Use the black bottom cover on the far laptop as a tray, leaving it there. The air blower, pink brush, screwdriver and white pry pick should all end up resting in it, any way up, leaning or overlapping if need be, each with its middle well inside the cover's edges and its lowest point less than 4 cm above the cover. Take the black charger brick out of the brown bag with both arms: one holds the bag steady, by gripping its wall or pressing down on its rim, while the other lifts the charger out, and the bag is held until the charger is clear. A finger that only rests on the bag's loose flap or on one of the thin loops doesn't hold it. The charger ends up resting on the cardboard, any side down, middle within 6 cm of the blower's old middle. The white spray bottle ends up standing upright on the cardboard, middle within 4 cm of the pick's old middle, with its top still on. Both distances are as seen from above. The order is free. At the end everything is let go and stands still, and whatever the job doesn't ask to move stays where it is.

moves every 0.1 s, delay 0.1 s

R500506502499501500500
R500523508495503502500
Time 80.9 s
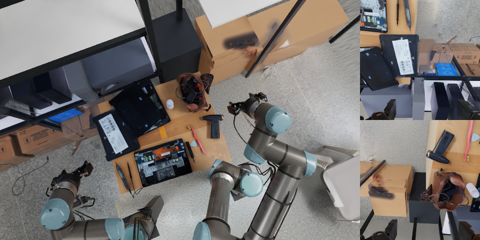C580 R559761322483587546408503461087 L390761251481587545408500461088

R499549514490507503500
R497581520485511504500
R492611520479515504500
R485638515475518503500
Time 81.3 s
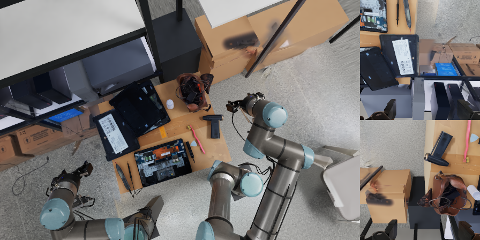C580 R559775325483591539406497467087 L390761251481587545408500461088

R486614509480514502500
R481626498479516499500
R477633484478517497500
R481606484483514497500
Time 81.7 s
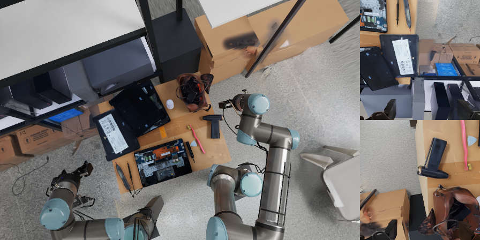C580 R555805327486596523402490481087 L390761251481587545408500461088

R478614472482515495500
R479613461482515493500
R480612453483515491500
R483600451485514491500
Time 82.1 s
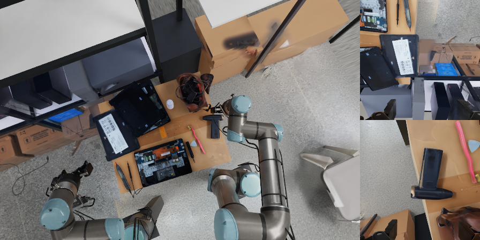C580 R550833321492599509400493495087 L390761251481587545408500461088

R488577457488511492500
R492550470492507494500
R496529481495504496500
R498515490498502498500
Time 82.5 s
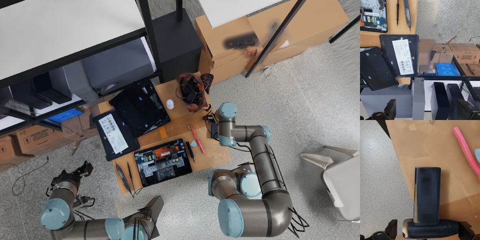C580 R547851311499600500400499504087 L390761251481587545408500461088

R499507495
R500503498
R500501499
hold
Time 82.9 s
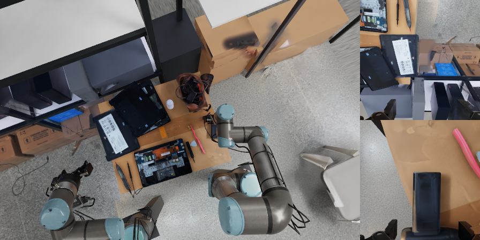C580 R547852310500600500400500505087 L390761251481587545408500461088

hold
hold
hold
R500505501500499500485
R500511502500499500485
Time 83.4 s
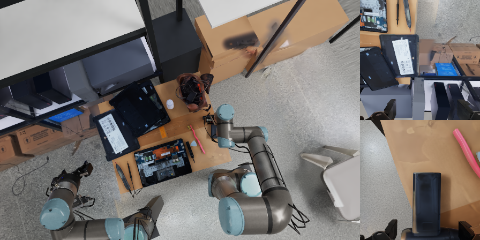C580 R547853310500600500400500505087 L390761251481587545408500461088

R499517503500498500485
R499522502
R499519502
R499517501
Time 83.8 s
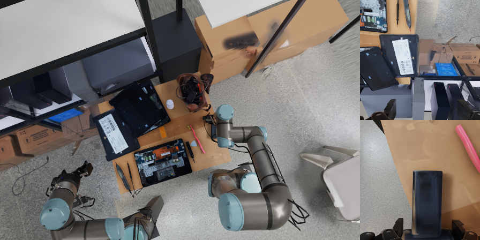C580 R547856311500600500400500504072 L390761251481587545408500461088

R500514500
R500513500
R500512500
R500512500
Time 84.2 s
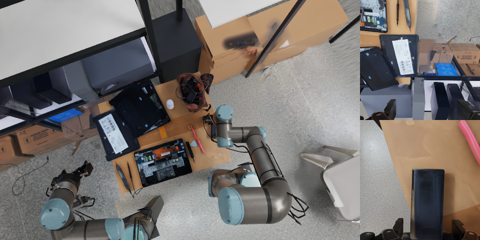C580 R547860311500600500400500503072 L390761251481587545408500461088

R500512500
R500512500
R500512500
R500510499
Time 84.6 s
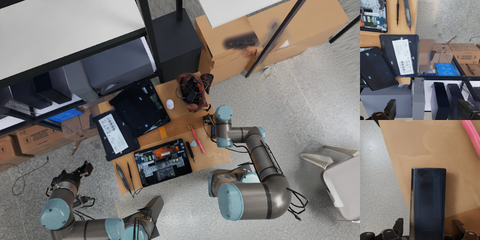C580 R547862311500600500400500503072 L390761251481587545408500461088

R500508499
R500505499500499500460
R500503500500499500460
R500502500500499500460
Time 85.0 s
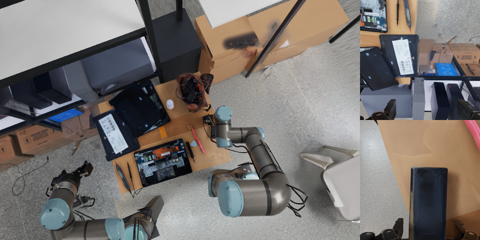C580 R547864311500600500400500503072 L390761251481587545408500461088

R500501500
R500500500500500500460
R500500500500500500460
R500492499500500500460
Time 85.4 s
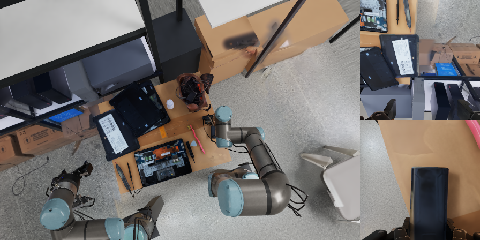C580 R547864311500600500400500503051 L390761251481587545408500461088

R500486499500500500460
R500480499
R499476501
R499474501
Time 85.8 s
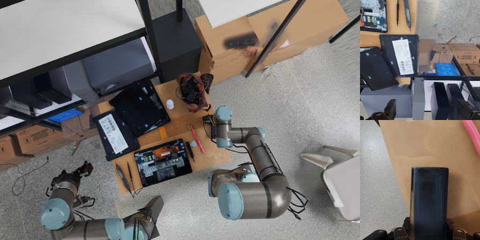C580 R547860310500600500400500503051 L390761251481587545408500461088

R499475501
R500481501
R500487501
R500492501
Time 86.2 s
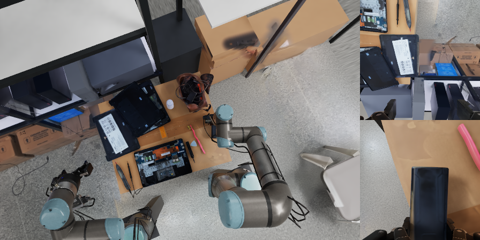C580 R547856310500600500400500502051 L390761251481587545408500461088

R500495501
R500497501
R500498501
hold
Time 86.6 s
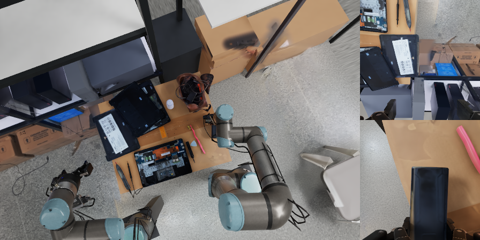C580 R547855310500600500400500502051 L390761251481587545408500461088

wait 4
R497495496
R491480485500496500490
R484462469500492500490
R478444451500488500490
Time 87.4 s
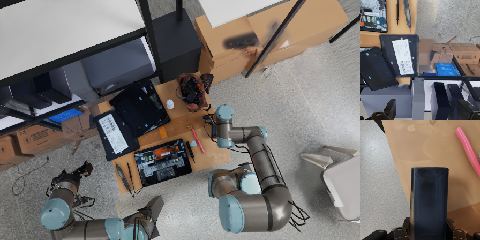C580 R545851307500600500400500500051 L390761251481587545408500461088

R476435436500486500490
R478435430500485500490
R483447438500488500490
R489464455500491500490
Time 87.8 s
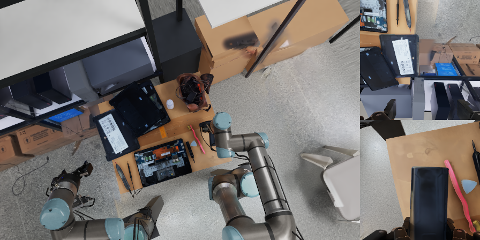C580 R540837294500600500400500490051 L390761251481587545408500461088

R494479471500495500490
R497489484500497500490
R499495492
R499498496
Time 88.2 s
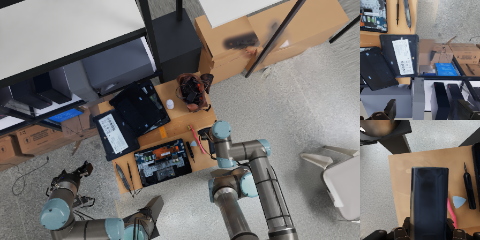C580 R538832288500600500401500486051 L390761251481587545408500461088

R500499498
hold
hold
R498499503
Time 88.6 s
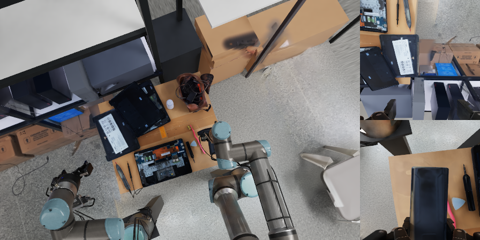C580 R538832287500600500401500485051 L390761251481587545408500461088

R494494510500498500490
R488487522500497500490
R479480536500495500490
R468473551500492500490
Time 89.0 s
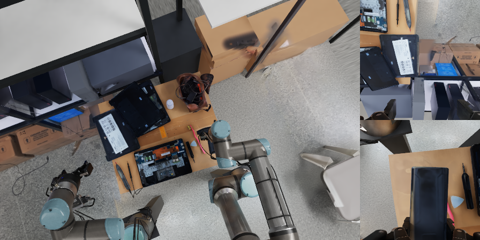C580 R536829291500600500401500483051 L390761251481587545408500461088

R455470565500490500490
R441470578500488500490
R426474588500487500490
R411482595500485500490
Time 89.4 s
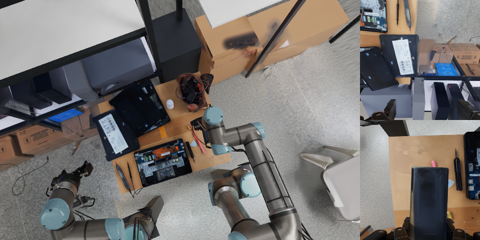C580 R523821309500600500404500473051 L390761251481587545408500461088

R427490575500489500490
R416499576500488500490
R405510575500487500490
R387522578500485500490
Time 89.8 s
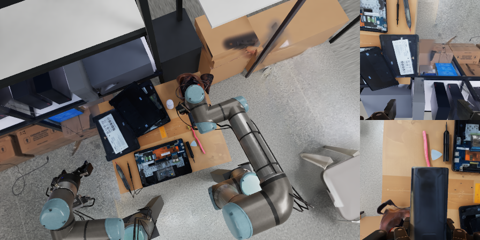C580 R503820328500600500407500463051 L390761251481587545408500461088

R407521561500488500490
R397532557500488500490
R390543550500487500490
R412537538500490500490
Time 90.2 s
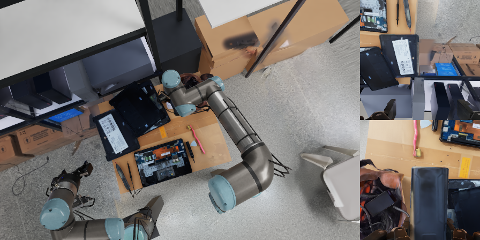C580 R478826343500600500412500453051 L390761251481587545408500461088

R404547534500489500490
R400555527500489500490
R395562522500489500490
R396567516500489500490
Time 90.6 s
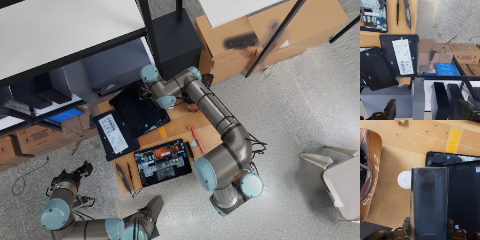C580 R458836350500600500416500446051 L390761251481587545408500461088

R406565509500490500490
R422557504500492500490
R443545501499494500490
R464530499499496500490
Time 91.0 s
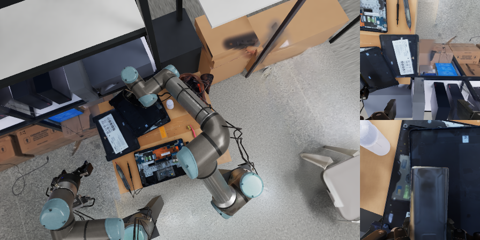C580 R435851353500600500421500438051 L390761251481587545408500461088

R479519499
R490511499
R495507500
R498505500
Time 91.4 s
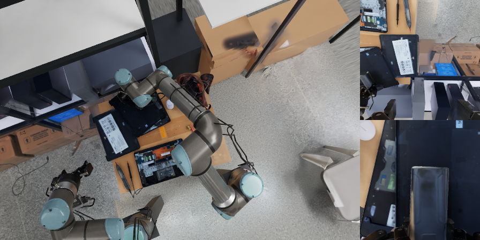C580 R431854352500600500422499437051 L390761251481587545408500461088

R499504500
R500503500
R500502500
hold
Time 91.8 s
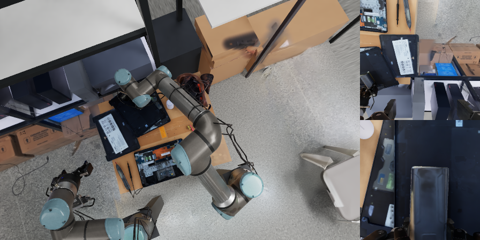C580 R431855352500600499422499437051 L390761251481587545408500461088

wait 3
R501505501
R502510501
R502511501
R503513501
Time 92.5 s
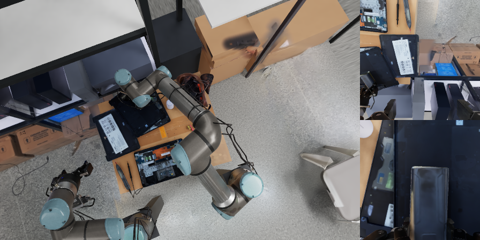C580 R431856352499600500422499437051 L390761251481587545408500461088

R503513501
R502511501
R502509500
R502507500500500499518
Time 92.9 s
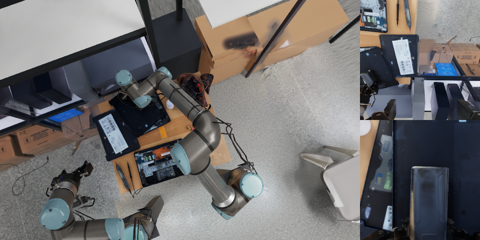C580 R431859353499600500422499437051 L390761251481587545408500461088

R502505500500500499518
R502503500500500499518
R501502500500500499518
R501495500500500499513
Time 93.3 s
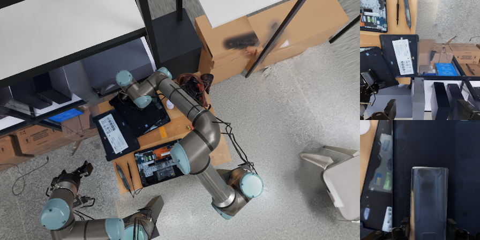C580 R431859353500600500422500437069 L390761251481587545408500461088

R501489500
R500483500
R500478500
R499473500
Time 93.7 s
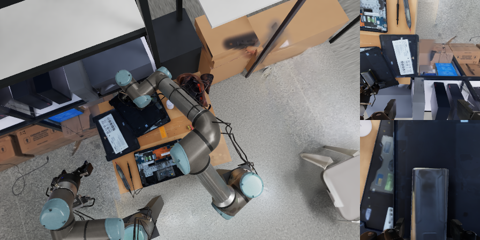C580 R432857353501600499422500437069 L390761251481587545408500461088

R499472500
R499477500
R499483500
R500488500
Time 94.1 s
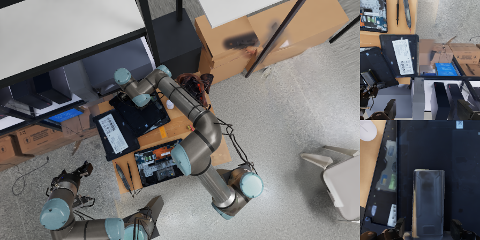C580 R431852353501600499422500437069 L390761251481587545408500461088

R500492500
R500494500
R499496500
R499498500
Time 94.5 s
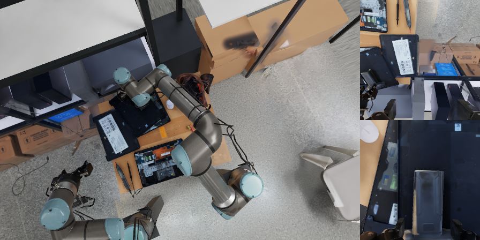C580 R431850353501600499422500437069 L390761251481587545408500461088

R499499500
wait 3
R504499500
R513494498500501500500
R527486494500502500500
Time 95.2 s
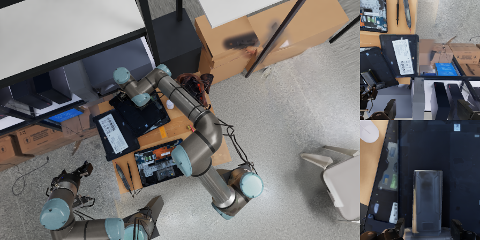C580 R431850352501600500422500437069 L390761251481587545408500461088

R545478489500503500500
R563470483500504500500
R580465474500505500500
R595463464500506500500
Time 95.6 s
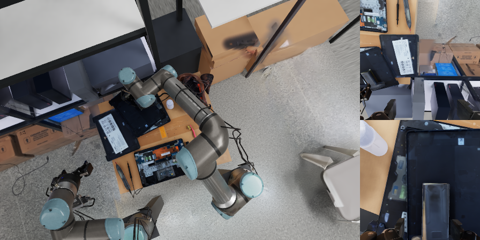C580 R443844349501600500420500439069 L390761251481587545408500461088

R608464452500506500500
R617469440500507500500
R592479450500505500500
R594486442500506500500
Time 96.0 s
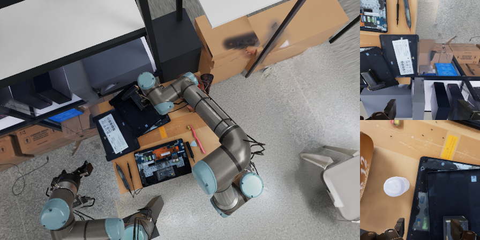C580 R468835338500600500417500444069 L390761251481587545408500461088

R596494433500506500500
R602501421500507500500
R581503435500505500500
R580510429500505500500
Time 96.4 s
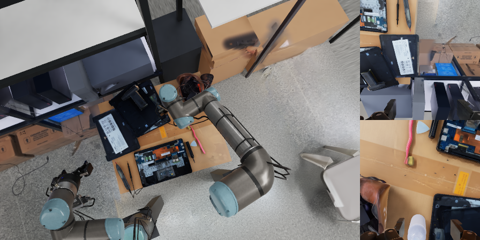C580 R490833322500600500415500448069 L390761251481587545408500461088

R577517425500505500500
R577524420499506500500
R573529420499506500500
R564531426499505500500
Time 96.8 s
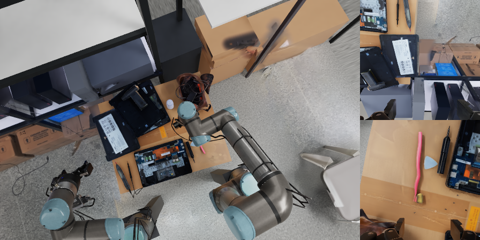C580 R508836304500600500412500452069 L390761251481587545408500461088

R551529437500504500500
R537524453
R524517469
R514511482
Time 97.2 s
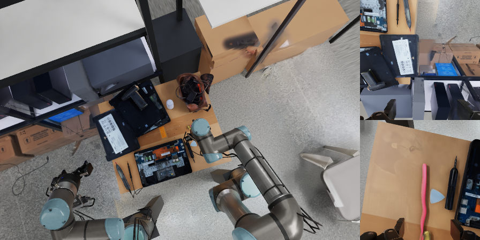C580 R520842290500600500411500454069 L390761251481587545408500461088

R508506491
R504504495
R502502498
R501502499
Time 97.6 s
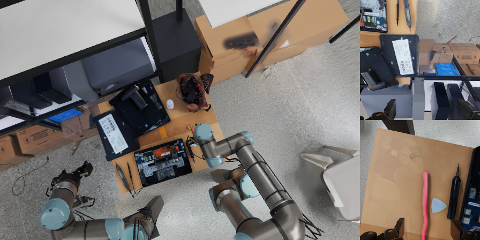C580 R521844287500600500411500455069 L390761251481587545408500461088

hold
hold
hold
hold
R500506500499500500465
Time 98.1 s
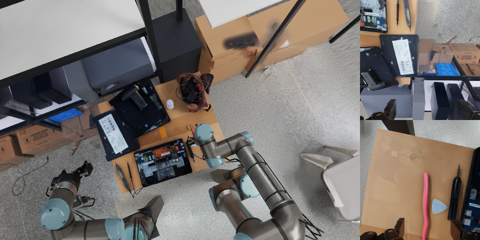C580 R522844287500600500411500455069 L390761251481587545408500461088

R500511500500500500465
R500517500500500500465
R500521500
R500523500500500500482
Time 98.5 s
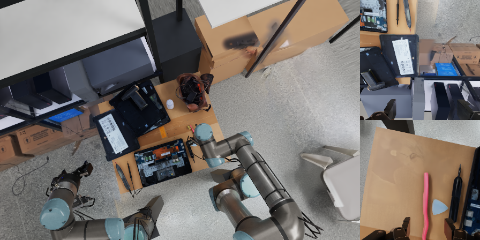C580 R522847287500600500411500455038 L390761251481587545408500461088

R500524500
R500520500
R500521500
R500521500
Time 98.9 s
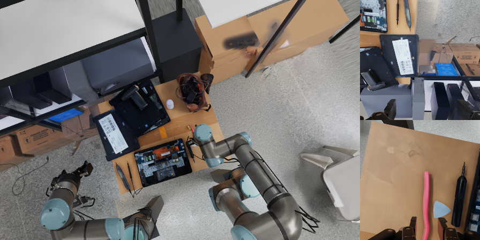C580 R522852288500600500411500455034 L390761251481587545408500461088

R500522500
R500524500
R500524499
R501525499
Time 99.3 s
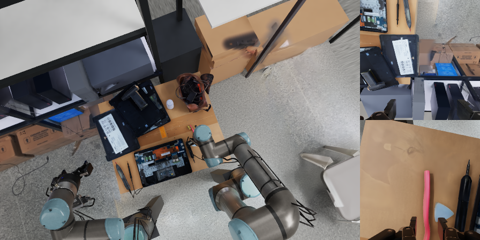C580 R521858288500600500411500455034 L390761251481587545408500461088

R501521499
R501517500
R500513500
R500511500
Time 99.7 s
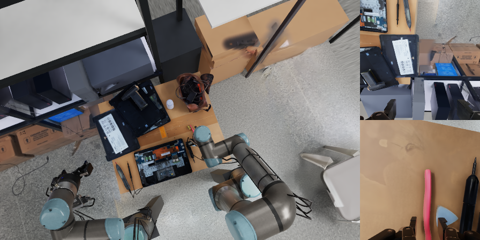C580 R522863288500600500411500455034 L390761251481587545408500461088

R500510500
R500509499
R500507499
R500504499500500500466
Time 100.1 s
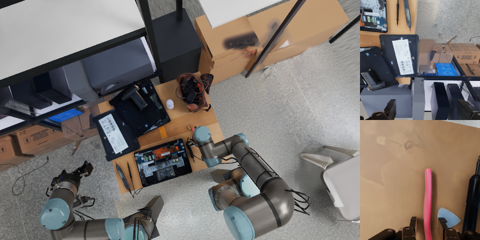C580 R522865288500600500411500455034 L390761251481587545408500461088

R500502500500500500466
R500501500500500500466
hold
R500499500500500500482
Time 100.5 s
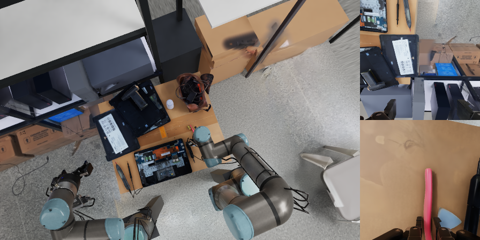C580 R522866288500600500411500455009 L390761251481587545408500461088

R500499500500500500492
R500493500500500500492
R500487499500500500492
R500481500
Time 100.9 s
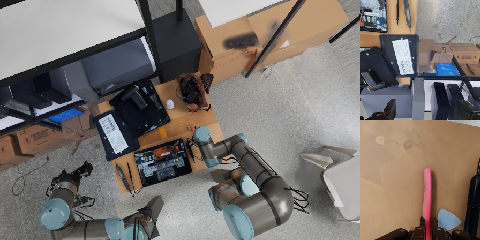C580 R522865287501600500411500455009 L390761251481587545408500461088

R499477501
R499475501
R499475501
R499476501
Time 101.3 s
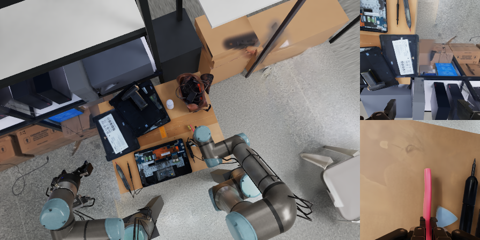C580 R522860287500600500411500455009 L390761251481587545408500461088

R499476501
R499476501
R499475501
R499475501
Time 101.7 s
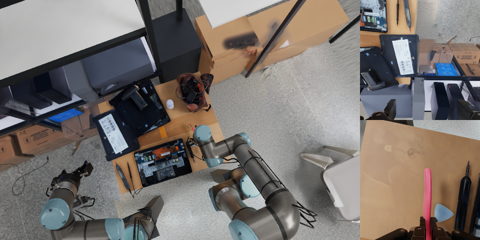C580 R522854287500600500411500455009 L390761251481587545408500461088

R499474501
R500474501
R500476501
R500482501
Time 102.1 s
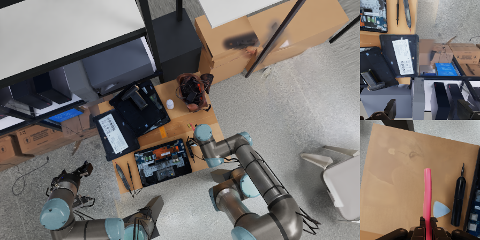C580 R522848287500600500411500455009 L390761251481587545408500461088

R500488501
R499493501
R499496501
R499497501
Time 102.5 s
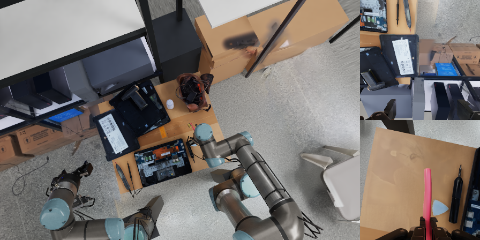C580 R522846287500600500411500455009 L390761251481587545408500461088

hold
hold
hold
hold
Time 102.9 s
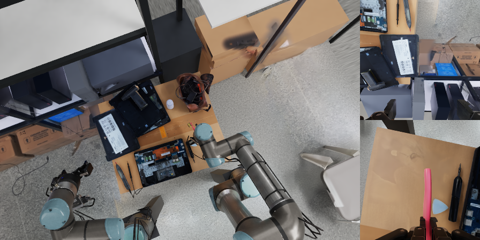C580 R521845288500600500411500455009 L390761251481587545408500461088

hold
R498500502
R491496509
R480490520500499500492
R465483533500497500492
R448478546500496500492
R431475556500495500492
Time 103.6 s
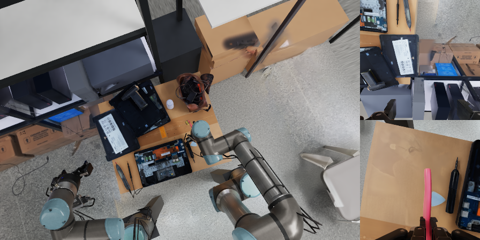C580 R516842293500600500411500454009 L390761251481587545408500461088

R414476563499494500492
R398480566499493500492
R384487566499493500492
R407493549500494500492
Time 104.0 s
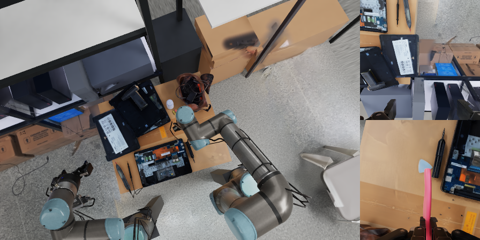C580 R495836309500600500414500449009 L390761251481587545408500461088

R399500544500494500492
R393507538500494500492
R381514534500493500492
R373522528500493500492
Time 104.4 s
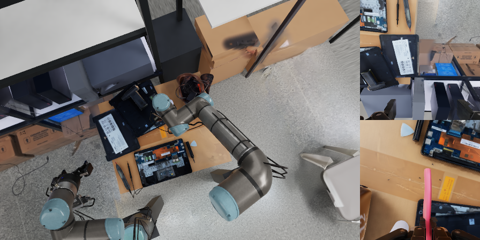C580 R466837321500600500417500444009 L390761251481587545408500461088

R401520518500494500492
R405524511500495500492
R412527505499495500492
R416528501499495500492
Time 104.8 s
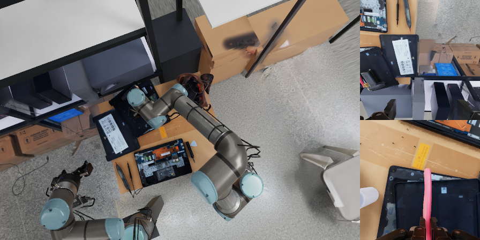C580 R442842325500600500420500440009 L390761251481587545408500461088

R425527498499496500492
R443522496500497500492
R462516496
R478510497
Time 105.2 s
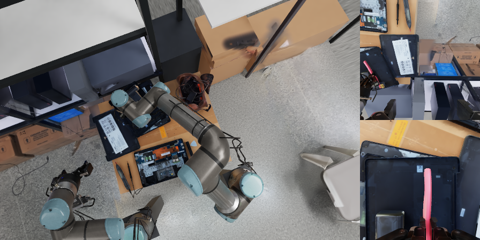C580 R427847325500600500422500438009 L390761251481587545408500461088

R489506498
R495504499
R499502500
hold
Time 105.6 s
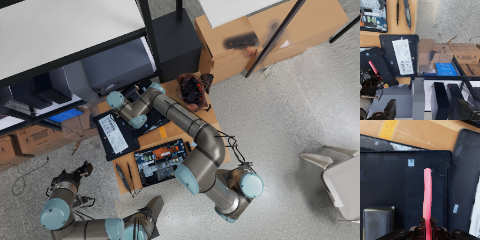C580 R424848324500600500422500438009 L390761251481587545408500461088

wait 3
R501506500
R501512500
R501518501
R501522501
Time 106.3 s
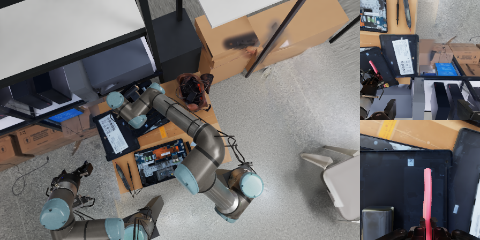C580 R425850324500600500422500438009 L390761251481587545408500461088

R500523501
R500522501
R500521500
R501519500
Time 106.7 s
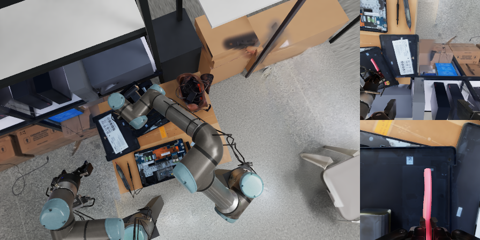C580 R424856325500600500422500438009 L390761251481587545408500461088

R501517500
R501516500
R501512500
R500509500
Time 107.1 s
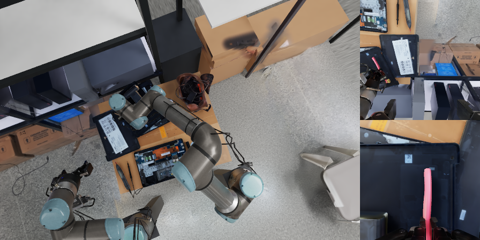C580 R425859325500600500422500438009 L390761251481587545408500461088

R500507500
R500505500500500500518
R500504500500500500518
R501502500500500500518
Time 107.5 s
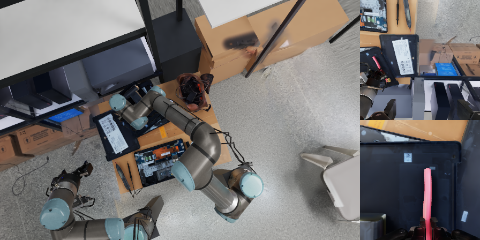C580 R424860325500600500422500438009 L390761251481587545408500461088

R501501500500500500518
R501494500500500500506
R500488500
R500482500
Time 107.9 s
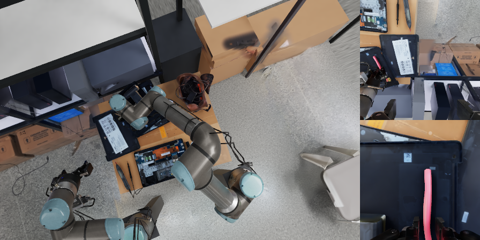C580 R425861324500600500422500438027 L390761251481587545408500461088

R500476501
R499478501
R499483501
R499488501
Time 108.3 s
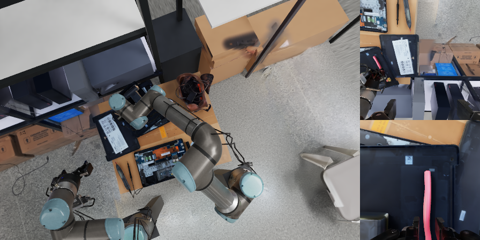C580 R425857324500600500422500438027 L390761251481587545408500461088

R499492501
R499494501
R500497501
hold
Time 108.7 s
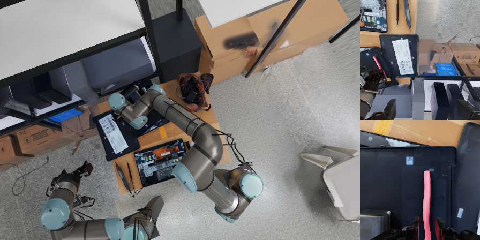C580 R425855324500600500422500438027 L390761251481587545408500461088

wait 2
R500502500
R500502500
R500502500
R500502499
R501502499
R501502499
R503501499
R511496496499501499500
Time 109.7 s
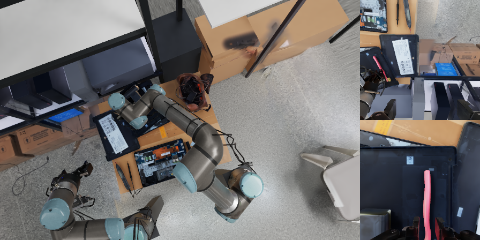C580 R425855325500600500422500438027 L390761251481587545408500461088

R523490492499503500500
R539482487500504500500
R556475480500506500500
R571471472500508500500
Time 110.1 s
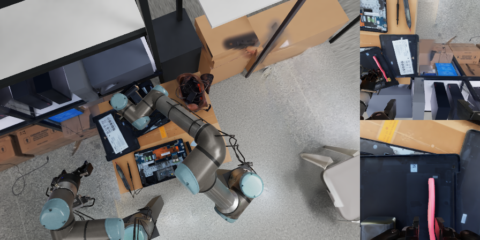C580 R433852322501600500420500440027 L390761251481587545408500461088

R586471463500509500500
R598473453500510500500
R607477444501511501500
R614484435501512501500
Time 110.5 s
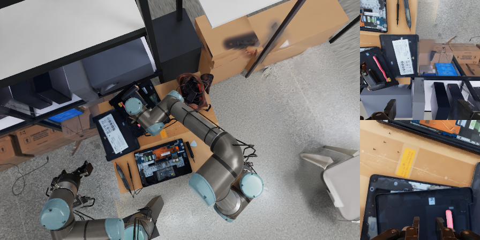C580 R452846313501600499416500445027 L390761251481587545408500461087

R588490447501509501500
R589497442500510501500
R590504437500510500500
R595511429500510500500
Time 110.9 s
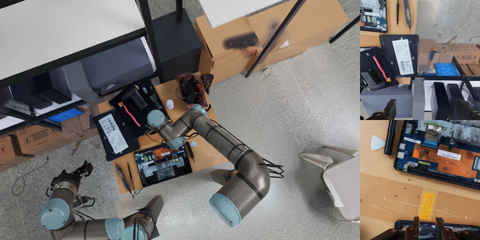C580 R476844299500600500412500453027 L390761251481587545408500461087

R597517423500511500500
R593523423500510500500
R584527427501510500500
R572528435501508500500
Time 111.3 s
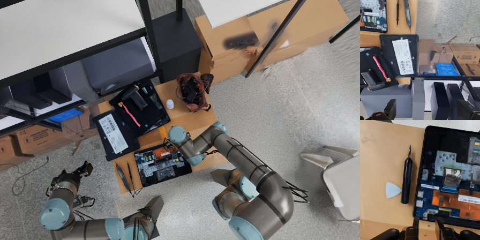C580 R499849280501600499408500461027 L390761251481587545408500461087

R557525446501507501500
R541520460500505501500
R526513475500503501500
R514507486
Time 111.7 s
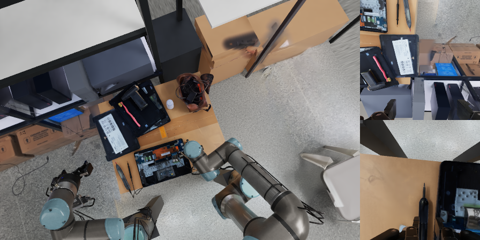C580 R512855267500600500406500466027 L390761251481587545408500461087

R507503493
R503501497
hold
hold
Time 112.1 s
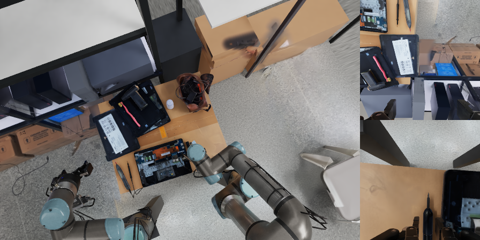C580 R514855266500600499406500466027 L390761251481587545408500461087

hold
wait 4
R499506500
R499512501
R499518500
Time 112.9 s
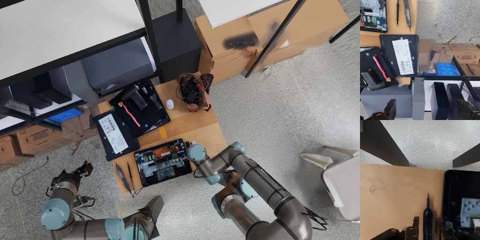C580 R513856266500600500406500466027 L390761251481587545408500461087

R500522500
R500519500
R500517499
R500514499
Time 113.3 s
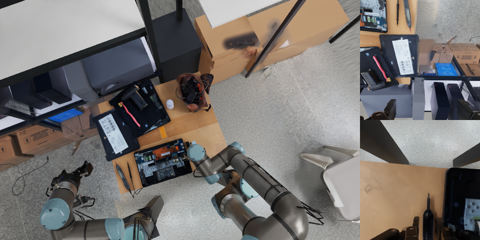C580 R513861266500600500406500466027 L390761251481587545408500461087

R500513499
R500512499
R501512499
R501511499
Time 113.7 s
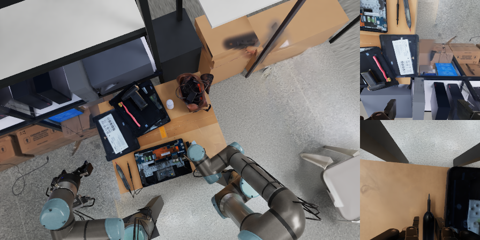C580 R513863266500600500406500466027 L390761251481587545408500461087

R501509499
R500508499
R500505499500500499474
R500503499500500499474
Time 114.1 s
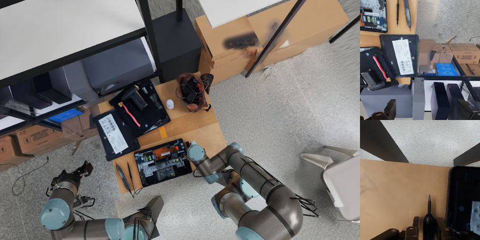C580 R513865266500600500406500466027 L390761251481587545408500461087

R500502499500500499474
R501501499
R500500500500500500482
R500500500500500500482
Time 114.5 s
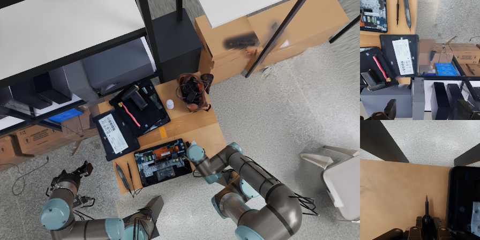C580 R513865266500600500406500466019 L390761251481587545408500461087

R500494500500500500482
R500488500
R500482500
R500477500
R500481500
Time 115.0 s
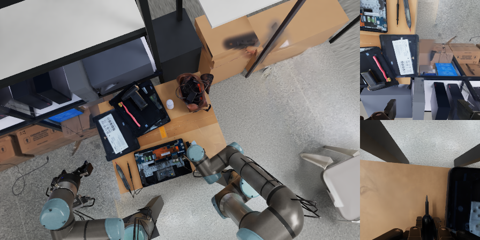C580 R513862266500600500406500466019 L390761251481587545408500461087

R500480500
R500479500
R500477501
R500476501
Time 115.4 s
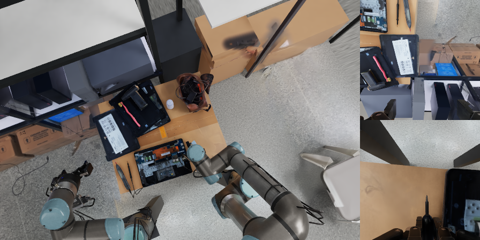C580 R513857266500600500406500466019 L390761251481587545408500461087

R500480501
R500486501
R500491500
R500495500
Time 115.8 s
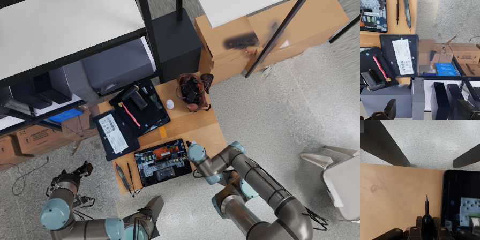C580 R513854266500600500406500466019 L390761251481587545408500461087

R500497501
hold
hold
hold
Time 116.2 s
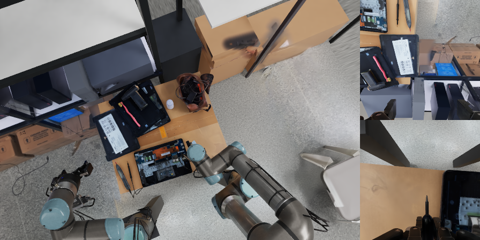C580 R513853266500600500406500466019 L390761251481587545408500461087

hold
R496498504500499500490
R485493516500494500490
R468486533500487500490
R448481553500479500490
R427479571500471500490
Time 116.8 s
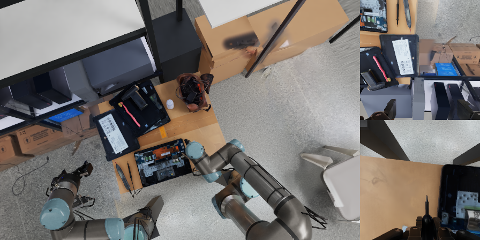C580 R509850272500600500408500460019 L390761251481587545408500461087

R408482587500464500490
R424488570499471500490
R414495576499468500490
R406505578499465500490
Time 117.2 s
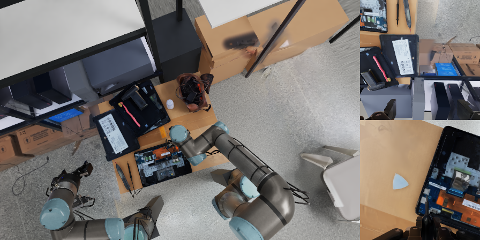C580 R490846291500600500422500438019 L390761251481587545408500461087

R396515583500462500490
R416515565500469500490
R416523561500470499490
R421528553500472499490
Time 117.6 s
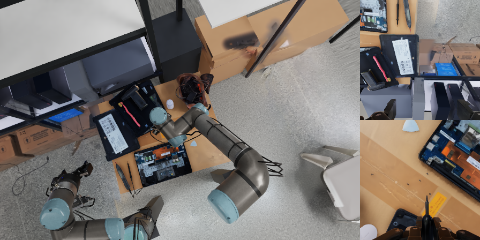C580 R468848309500600500442500418019 L390761251481587545408500461087

R428530547500474499490
R441527537500479500490
R460521524500485500490
R476514513500491500490
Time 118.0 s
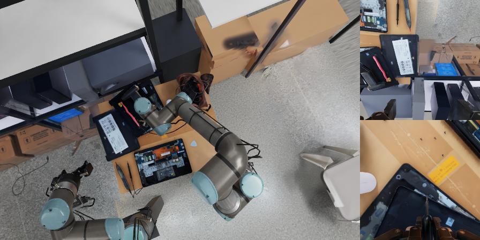C580 R452854320500600500460500408019 L390761251481587545408500461087

R487509506500495500490
R494505501
R497504500
R498503499
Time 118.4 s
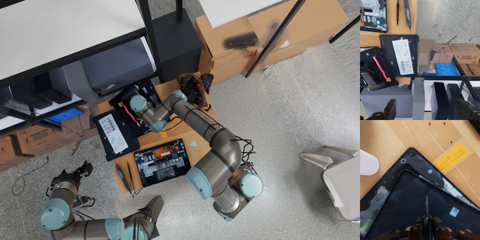C580 R449855322500600500463500407019 L390761251481587545408500461087

R499502499
R499501499
hold
hold
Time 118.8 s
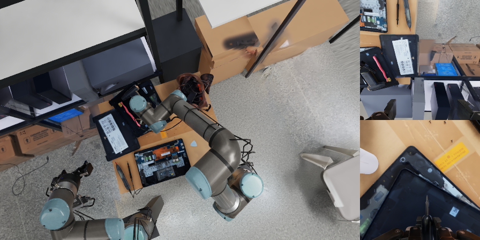C580 R448856322500600500464500407019 L390761251481587545408500461087

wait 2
R501504500
R501508500
R501511500
R501514500
R501514500
R501511500
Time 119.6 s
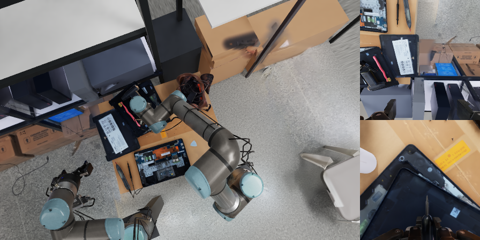C580 R448858322500600500464500407019 L390761251481587545408500461087

R501509500
R501507500
R501505500499500500526
R501504500499500500526
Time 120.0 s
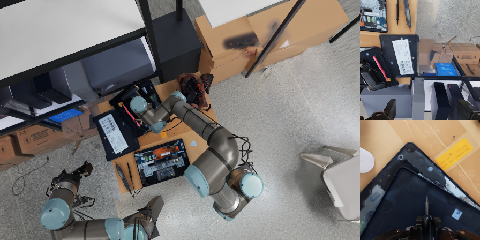C580 R448860322500600500464500407019 L390761251481587545408500461087

R501503500499500500526
R501501500500500499526
R501495500500500499515
R501488500
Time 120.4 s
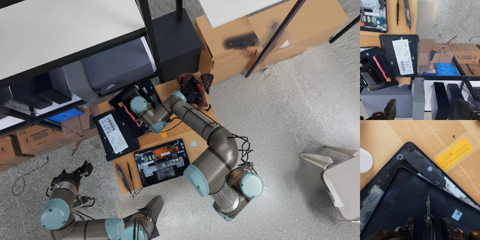C580 R448861322500600500464500407044 L390761251481587545408500461087

R501482501
R500477500
R500480501
R500485500
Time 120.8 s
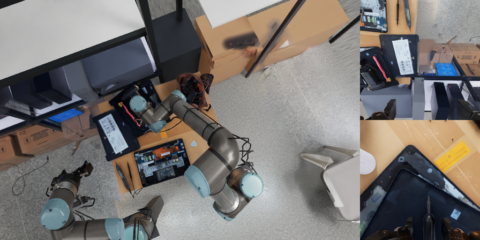C580 R449857322501600499464500407044 L390761251481587545408500461087

R499490500
R499493500
R499495500
R499496500
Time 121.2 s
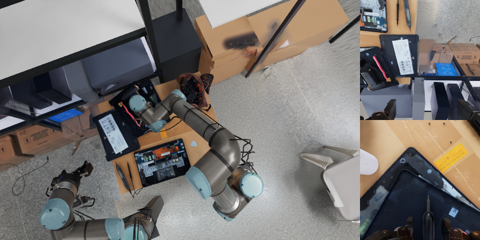C580 R449855322501600499464500407044 L390761251481587545408500461087

R499497500
hold
hold
hold
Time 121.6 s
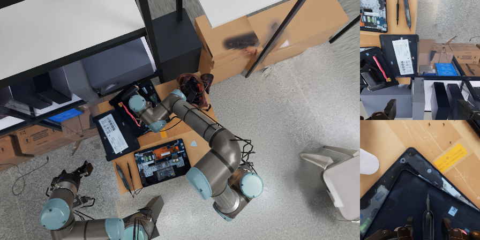C580 R449854322501600500464500407044 L390761251481587545408500461087

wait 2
R506500499500502500500
R519496496500506500500
R540492489500512500500
R565489481500520500500
R587487470500527500500
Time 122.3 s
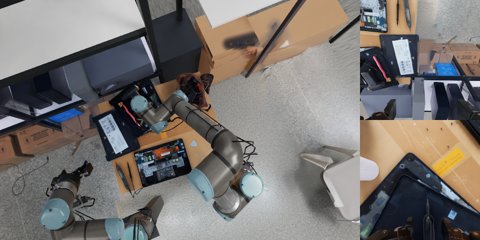C580 R454853320500600500458500409044 L390761251481587545408500461087

R605488458500532500500
R617493445500537500500
R593497454500529500500
R594503446500530500500
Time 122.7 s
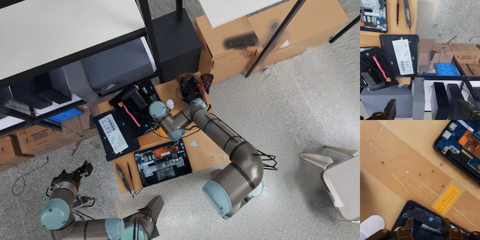C580 R479850310500600500436500424044 L390761251481587545408500461087

R593509439500531500500
R594515432500532500500
R589519430500532500500
R576521436500528500500
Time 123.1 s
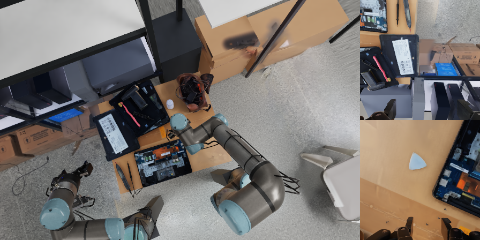C580 R503852293500600500417500445044 L390761251481587545408500461087

R557519449499522500500
R537514466499515500500
R522509480499509500500
R511505489500505500500
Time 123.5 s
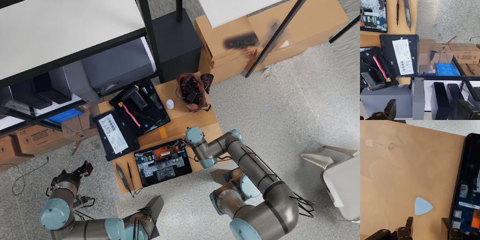C580 R514856284500600500410500457044 L390761251481587545408500461087

R506503494
R503502497
R502502498
hold
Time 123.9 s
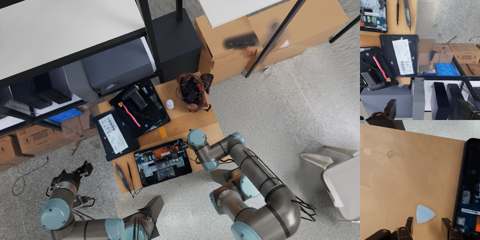C580 R514856283500600500409500459044 L390761251481587545408500461087

hold
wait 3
R499504501
R499507501
R499511501
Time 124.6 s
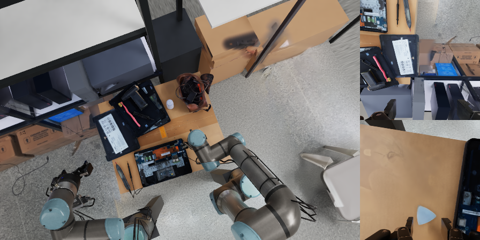C580 R515857283500600500409500459044 L390761251481587545408500461087

R500513500
R500513500
R500512499
R500511499
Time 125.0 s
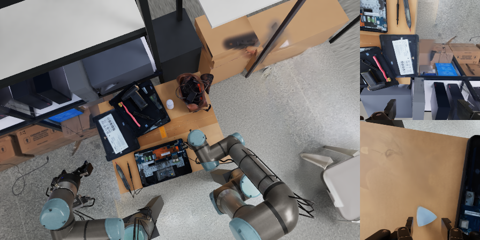C580 R515860283500600500409500459044 L390761251481587545408500461087

R500510500
R500510500
R500509500
R500508500
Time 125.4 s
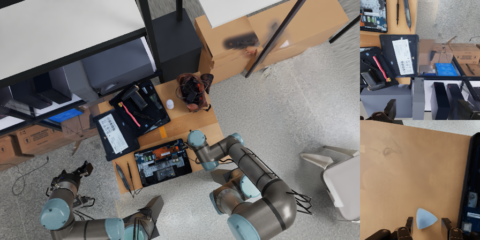C580 R515862283500600500409500459044 L390761251481587545408500461087

R500507500
R500506499
R500506499
R500505499
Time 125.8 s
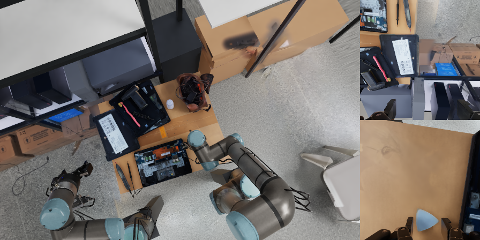C580 R515864283500600500409500459044 L390761251481587545408500461087

R500505500
R500505500
R500505500
R500505500
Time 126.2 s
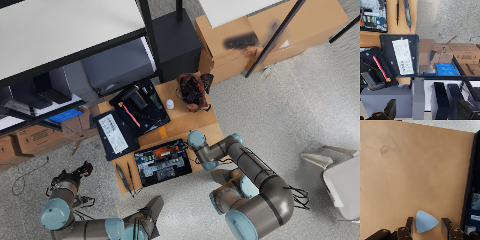C580 R515865283500600500409500459044 L390761251481587545408500461087

R500505500
R500504500
R500504499
R500504499
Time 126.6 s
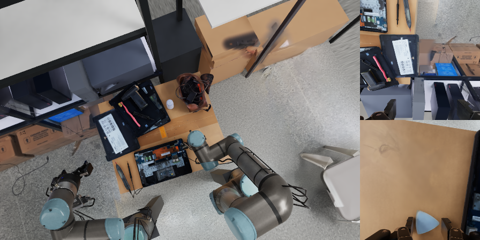C580 R515866283500600500409500459044 L390761251481587545408500461087

R500504499
R500503500
R500502500
hold
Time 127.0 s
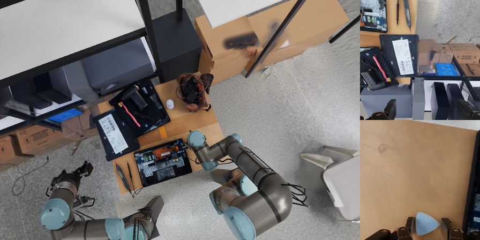C580 R515866283500600500409500459044 L390761251481587545408500461087

hold
hold
R500501499500499500478
R500501499500499500478
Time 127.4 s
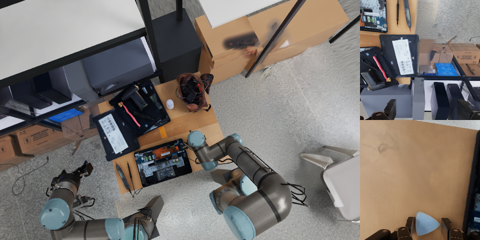C580 R515867283500600500409500459044 L390761251481587545408500461087

R500500500500499500478
hold
R500500500500500500487
R500500500500500500487
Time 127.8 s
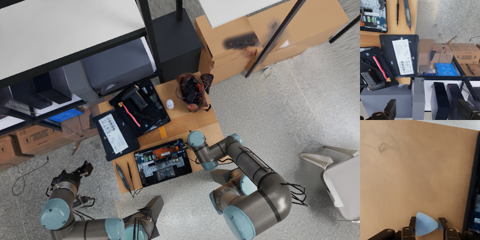C580 R515867283500600500409500458035 L390761251481587545408500461087

R500500500500500500487
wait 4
R500494500
R500488500
R500482500
R499477501
R499475501
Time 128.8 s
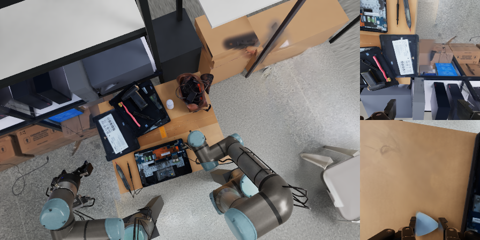C580 R515863282500600500409500458035 L390761251481587545408500461087

R499474501
R499478501
R499484501
R499490501
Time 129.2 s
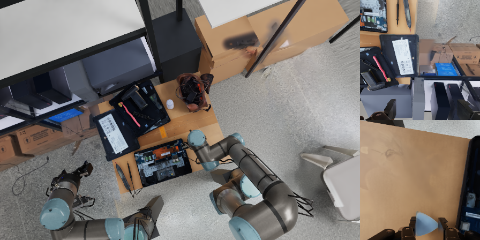C580 R515859283500600500409500458035 L390761251481587545408500461087

R499494501
R499497500
R499498500
hold
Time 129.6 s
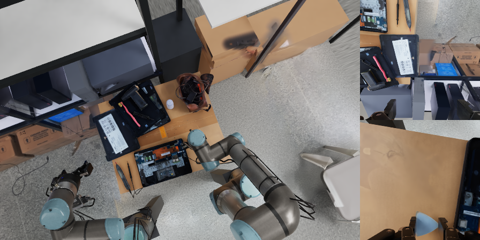C580 R515857283500600500409500458035 L390761251481587545408500461087

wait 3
R500500501
R497499504500497500490
R493498509499492500490
R488496515499486500490
R482494521499480500490
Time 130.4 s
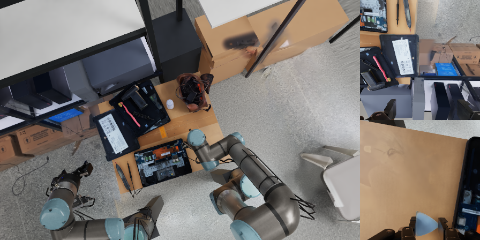C580 R513856285500600500412500453035 L390761251481587545408500461087

R476492526499474500490
R470491531500469500490
R465491536500464500490
R460491539500459500490
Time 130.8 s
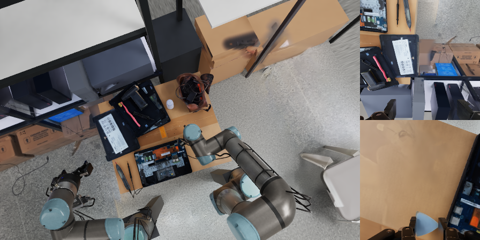C580 R506854292500600500425500433035 L390761251481587545408500461087

R456492542500456500490
R453493544500453500490
R449495545500451500490
R447497545499449500490
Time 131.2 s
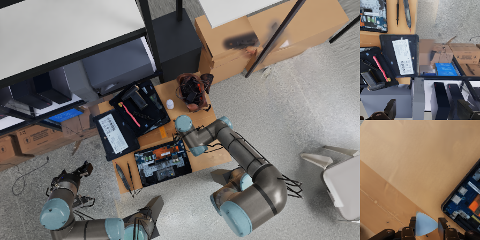C580 R497852301500600500451500413035 L390761251481587545408500461087

R445499545499448500490
R443501543499448500490
R443504541500449500490
R443506539500450500490
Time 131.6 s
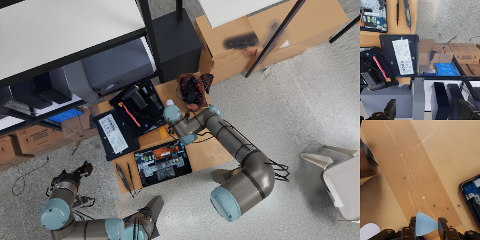C580 R482852314500600500498500400035 L390761251481587545408500461087

R445508536500452500490
R448509533500454500490
R451510529500457500490
R455510525500461499490
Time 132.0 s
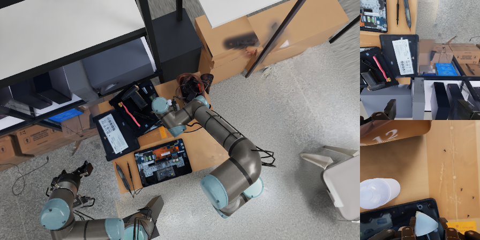C580 R469854322500600500536500407035 L390761251481587545408500461087

R460510521500465499490
R466509518500471499490
R473508514500477500490
R481507510499483500490
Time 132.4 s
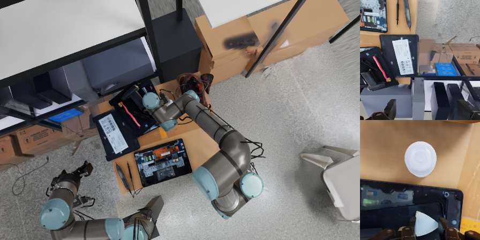C580 R461856327500600500558500419035 L390761251481587545408500461087

R488505506499489500490
R493503503499494500490
R496502501500497500490
R498502500
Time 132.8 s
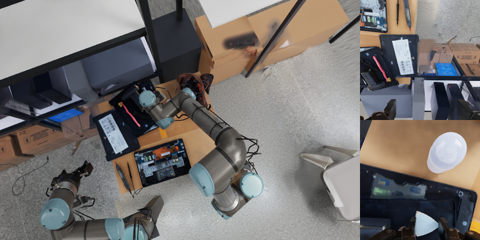C580 R459857328500600500564500423035 L390761251481587545408500461087

hold
hold
hold
hold
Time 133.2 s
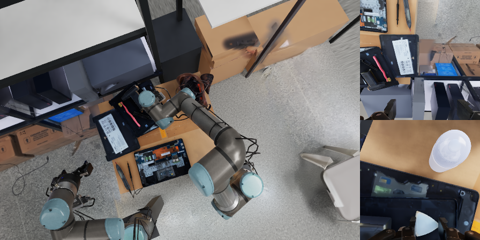C580 R458857328500600500564500423035 L390761251481587545408500461087

hold
R501505500
R501511499
R501510500
R501512500
R501512500
R501510500
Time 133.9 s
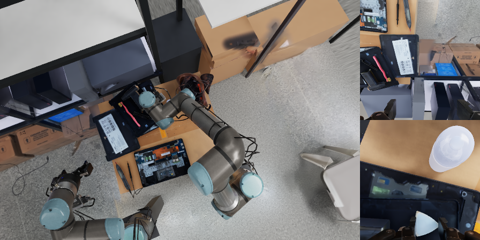C580 R458860328500600500564500423035 L390761251481587545408500461087

R501508500
R500506500499500500531
R500504500499500500531
R500502500499500500531
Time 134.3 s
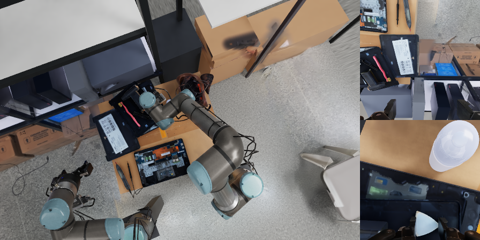C580 R458862328500600500564500423041 L390761251481587545408500461087

R500501500500500500531
R500494501500500500519
R500487501
R500481501
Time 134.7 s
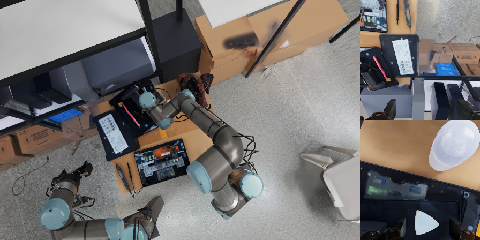C580 R458862328500600500564499423066 L390761251481587545408500461087

R500476501
R500474501
R500473501
R500476501
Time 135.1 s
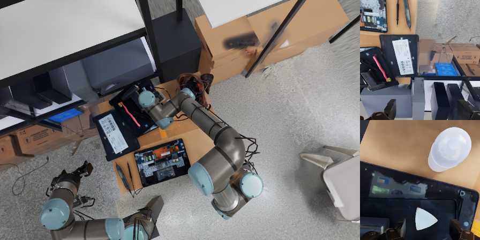C580 R458857328500600500564499423066 L390761251481587545408500461087

R500481501
R500487501
R500492501
R500495501
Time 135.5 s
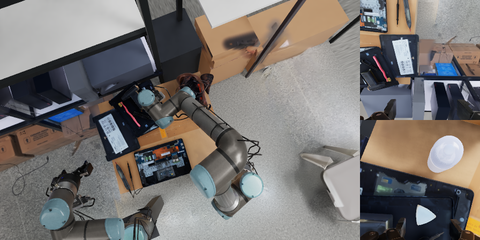C580 R458853328500600500564499423066 L390761251481587545408500461087

R500496501
R500497501
R500498501
hold
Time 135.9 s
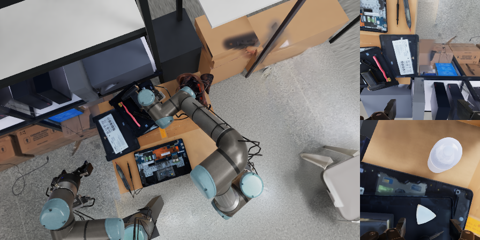C580 R458852328500600500564500423066 L390761251481587545408500461087

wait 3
R503499501500502500500
R509494506500509500500
R519486512500520500500
R530478518500532500500
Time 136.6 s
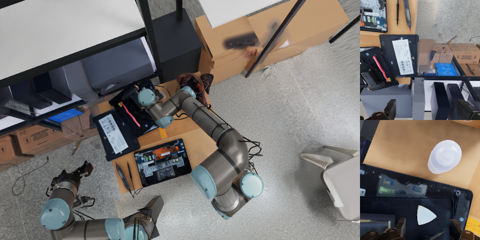C580 R459851329500600500561500421066 L390761251481587545408500461087

R541472523500542500500
R548467526499549500500
R552465526499552500500
R551466524499551500500
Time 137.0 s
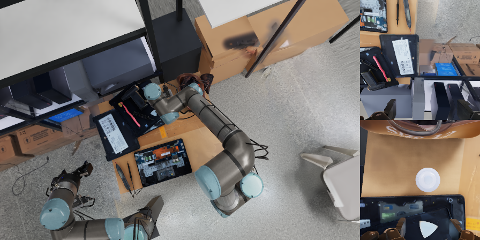C580 R469844335500600500530500404066 L390761251481587545408500461087

R546470519500546500500
R535478514500536500500
R524486508500524500500
R514492504500514500500
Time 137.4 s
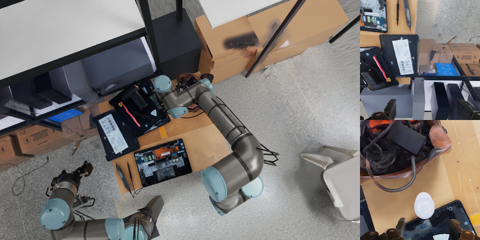C580 R480836340500600500492500400066 L390761251481587545408500461087

R508496501500507500500
R504499500499504500500
R502500499
hold
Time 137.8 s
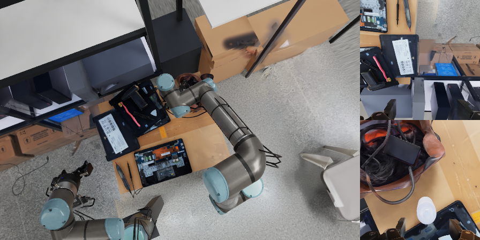C580 R481836340500600500488500401066 L390761251481587545408500461087

hold
hold
hold
hold
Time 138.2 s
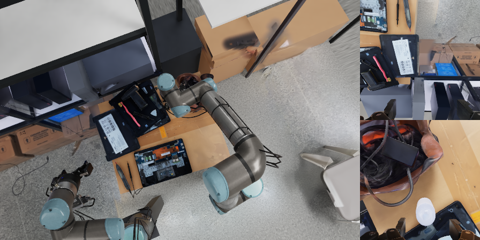C580 R481836340500600499487499401066 L390761251481587545408500461087

hold
R499506501
R500512501
R500518501
R501523499
R501526499
R501521499
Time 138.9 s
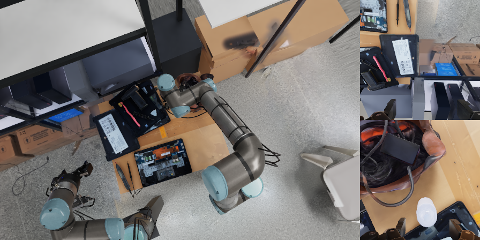C580 R481840340500600500487500401066 L390761251481587545408500461087

R501519499
R501517499
R501517499
R501517499
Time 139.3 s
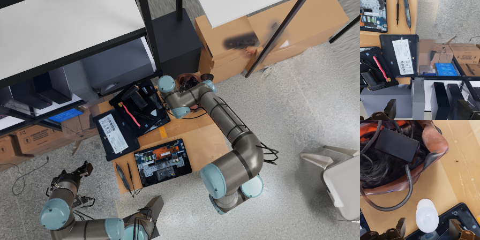C580 R481844340500600500487500401066 L390761251481587545408500461087

R501517499
R501516499
R501516499
R501516499
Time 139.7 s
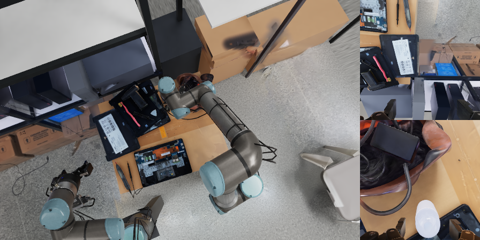C580 R481847340500600500487500401066 L390761251481587545408500461087

R501516499
R501517499
R501517499
R501517499
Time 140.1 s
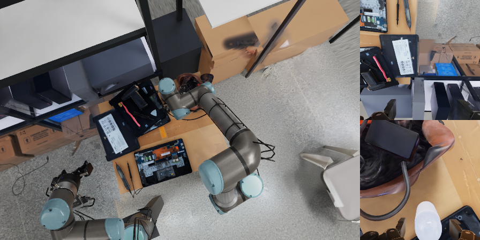C580 R481851340500600500487500401066 L390761251481587545408500461087

R501516499
R501516499
R501514499
R501511499
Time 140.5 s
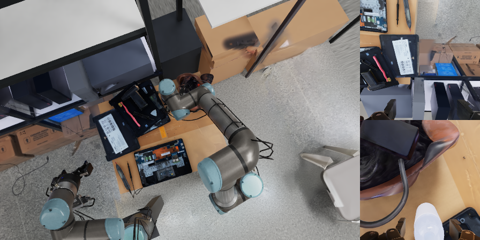C580 R481854340500600500487500401066 L390761251481587545408500461087

R501508499500500499460
R501505499500500499460
R501503499500500499460
R501502499
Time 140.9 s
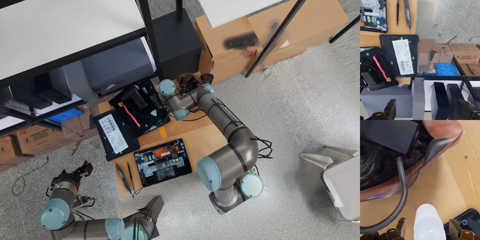C580 R481855340500600500487500401046 L390761251481587545408500461087

R500501499500500500460
R500501499500500500460
R500495499500500500460
R500489499500500500460
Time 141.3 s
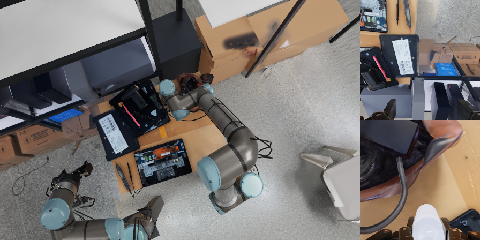C580 R481855340500600500487500401041 L390761251481587545408500461087

R500483499
R500477500
R499473501
R500475501
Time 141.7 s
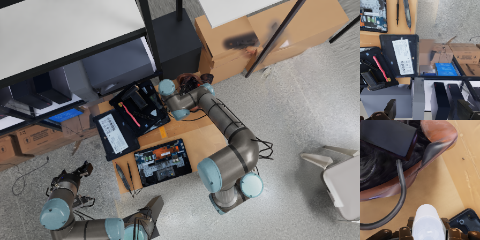C580 R482852339501600499487499401041 L390761251481587545408500461087

R500474501
R500474501
R499473502
R499472502
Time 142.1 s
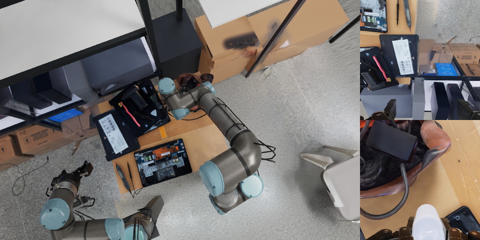C580 R482846339501600499487499401041 L390761251481587545408500461087

R499472502
R500474501
R500480501
R500486501
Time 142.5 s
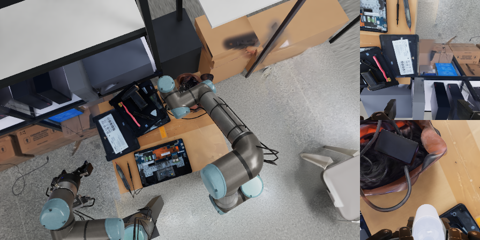C580 R482841339501600499487499401041 L390761251481587545408500461087

R500491501
R500494501
R500496501
R500498501
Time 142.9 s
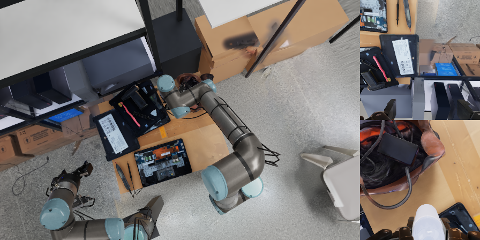C580 R482839339500600500487500401041 L390761251481587545408500461087

hold
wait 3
R502501497500498500490
R508500487500494500490
R518499471500488500490
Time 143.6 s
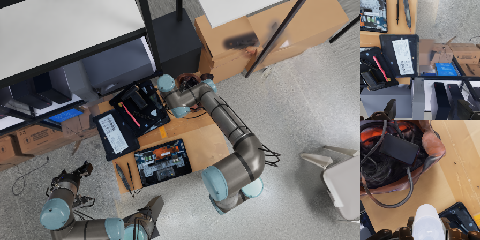C580 R482839339500600500488500401041 L390761251481587545408500461087

R530498452500480500490
R542499434500473500490
R551502419500467500490
R558507407500463500490
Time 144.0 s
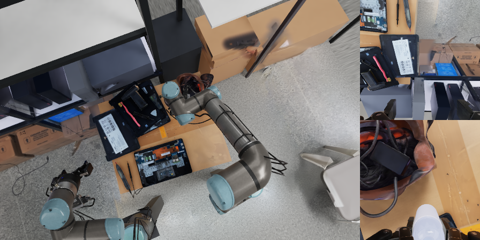C580 R489838328500600500506500400041 L390761251481587545408500461087

R562513399499461500490
R562520397499460500490
R560525400499461500490
R554528408500465500490
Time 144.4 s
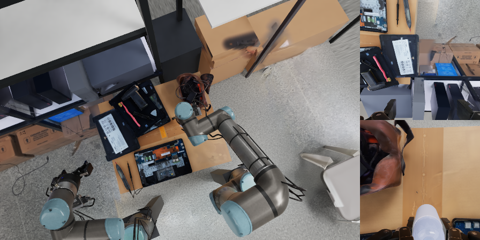C580 R504841304500600500538500407041 L390761251481587545408500461087

R545527422500470500490
R534522441500478500490
R522516461500485500490
R513510477500491499490
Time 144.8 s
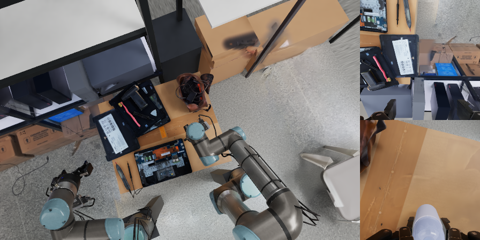C580 R514847286500600500558500419041 L390761251481587545408500461087

R507506488500496499490
R504503494
R502502496
R501501497
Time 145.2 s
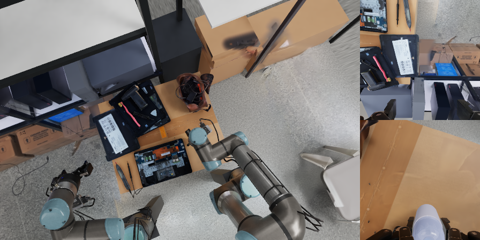C580 R515848284500600500561500421041 L390761251481587545408500461087

R500501498
hold
hold
hold
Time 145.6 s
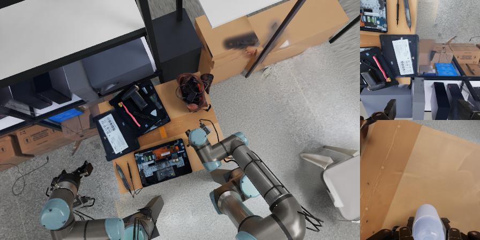C580 R515848283501600500561500421041 L390761251481587545408500461087

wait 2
R500506501
R500512501
R500517501
R500518500
R501517500
R501516500
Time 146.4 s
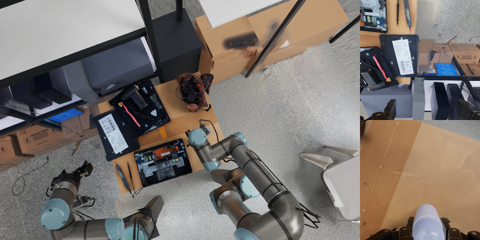C580 R515852283501600500561500421041 L390761251481587545408500461087

R500512500
R500509500
R500505501
R500503501
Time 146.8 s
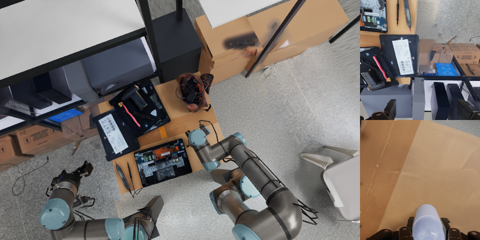C580 R515855283501600500561500421041 L390761251481587545408500461087

R500502501500499501518
R500502500500499501518
R500501500500499501518
R500500500500500500518
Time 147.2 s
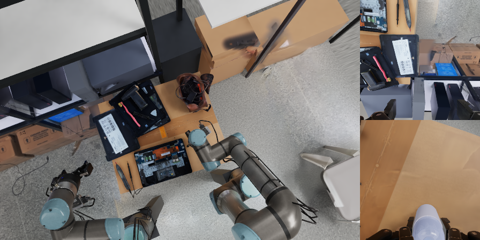C580 R515855283500600500562500421053 L390761251481587545408500461087

R500494500500500500513
R500487500
R500482500
R500477501
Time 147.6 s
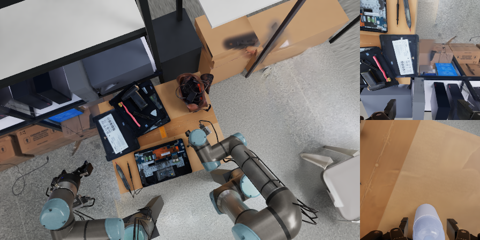C580 R515853283500600500562500421059 L390761251481587545408500461087

R500475501
R500479501
R500478501
R500478501
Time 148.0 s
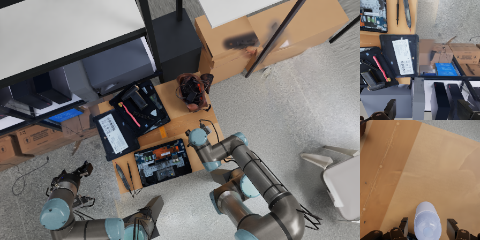C580 R515849283500600500562500421059 L390761251481587545408500461087

R500476501
R500475501
R500474501
R500478501
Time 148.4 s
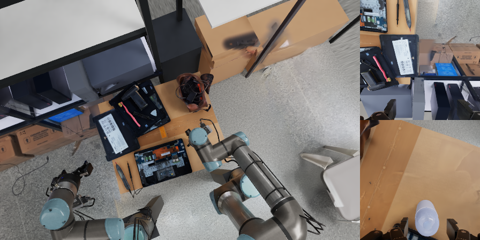C580 R516843283500600500562500421059 L390761251481587545408500461087

R500484501
R500490501
R500494501
R500496501
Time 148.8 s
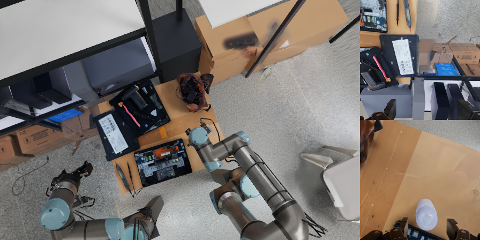C580 R516840283500600500562500421059 L390761251481587545408500461087

R500498501
R500499500
hold
hold
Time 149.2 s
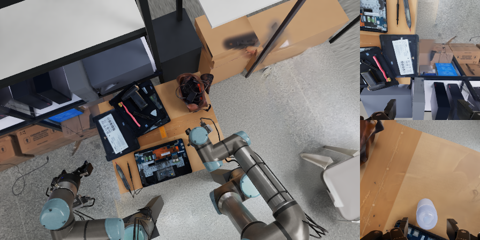C580 R516839283500600500562500421059 L390761251481587545408500461087

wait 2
R498498508500499500500
R493490530500494500500
R487481562500488500500
R483473598500482500500
R482471628500476500500
R487477607499480500500
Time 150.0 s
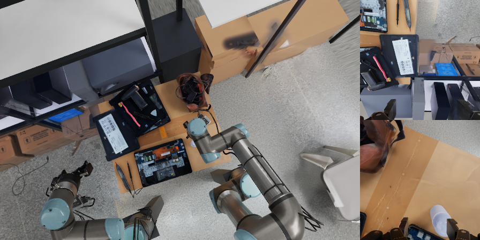C580 R512834300500600500570500428059 L390761251481587545408500461087

R491481619499478500500
R496487621499478500500
R500492619500479500500
R502496600500482500500
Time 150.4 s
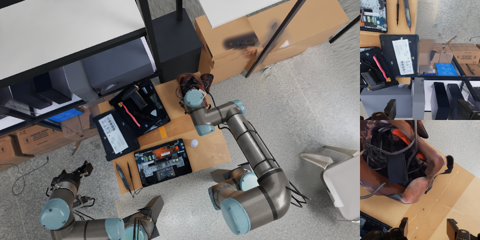C580 R510830329500600500582500442059 L390761251481587545408500461087

R503499570500488500500
R502501542500493500500
R502501522500496500500
R501501511
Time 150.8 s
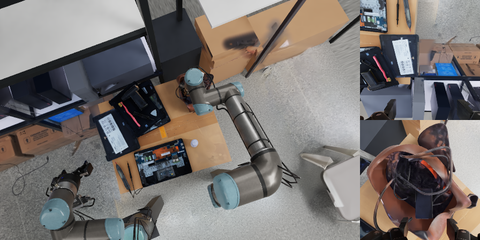C580 R511829345500600500587500451059 L390761251481587545408500461087

R501501505
R501501503
hold
hold
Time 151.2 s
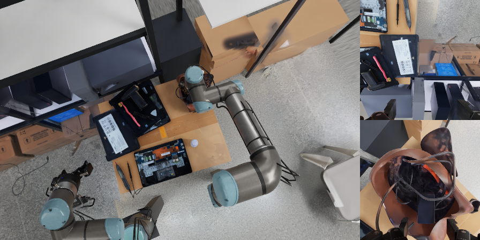C580 R511830346500600500588500452059 L390761251481587545408500461087

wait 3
L502500503
L506499514499502498500
L513498530498504496500
L522498550497506493500
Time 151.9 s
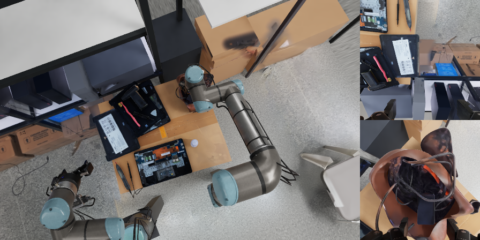C580 R511830346500600500588500452059 L391761253482588545408500462087

L533499571496509491500
L544502591495511488500
L556508609494513486500
L546508589495511488500
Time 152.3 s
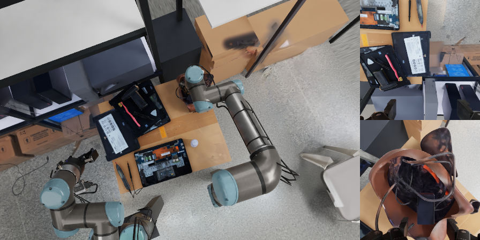C580 R511830346500600500587500452059 L399761271492590542405507469087

L555515600494512487500
L564524610493513485500
L553522589494511488500
L565533603493512486500
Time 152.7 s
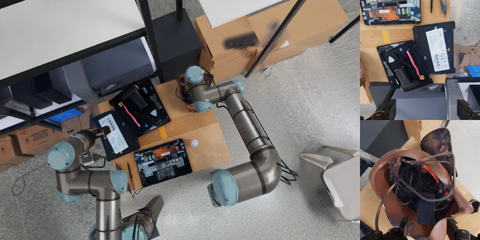C580 R511830346500600500587500452059 L414765298508593537404517479087

L577545612492513484500
L564539591494510487500
L576552600492512485500
L557541572494509489500
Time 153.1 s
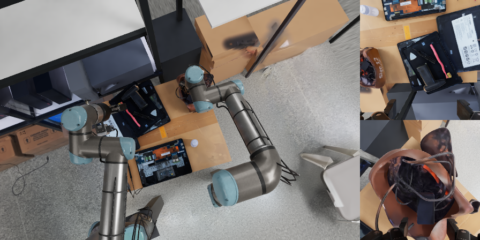C580 R511830346500600500587500452059 L429774319521593530405526486087

L570555582493510487500
L582570589492511485500
L568559572493509488500
L578573576492510486500
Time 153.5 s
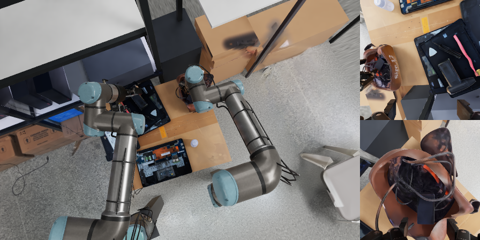C580 R511830346500600500587500452059 L448789341535591521408537492087

L584583573491510485500
L567568557493508488500
L572577555492509488500
L572581550492509488500
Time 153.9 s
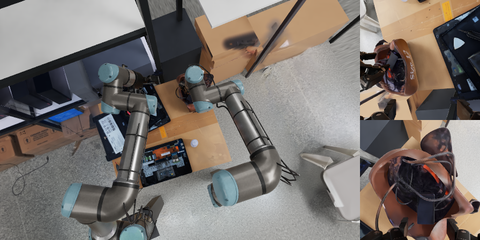C580 R511830346500600500587500452059 L466807356546588512412547496087

L573585546492509488500
L570583540493508488500
L560573531494506490500
L545556521495505493500
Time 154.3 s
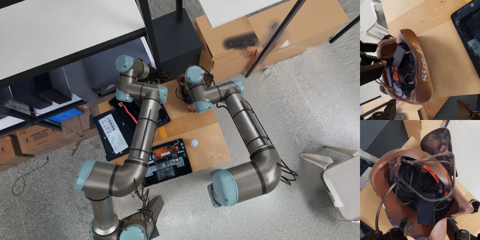C580 R511830346500600500588500452059 L481824365554584504416554498087

L529537513497503495500
L517522507498502497500
L509511504
L505505502
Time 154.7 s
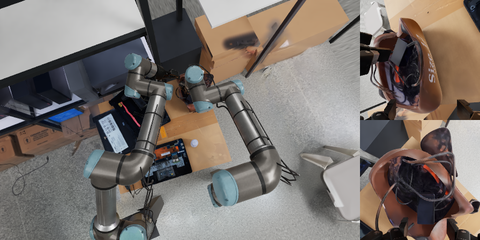C580 R511830346500600500588500452059 L487833368557582501418557499087

L502503501
L501502500
L501501500
hold
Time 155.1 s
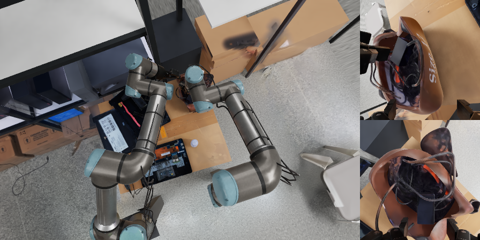C580 R511830346500600500588500452059 L488834368557582500418557499087

hold
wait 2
R500504499500500500487 L502502500500500500460
R500509499500501500487 L504505500500500500460
R500512498500501500487 L506507500500499500460
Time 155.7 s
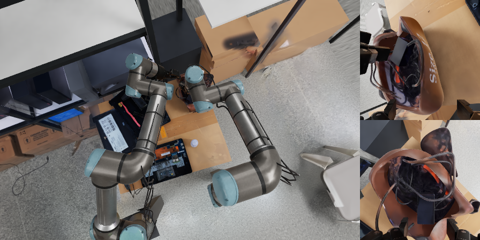C580 R511830346500600500587500452053 L489834368558582500418558499083

R500515497 L507509500
R500515497 L508510499500499500464
R500515497 L507510499500500500479
R501513498 L506509499500500500493
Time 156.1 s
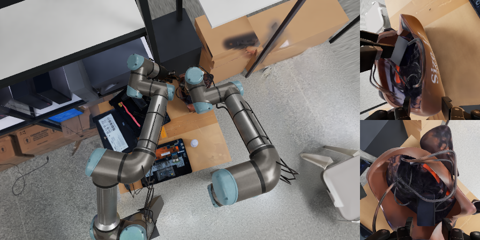C580 R511833346500600500587500451046 L490835368558582501418558499048

R501512498 L505509500500500500494
R501511499 L505508500
R500510499 L505508500
R500509499 L504508500
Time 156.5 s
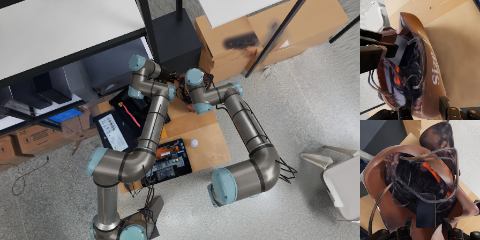C580 R511836346500600500587500451046 L492837369558582501418558500042

R500508499 L504508499
R500508499 L503507499
R500507499 L503506499
R500507499 L503506499
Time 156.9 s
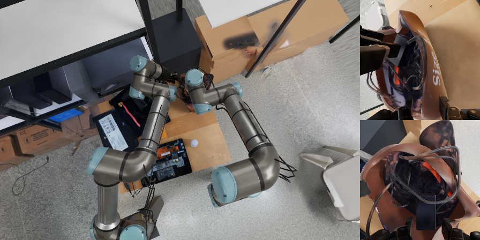C580 R511837346500600500587500451046 L493839369558582501418558500042

R500506499 L503506500
R500506499 L502505500
R500505499 L502505500
R500505499 L502505499
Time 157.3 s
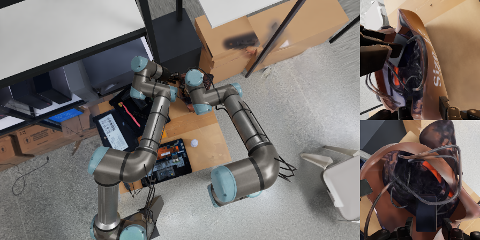C580 R511838346500600500587500451046 L494840369558582501418558500042

R501505499 L502505499
R501505499 L502505499
R501505499 L502505499
R500505499 L502505500
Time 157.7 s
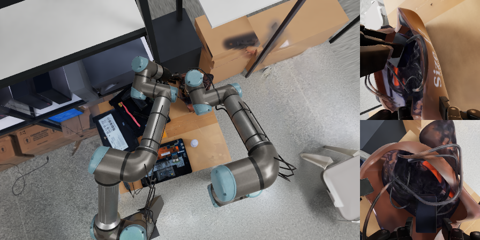C580 R511839346500600500587500451046 L494840368558582501418558500042

R500505499 L502505500
R500504499 L501504500499500501460
R500503499 L500502499499500501460
R500503499 L500501500499500501460
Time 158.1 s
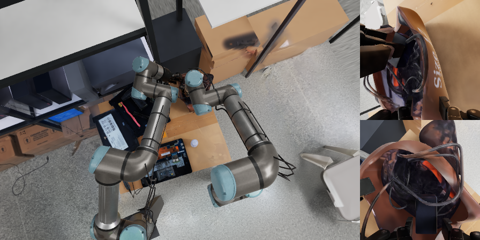C580 R511840346500600500587500451046 L495841369558582501418558499042

R500502499
L500500500500500500468
L500500499500500500482
L500500499500500500485
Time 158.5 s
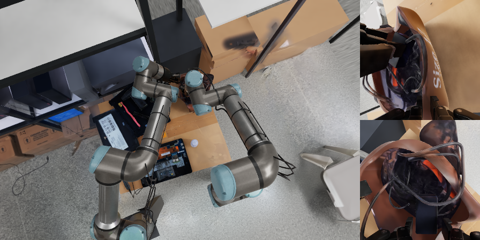C580 R511840345500600500587500451046 L495841369557582501418557499015

L500500499500500500485
L500500499500500500485
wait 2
R501502500
R501505500
R501508500
R501510500
R501512500
R501512500
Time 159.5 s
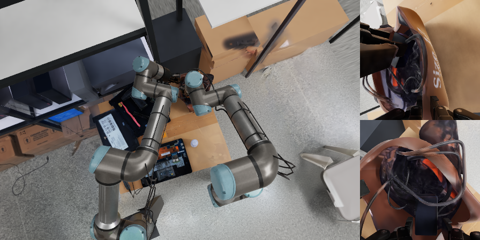C580 R511842345500600500587500451046 L495841369557582501418557499015

R501512500
R501512501
R501510501
R501508501
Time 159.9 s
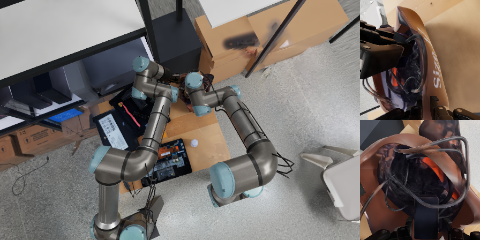C580 R511845345500600500587500451046 L495841369557582501418557499015

R501505501500500500460
R501503500500500500460
R501501500500500500460
hold
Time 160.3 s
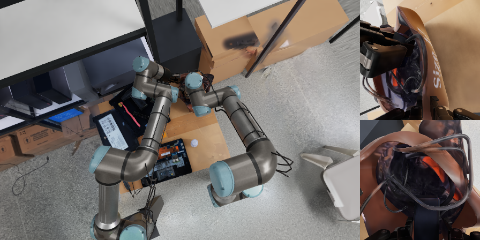C580 R511846345500600500587500451035 L495841369557582501418557499015

R501499500500500500465
R501499500499500500465
R500495500499500500465
R499491500
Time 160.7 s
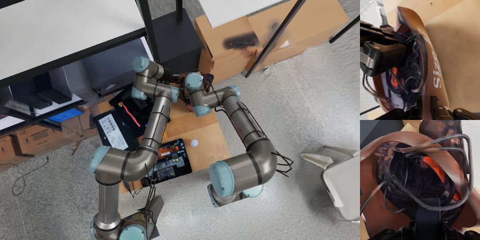C580 R511846345500600500587500451035 L495841369557582501418557499015

R496486501
R494482502
R494478502
R495475501
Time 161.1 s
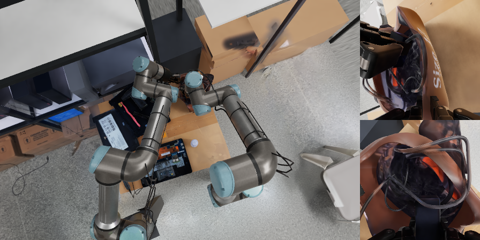C580 R511844345500600499587499451035 L495841369557582501418557499015

R497474501
R498473501
R498472501
R498472501
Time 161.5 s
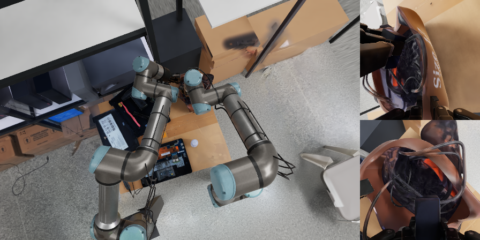C580 R510837345500600499587499451035 L495841369557582501418557499015

R498472501
R499476500
R499482500
R499487500
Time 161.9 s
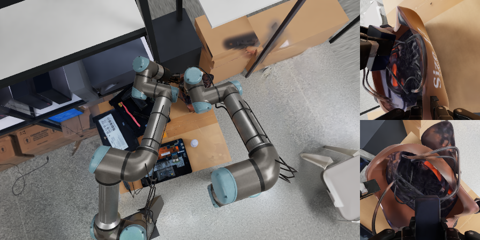C580 R510833345500600499587499451035 L495841369557582501418557499015

R499492500
R499494501
R499496501
R499496501
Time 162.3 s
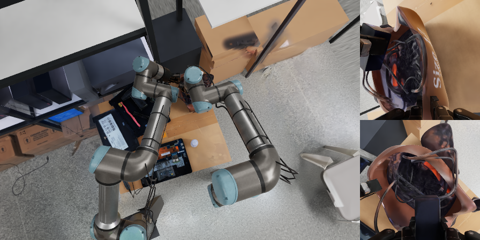C580 R510831345500600499587499451035 L495841369557582501418557499015

R499497501
R499498500
hold
hold
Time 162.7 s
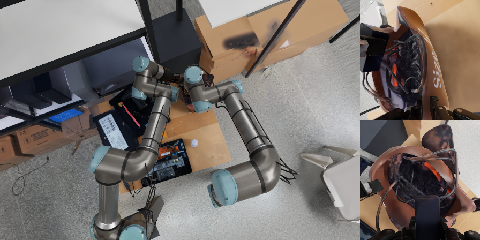C580 R510831346500600499587500451035 L495841369557582501418557499015

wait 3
R507500493500504500490
R523498475500513500490
R543499450500526500490
R561502424500539500490
R570509406500547500490
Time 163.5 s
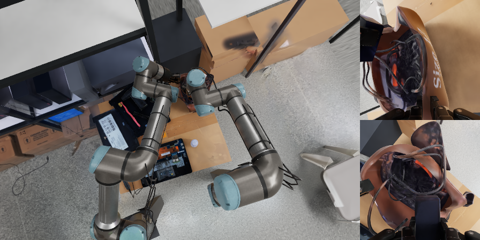C580 R516830338500600500580500440035 L495841369557582501418557499015

R568516403500548500490
R554518417500541500490
R537515442500529500490
R521511464500518500490
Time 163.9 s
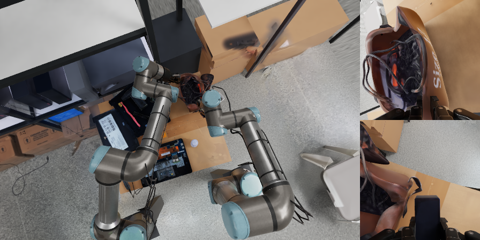C580 R532833315500600500550500414035 L495841369557582501418557499015

R511506481500509500490
R506504491500505500490
R503502496
R502501498
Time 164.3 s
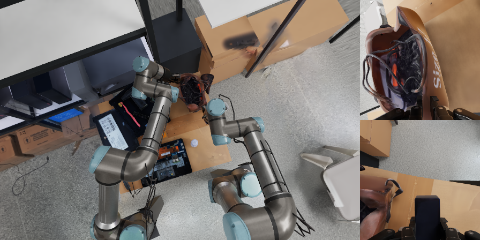C580 R534834312500600500545500411035 L495841369557582501418557499015

hold
hold
R501507500500501499490
R504525497500505499490
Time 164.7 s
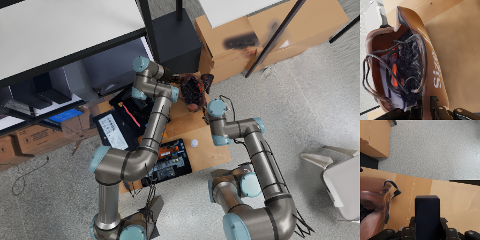C580 R534835311500600500544500410035 L495841369557582501418557499015

R508547493500510499490
R512565486500515500490
R514572481500517500490
R512562481500516500490
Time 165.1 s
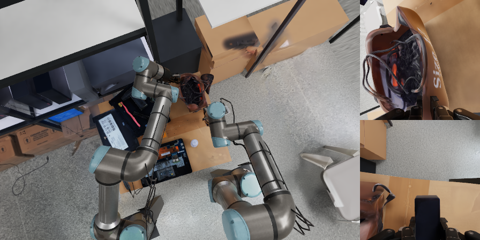C580 R536848309500600500534500406035 L495841369557582501418557499015

R509544485500511500490
R505527490500507500490
R503514494499503500490
R501507497
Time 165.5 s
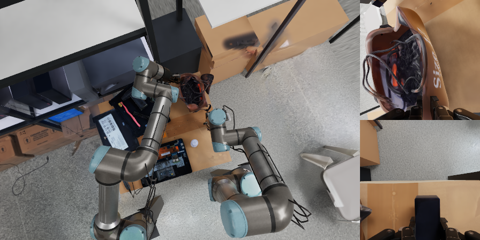C580 R538856306500600500527500404035 L495841369557582501418557499015

R500503499
hold
hold
hold
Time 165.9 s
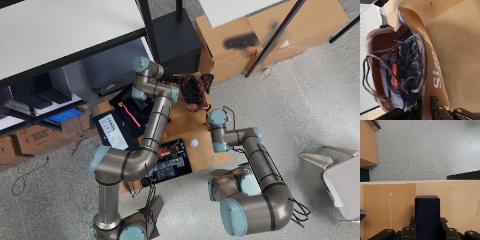C580 R538857305500600499527499404036 L495841369557582501418557499015

hold
hold
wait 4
R500506499 L500500499500500500531
R500512499 L500500499500500500531
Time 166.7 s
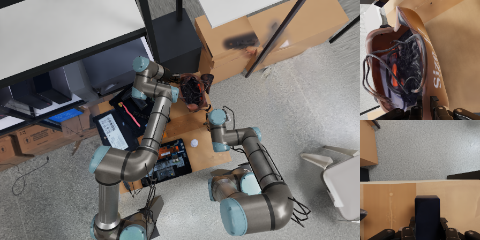C580 R538857306500600499527499404036 L495841369557582501418557499015

R500518500 L500500499500500500531
R501520499 L500500499500500500531
R501519499 L500499500500500500527
R501517499 L499499500500499500511
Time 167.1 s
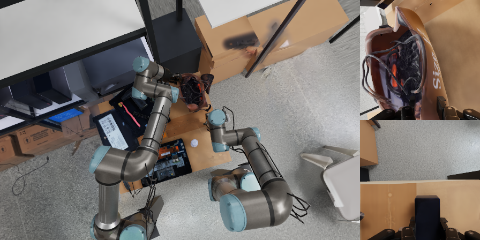C580 R538861306500600500527500404036 L495842368557582500418557499046

R501513499
R501510499
R501507499500501500524 L500498501
R501506499500501500524
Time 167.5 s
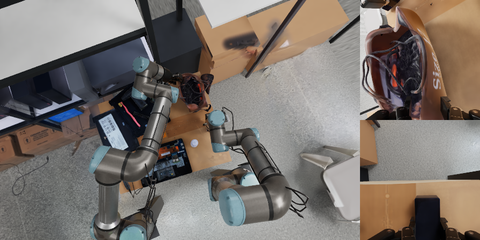C580 R538863306500600500527500404036 L495842368557582501418557499046

R501504499500501500524
R501502499500501500524
R501495499500500500517 L496495500
R501489499 L493490500
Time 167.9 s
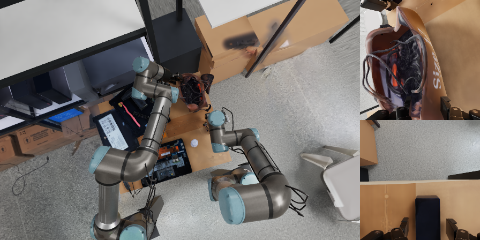C580 R538864306500600500527500404059 L494841368557582501418557498046

R500483499 L490485500
R500478500 L487483500
R500476501 L486481500
R500479500 L488483500
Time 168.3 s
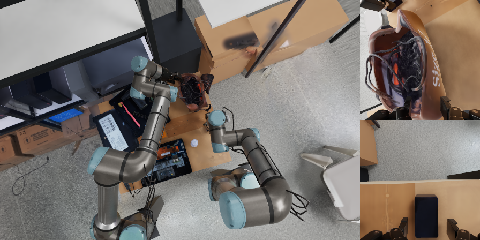C580 R538859305500600500527500404059 L492837368557582501418557498046

R500479500 L488483499
R500478500 L488483499
R500477501 L487482499
R500476501 L486481499
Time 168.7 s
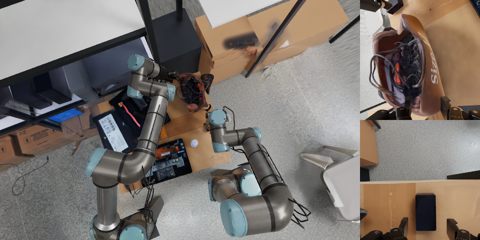C580 R538854305500600500527500404059 L489833368557582501418557498046

R500475501 L486480499
R500478500 L488483499
R500484500 L491487499
R500490500 L495492500
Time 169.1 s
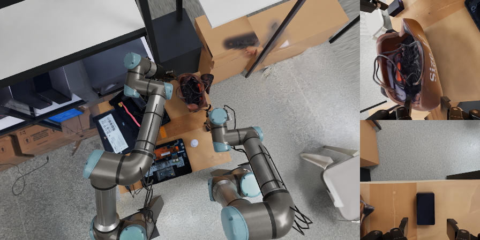C580 R538850305500600500527500404059 L486829368557582501418557498046

R500494500 L497496500
R500497500 L499498500
hold
hold
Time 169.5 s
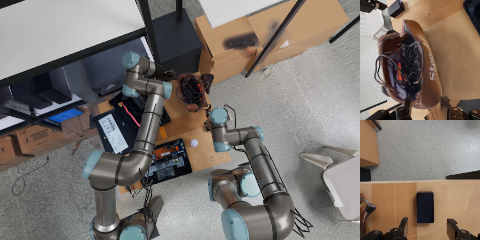C580 R538848305500600500527500404059 L485828368557582501418557498046

hold
hold
hold
hold
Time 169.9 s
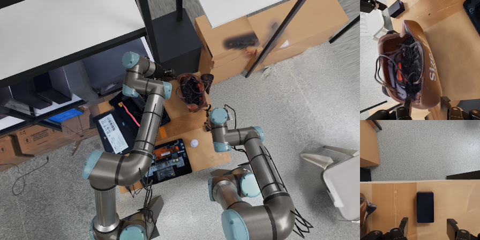C580 R538848305500600500527500404059 L485828368557582501418557499046

hold
hold
hold
hold
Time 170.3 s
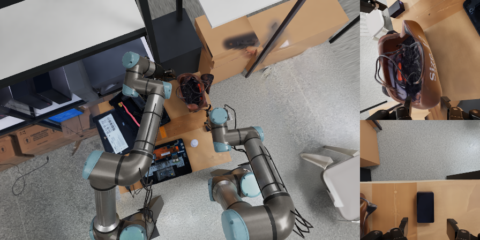C580 R538848305500600500527500404059 L485828368557582501418557499046

hold
hold
hold
hold
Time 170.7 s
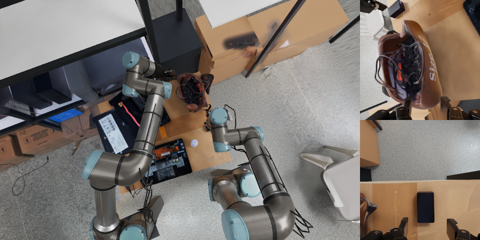C580 R538848305500600500527500404059 L485828368557582501418557499046

done
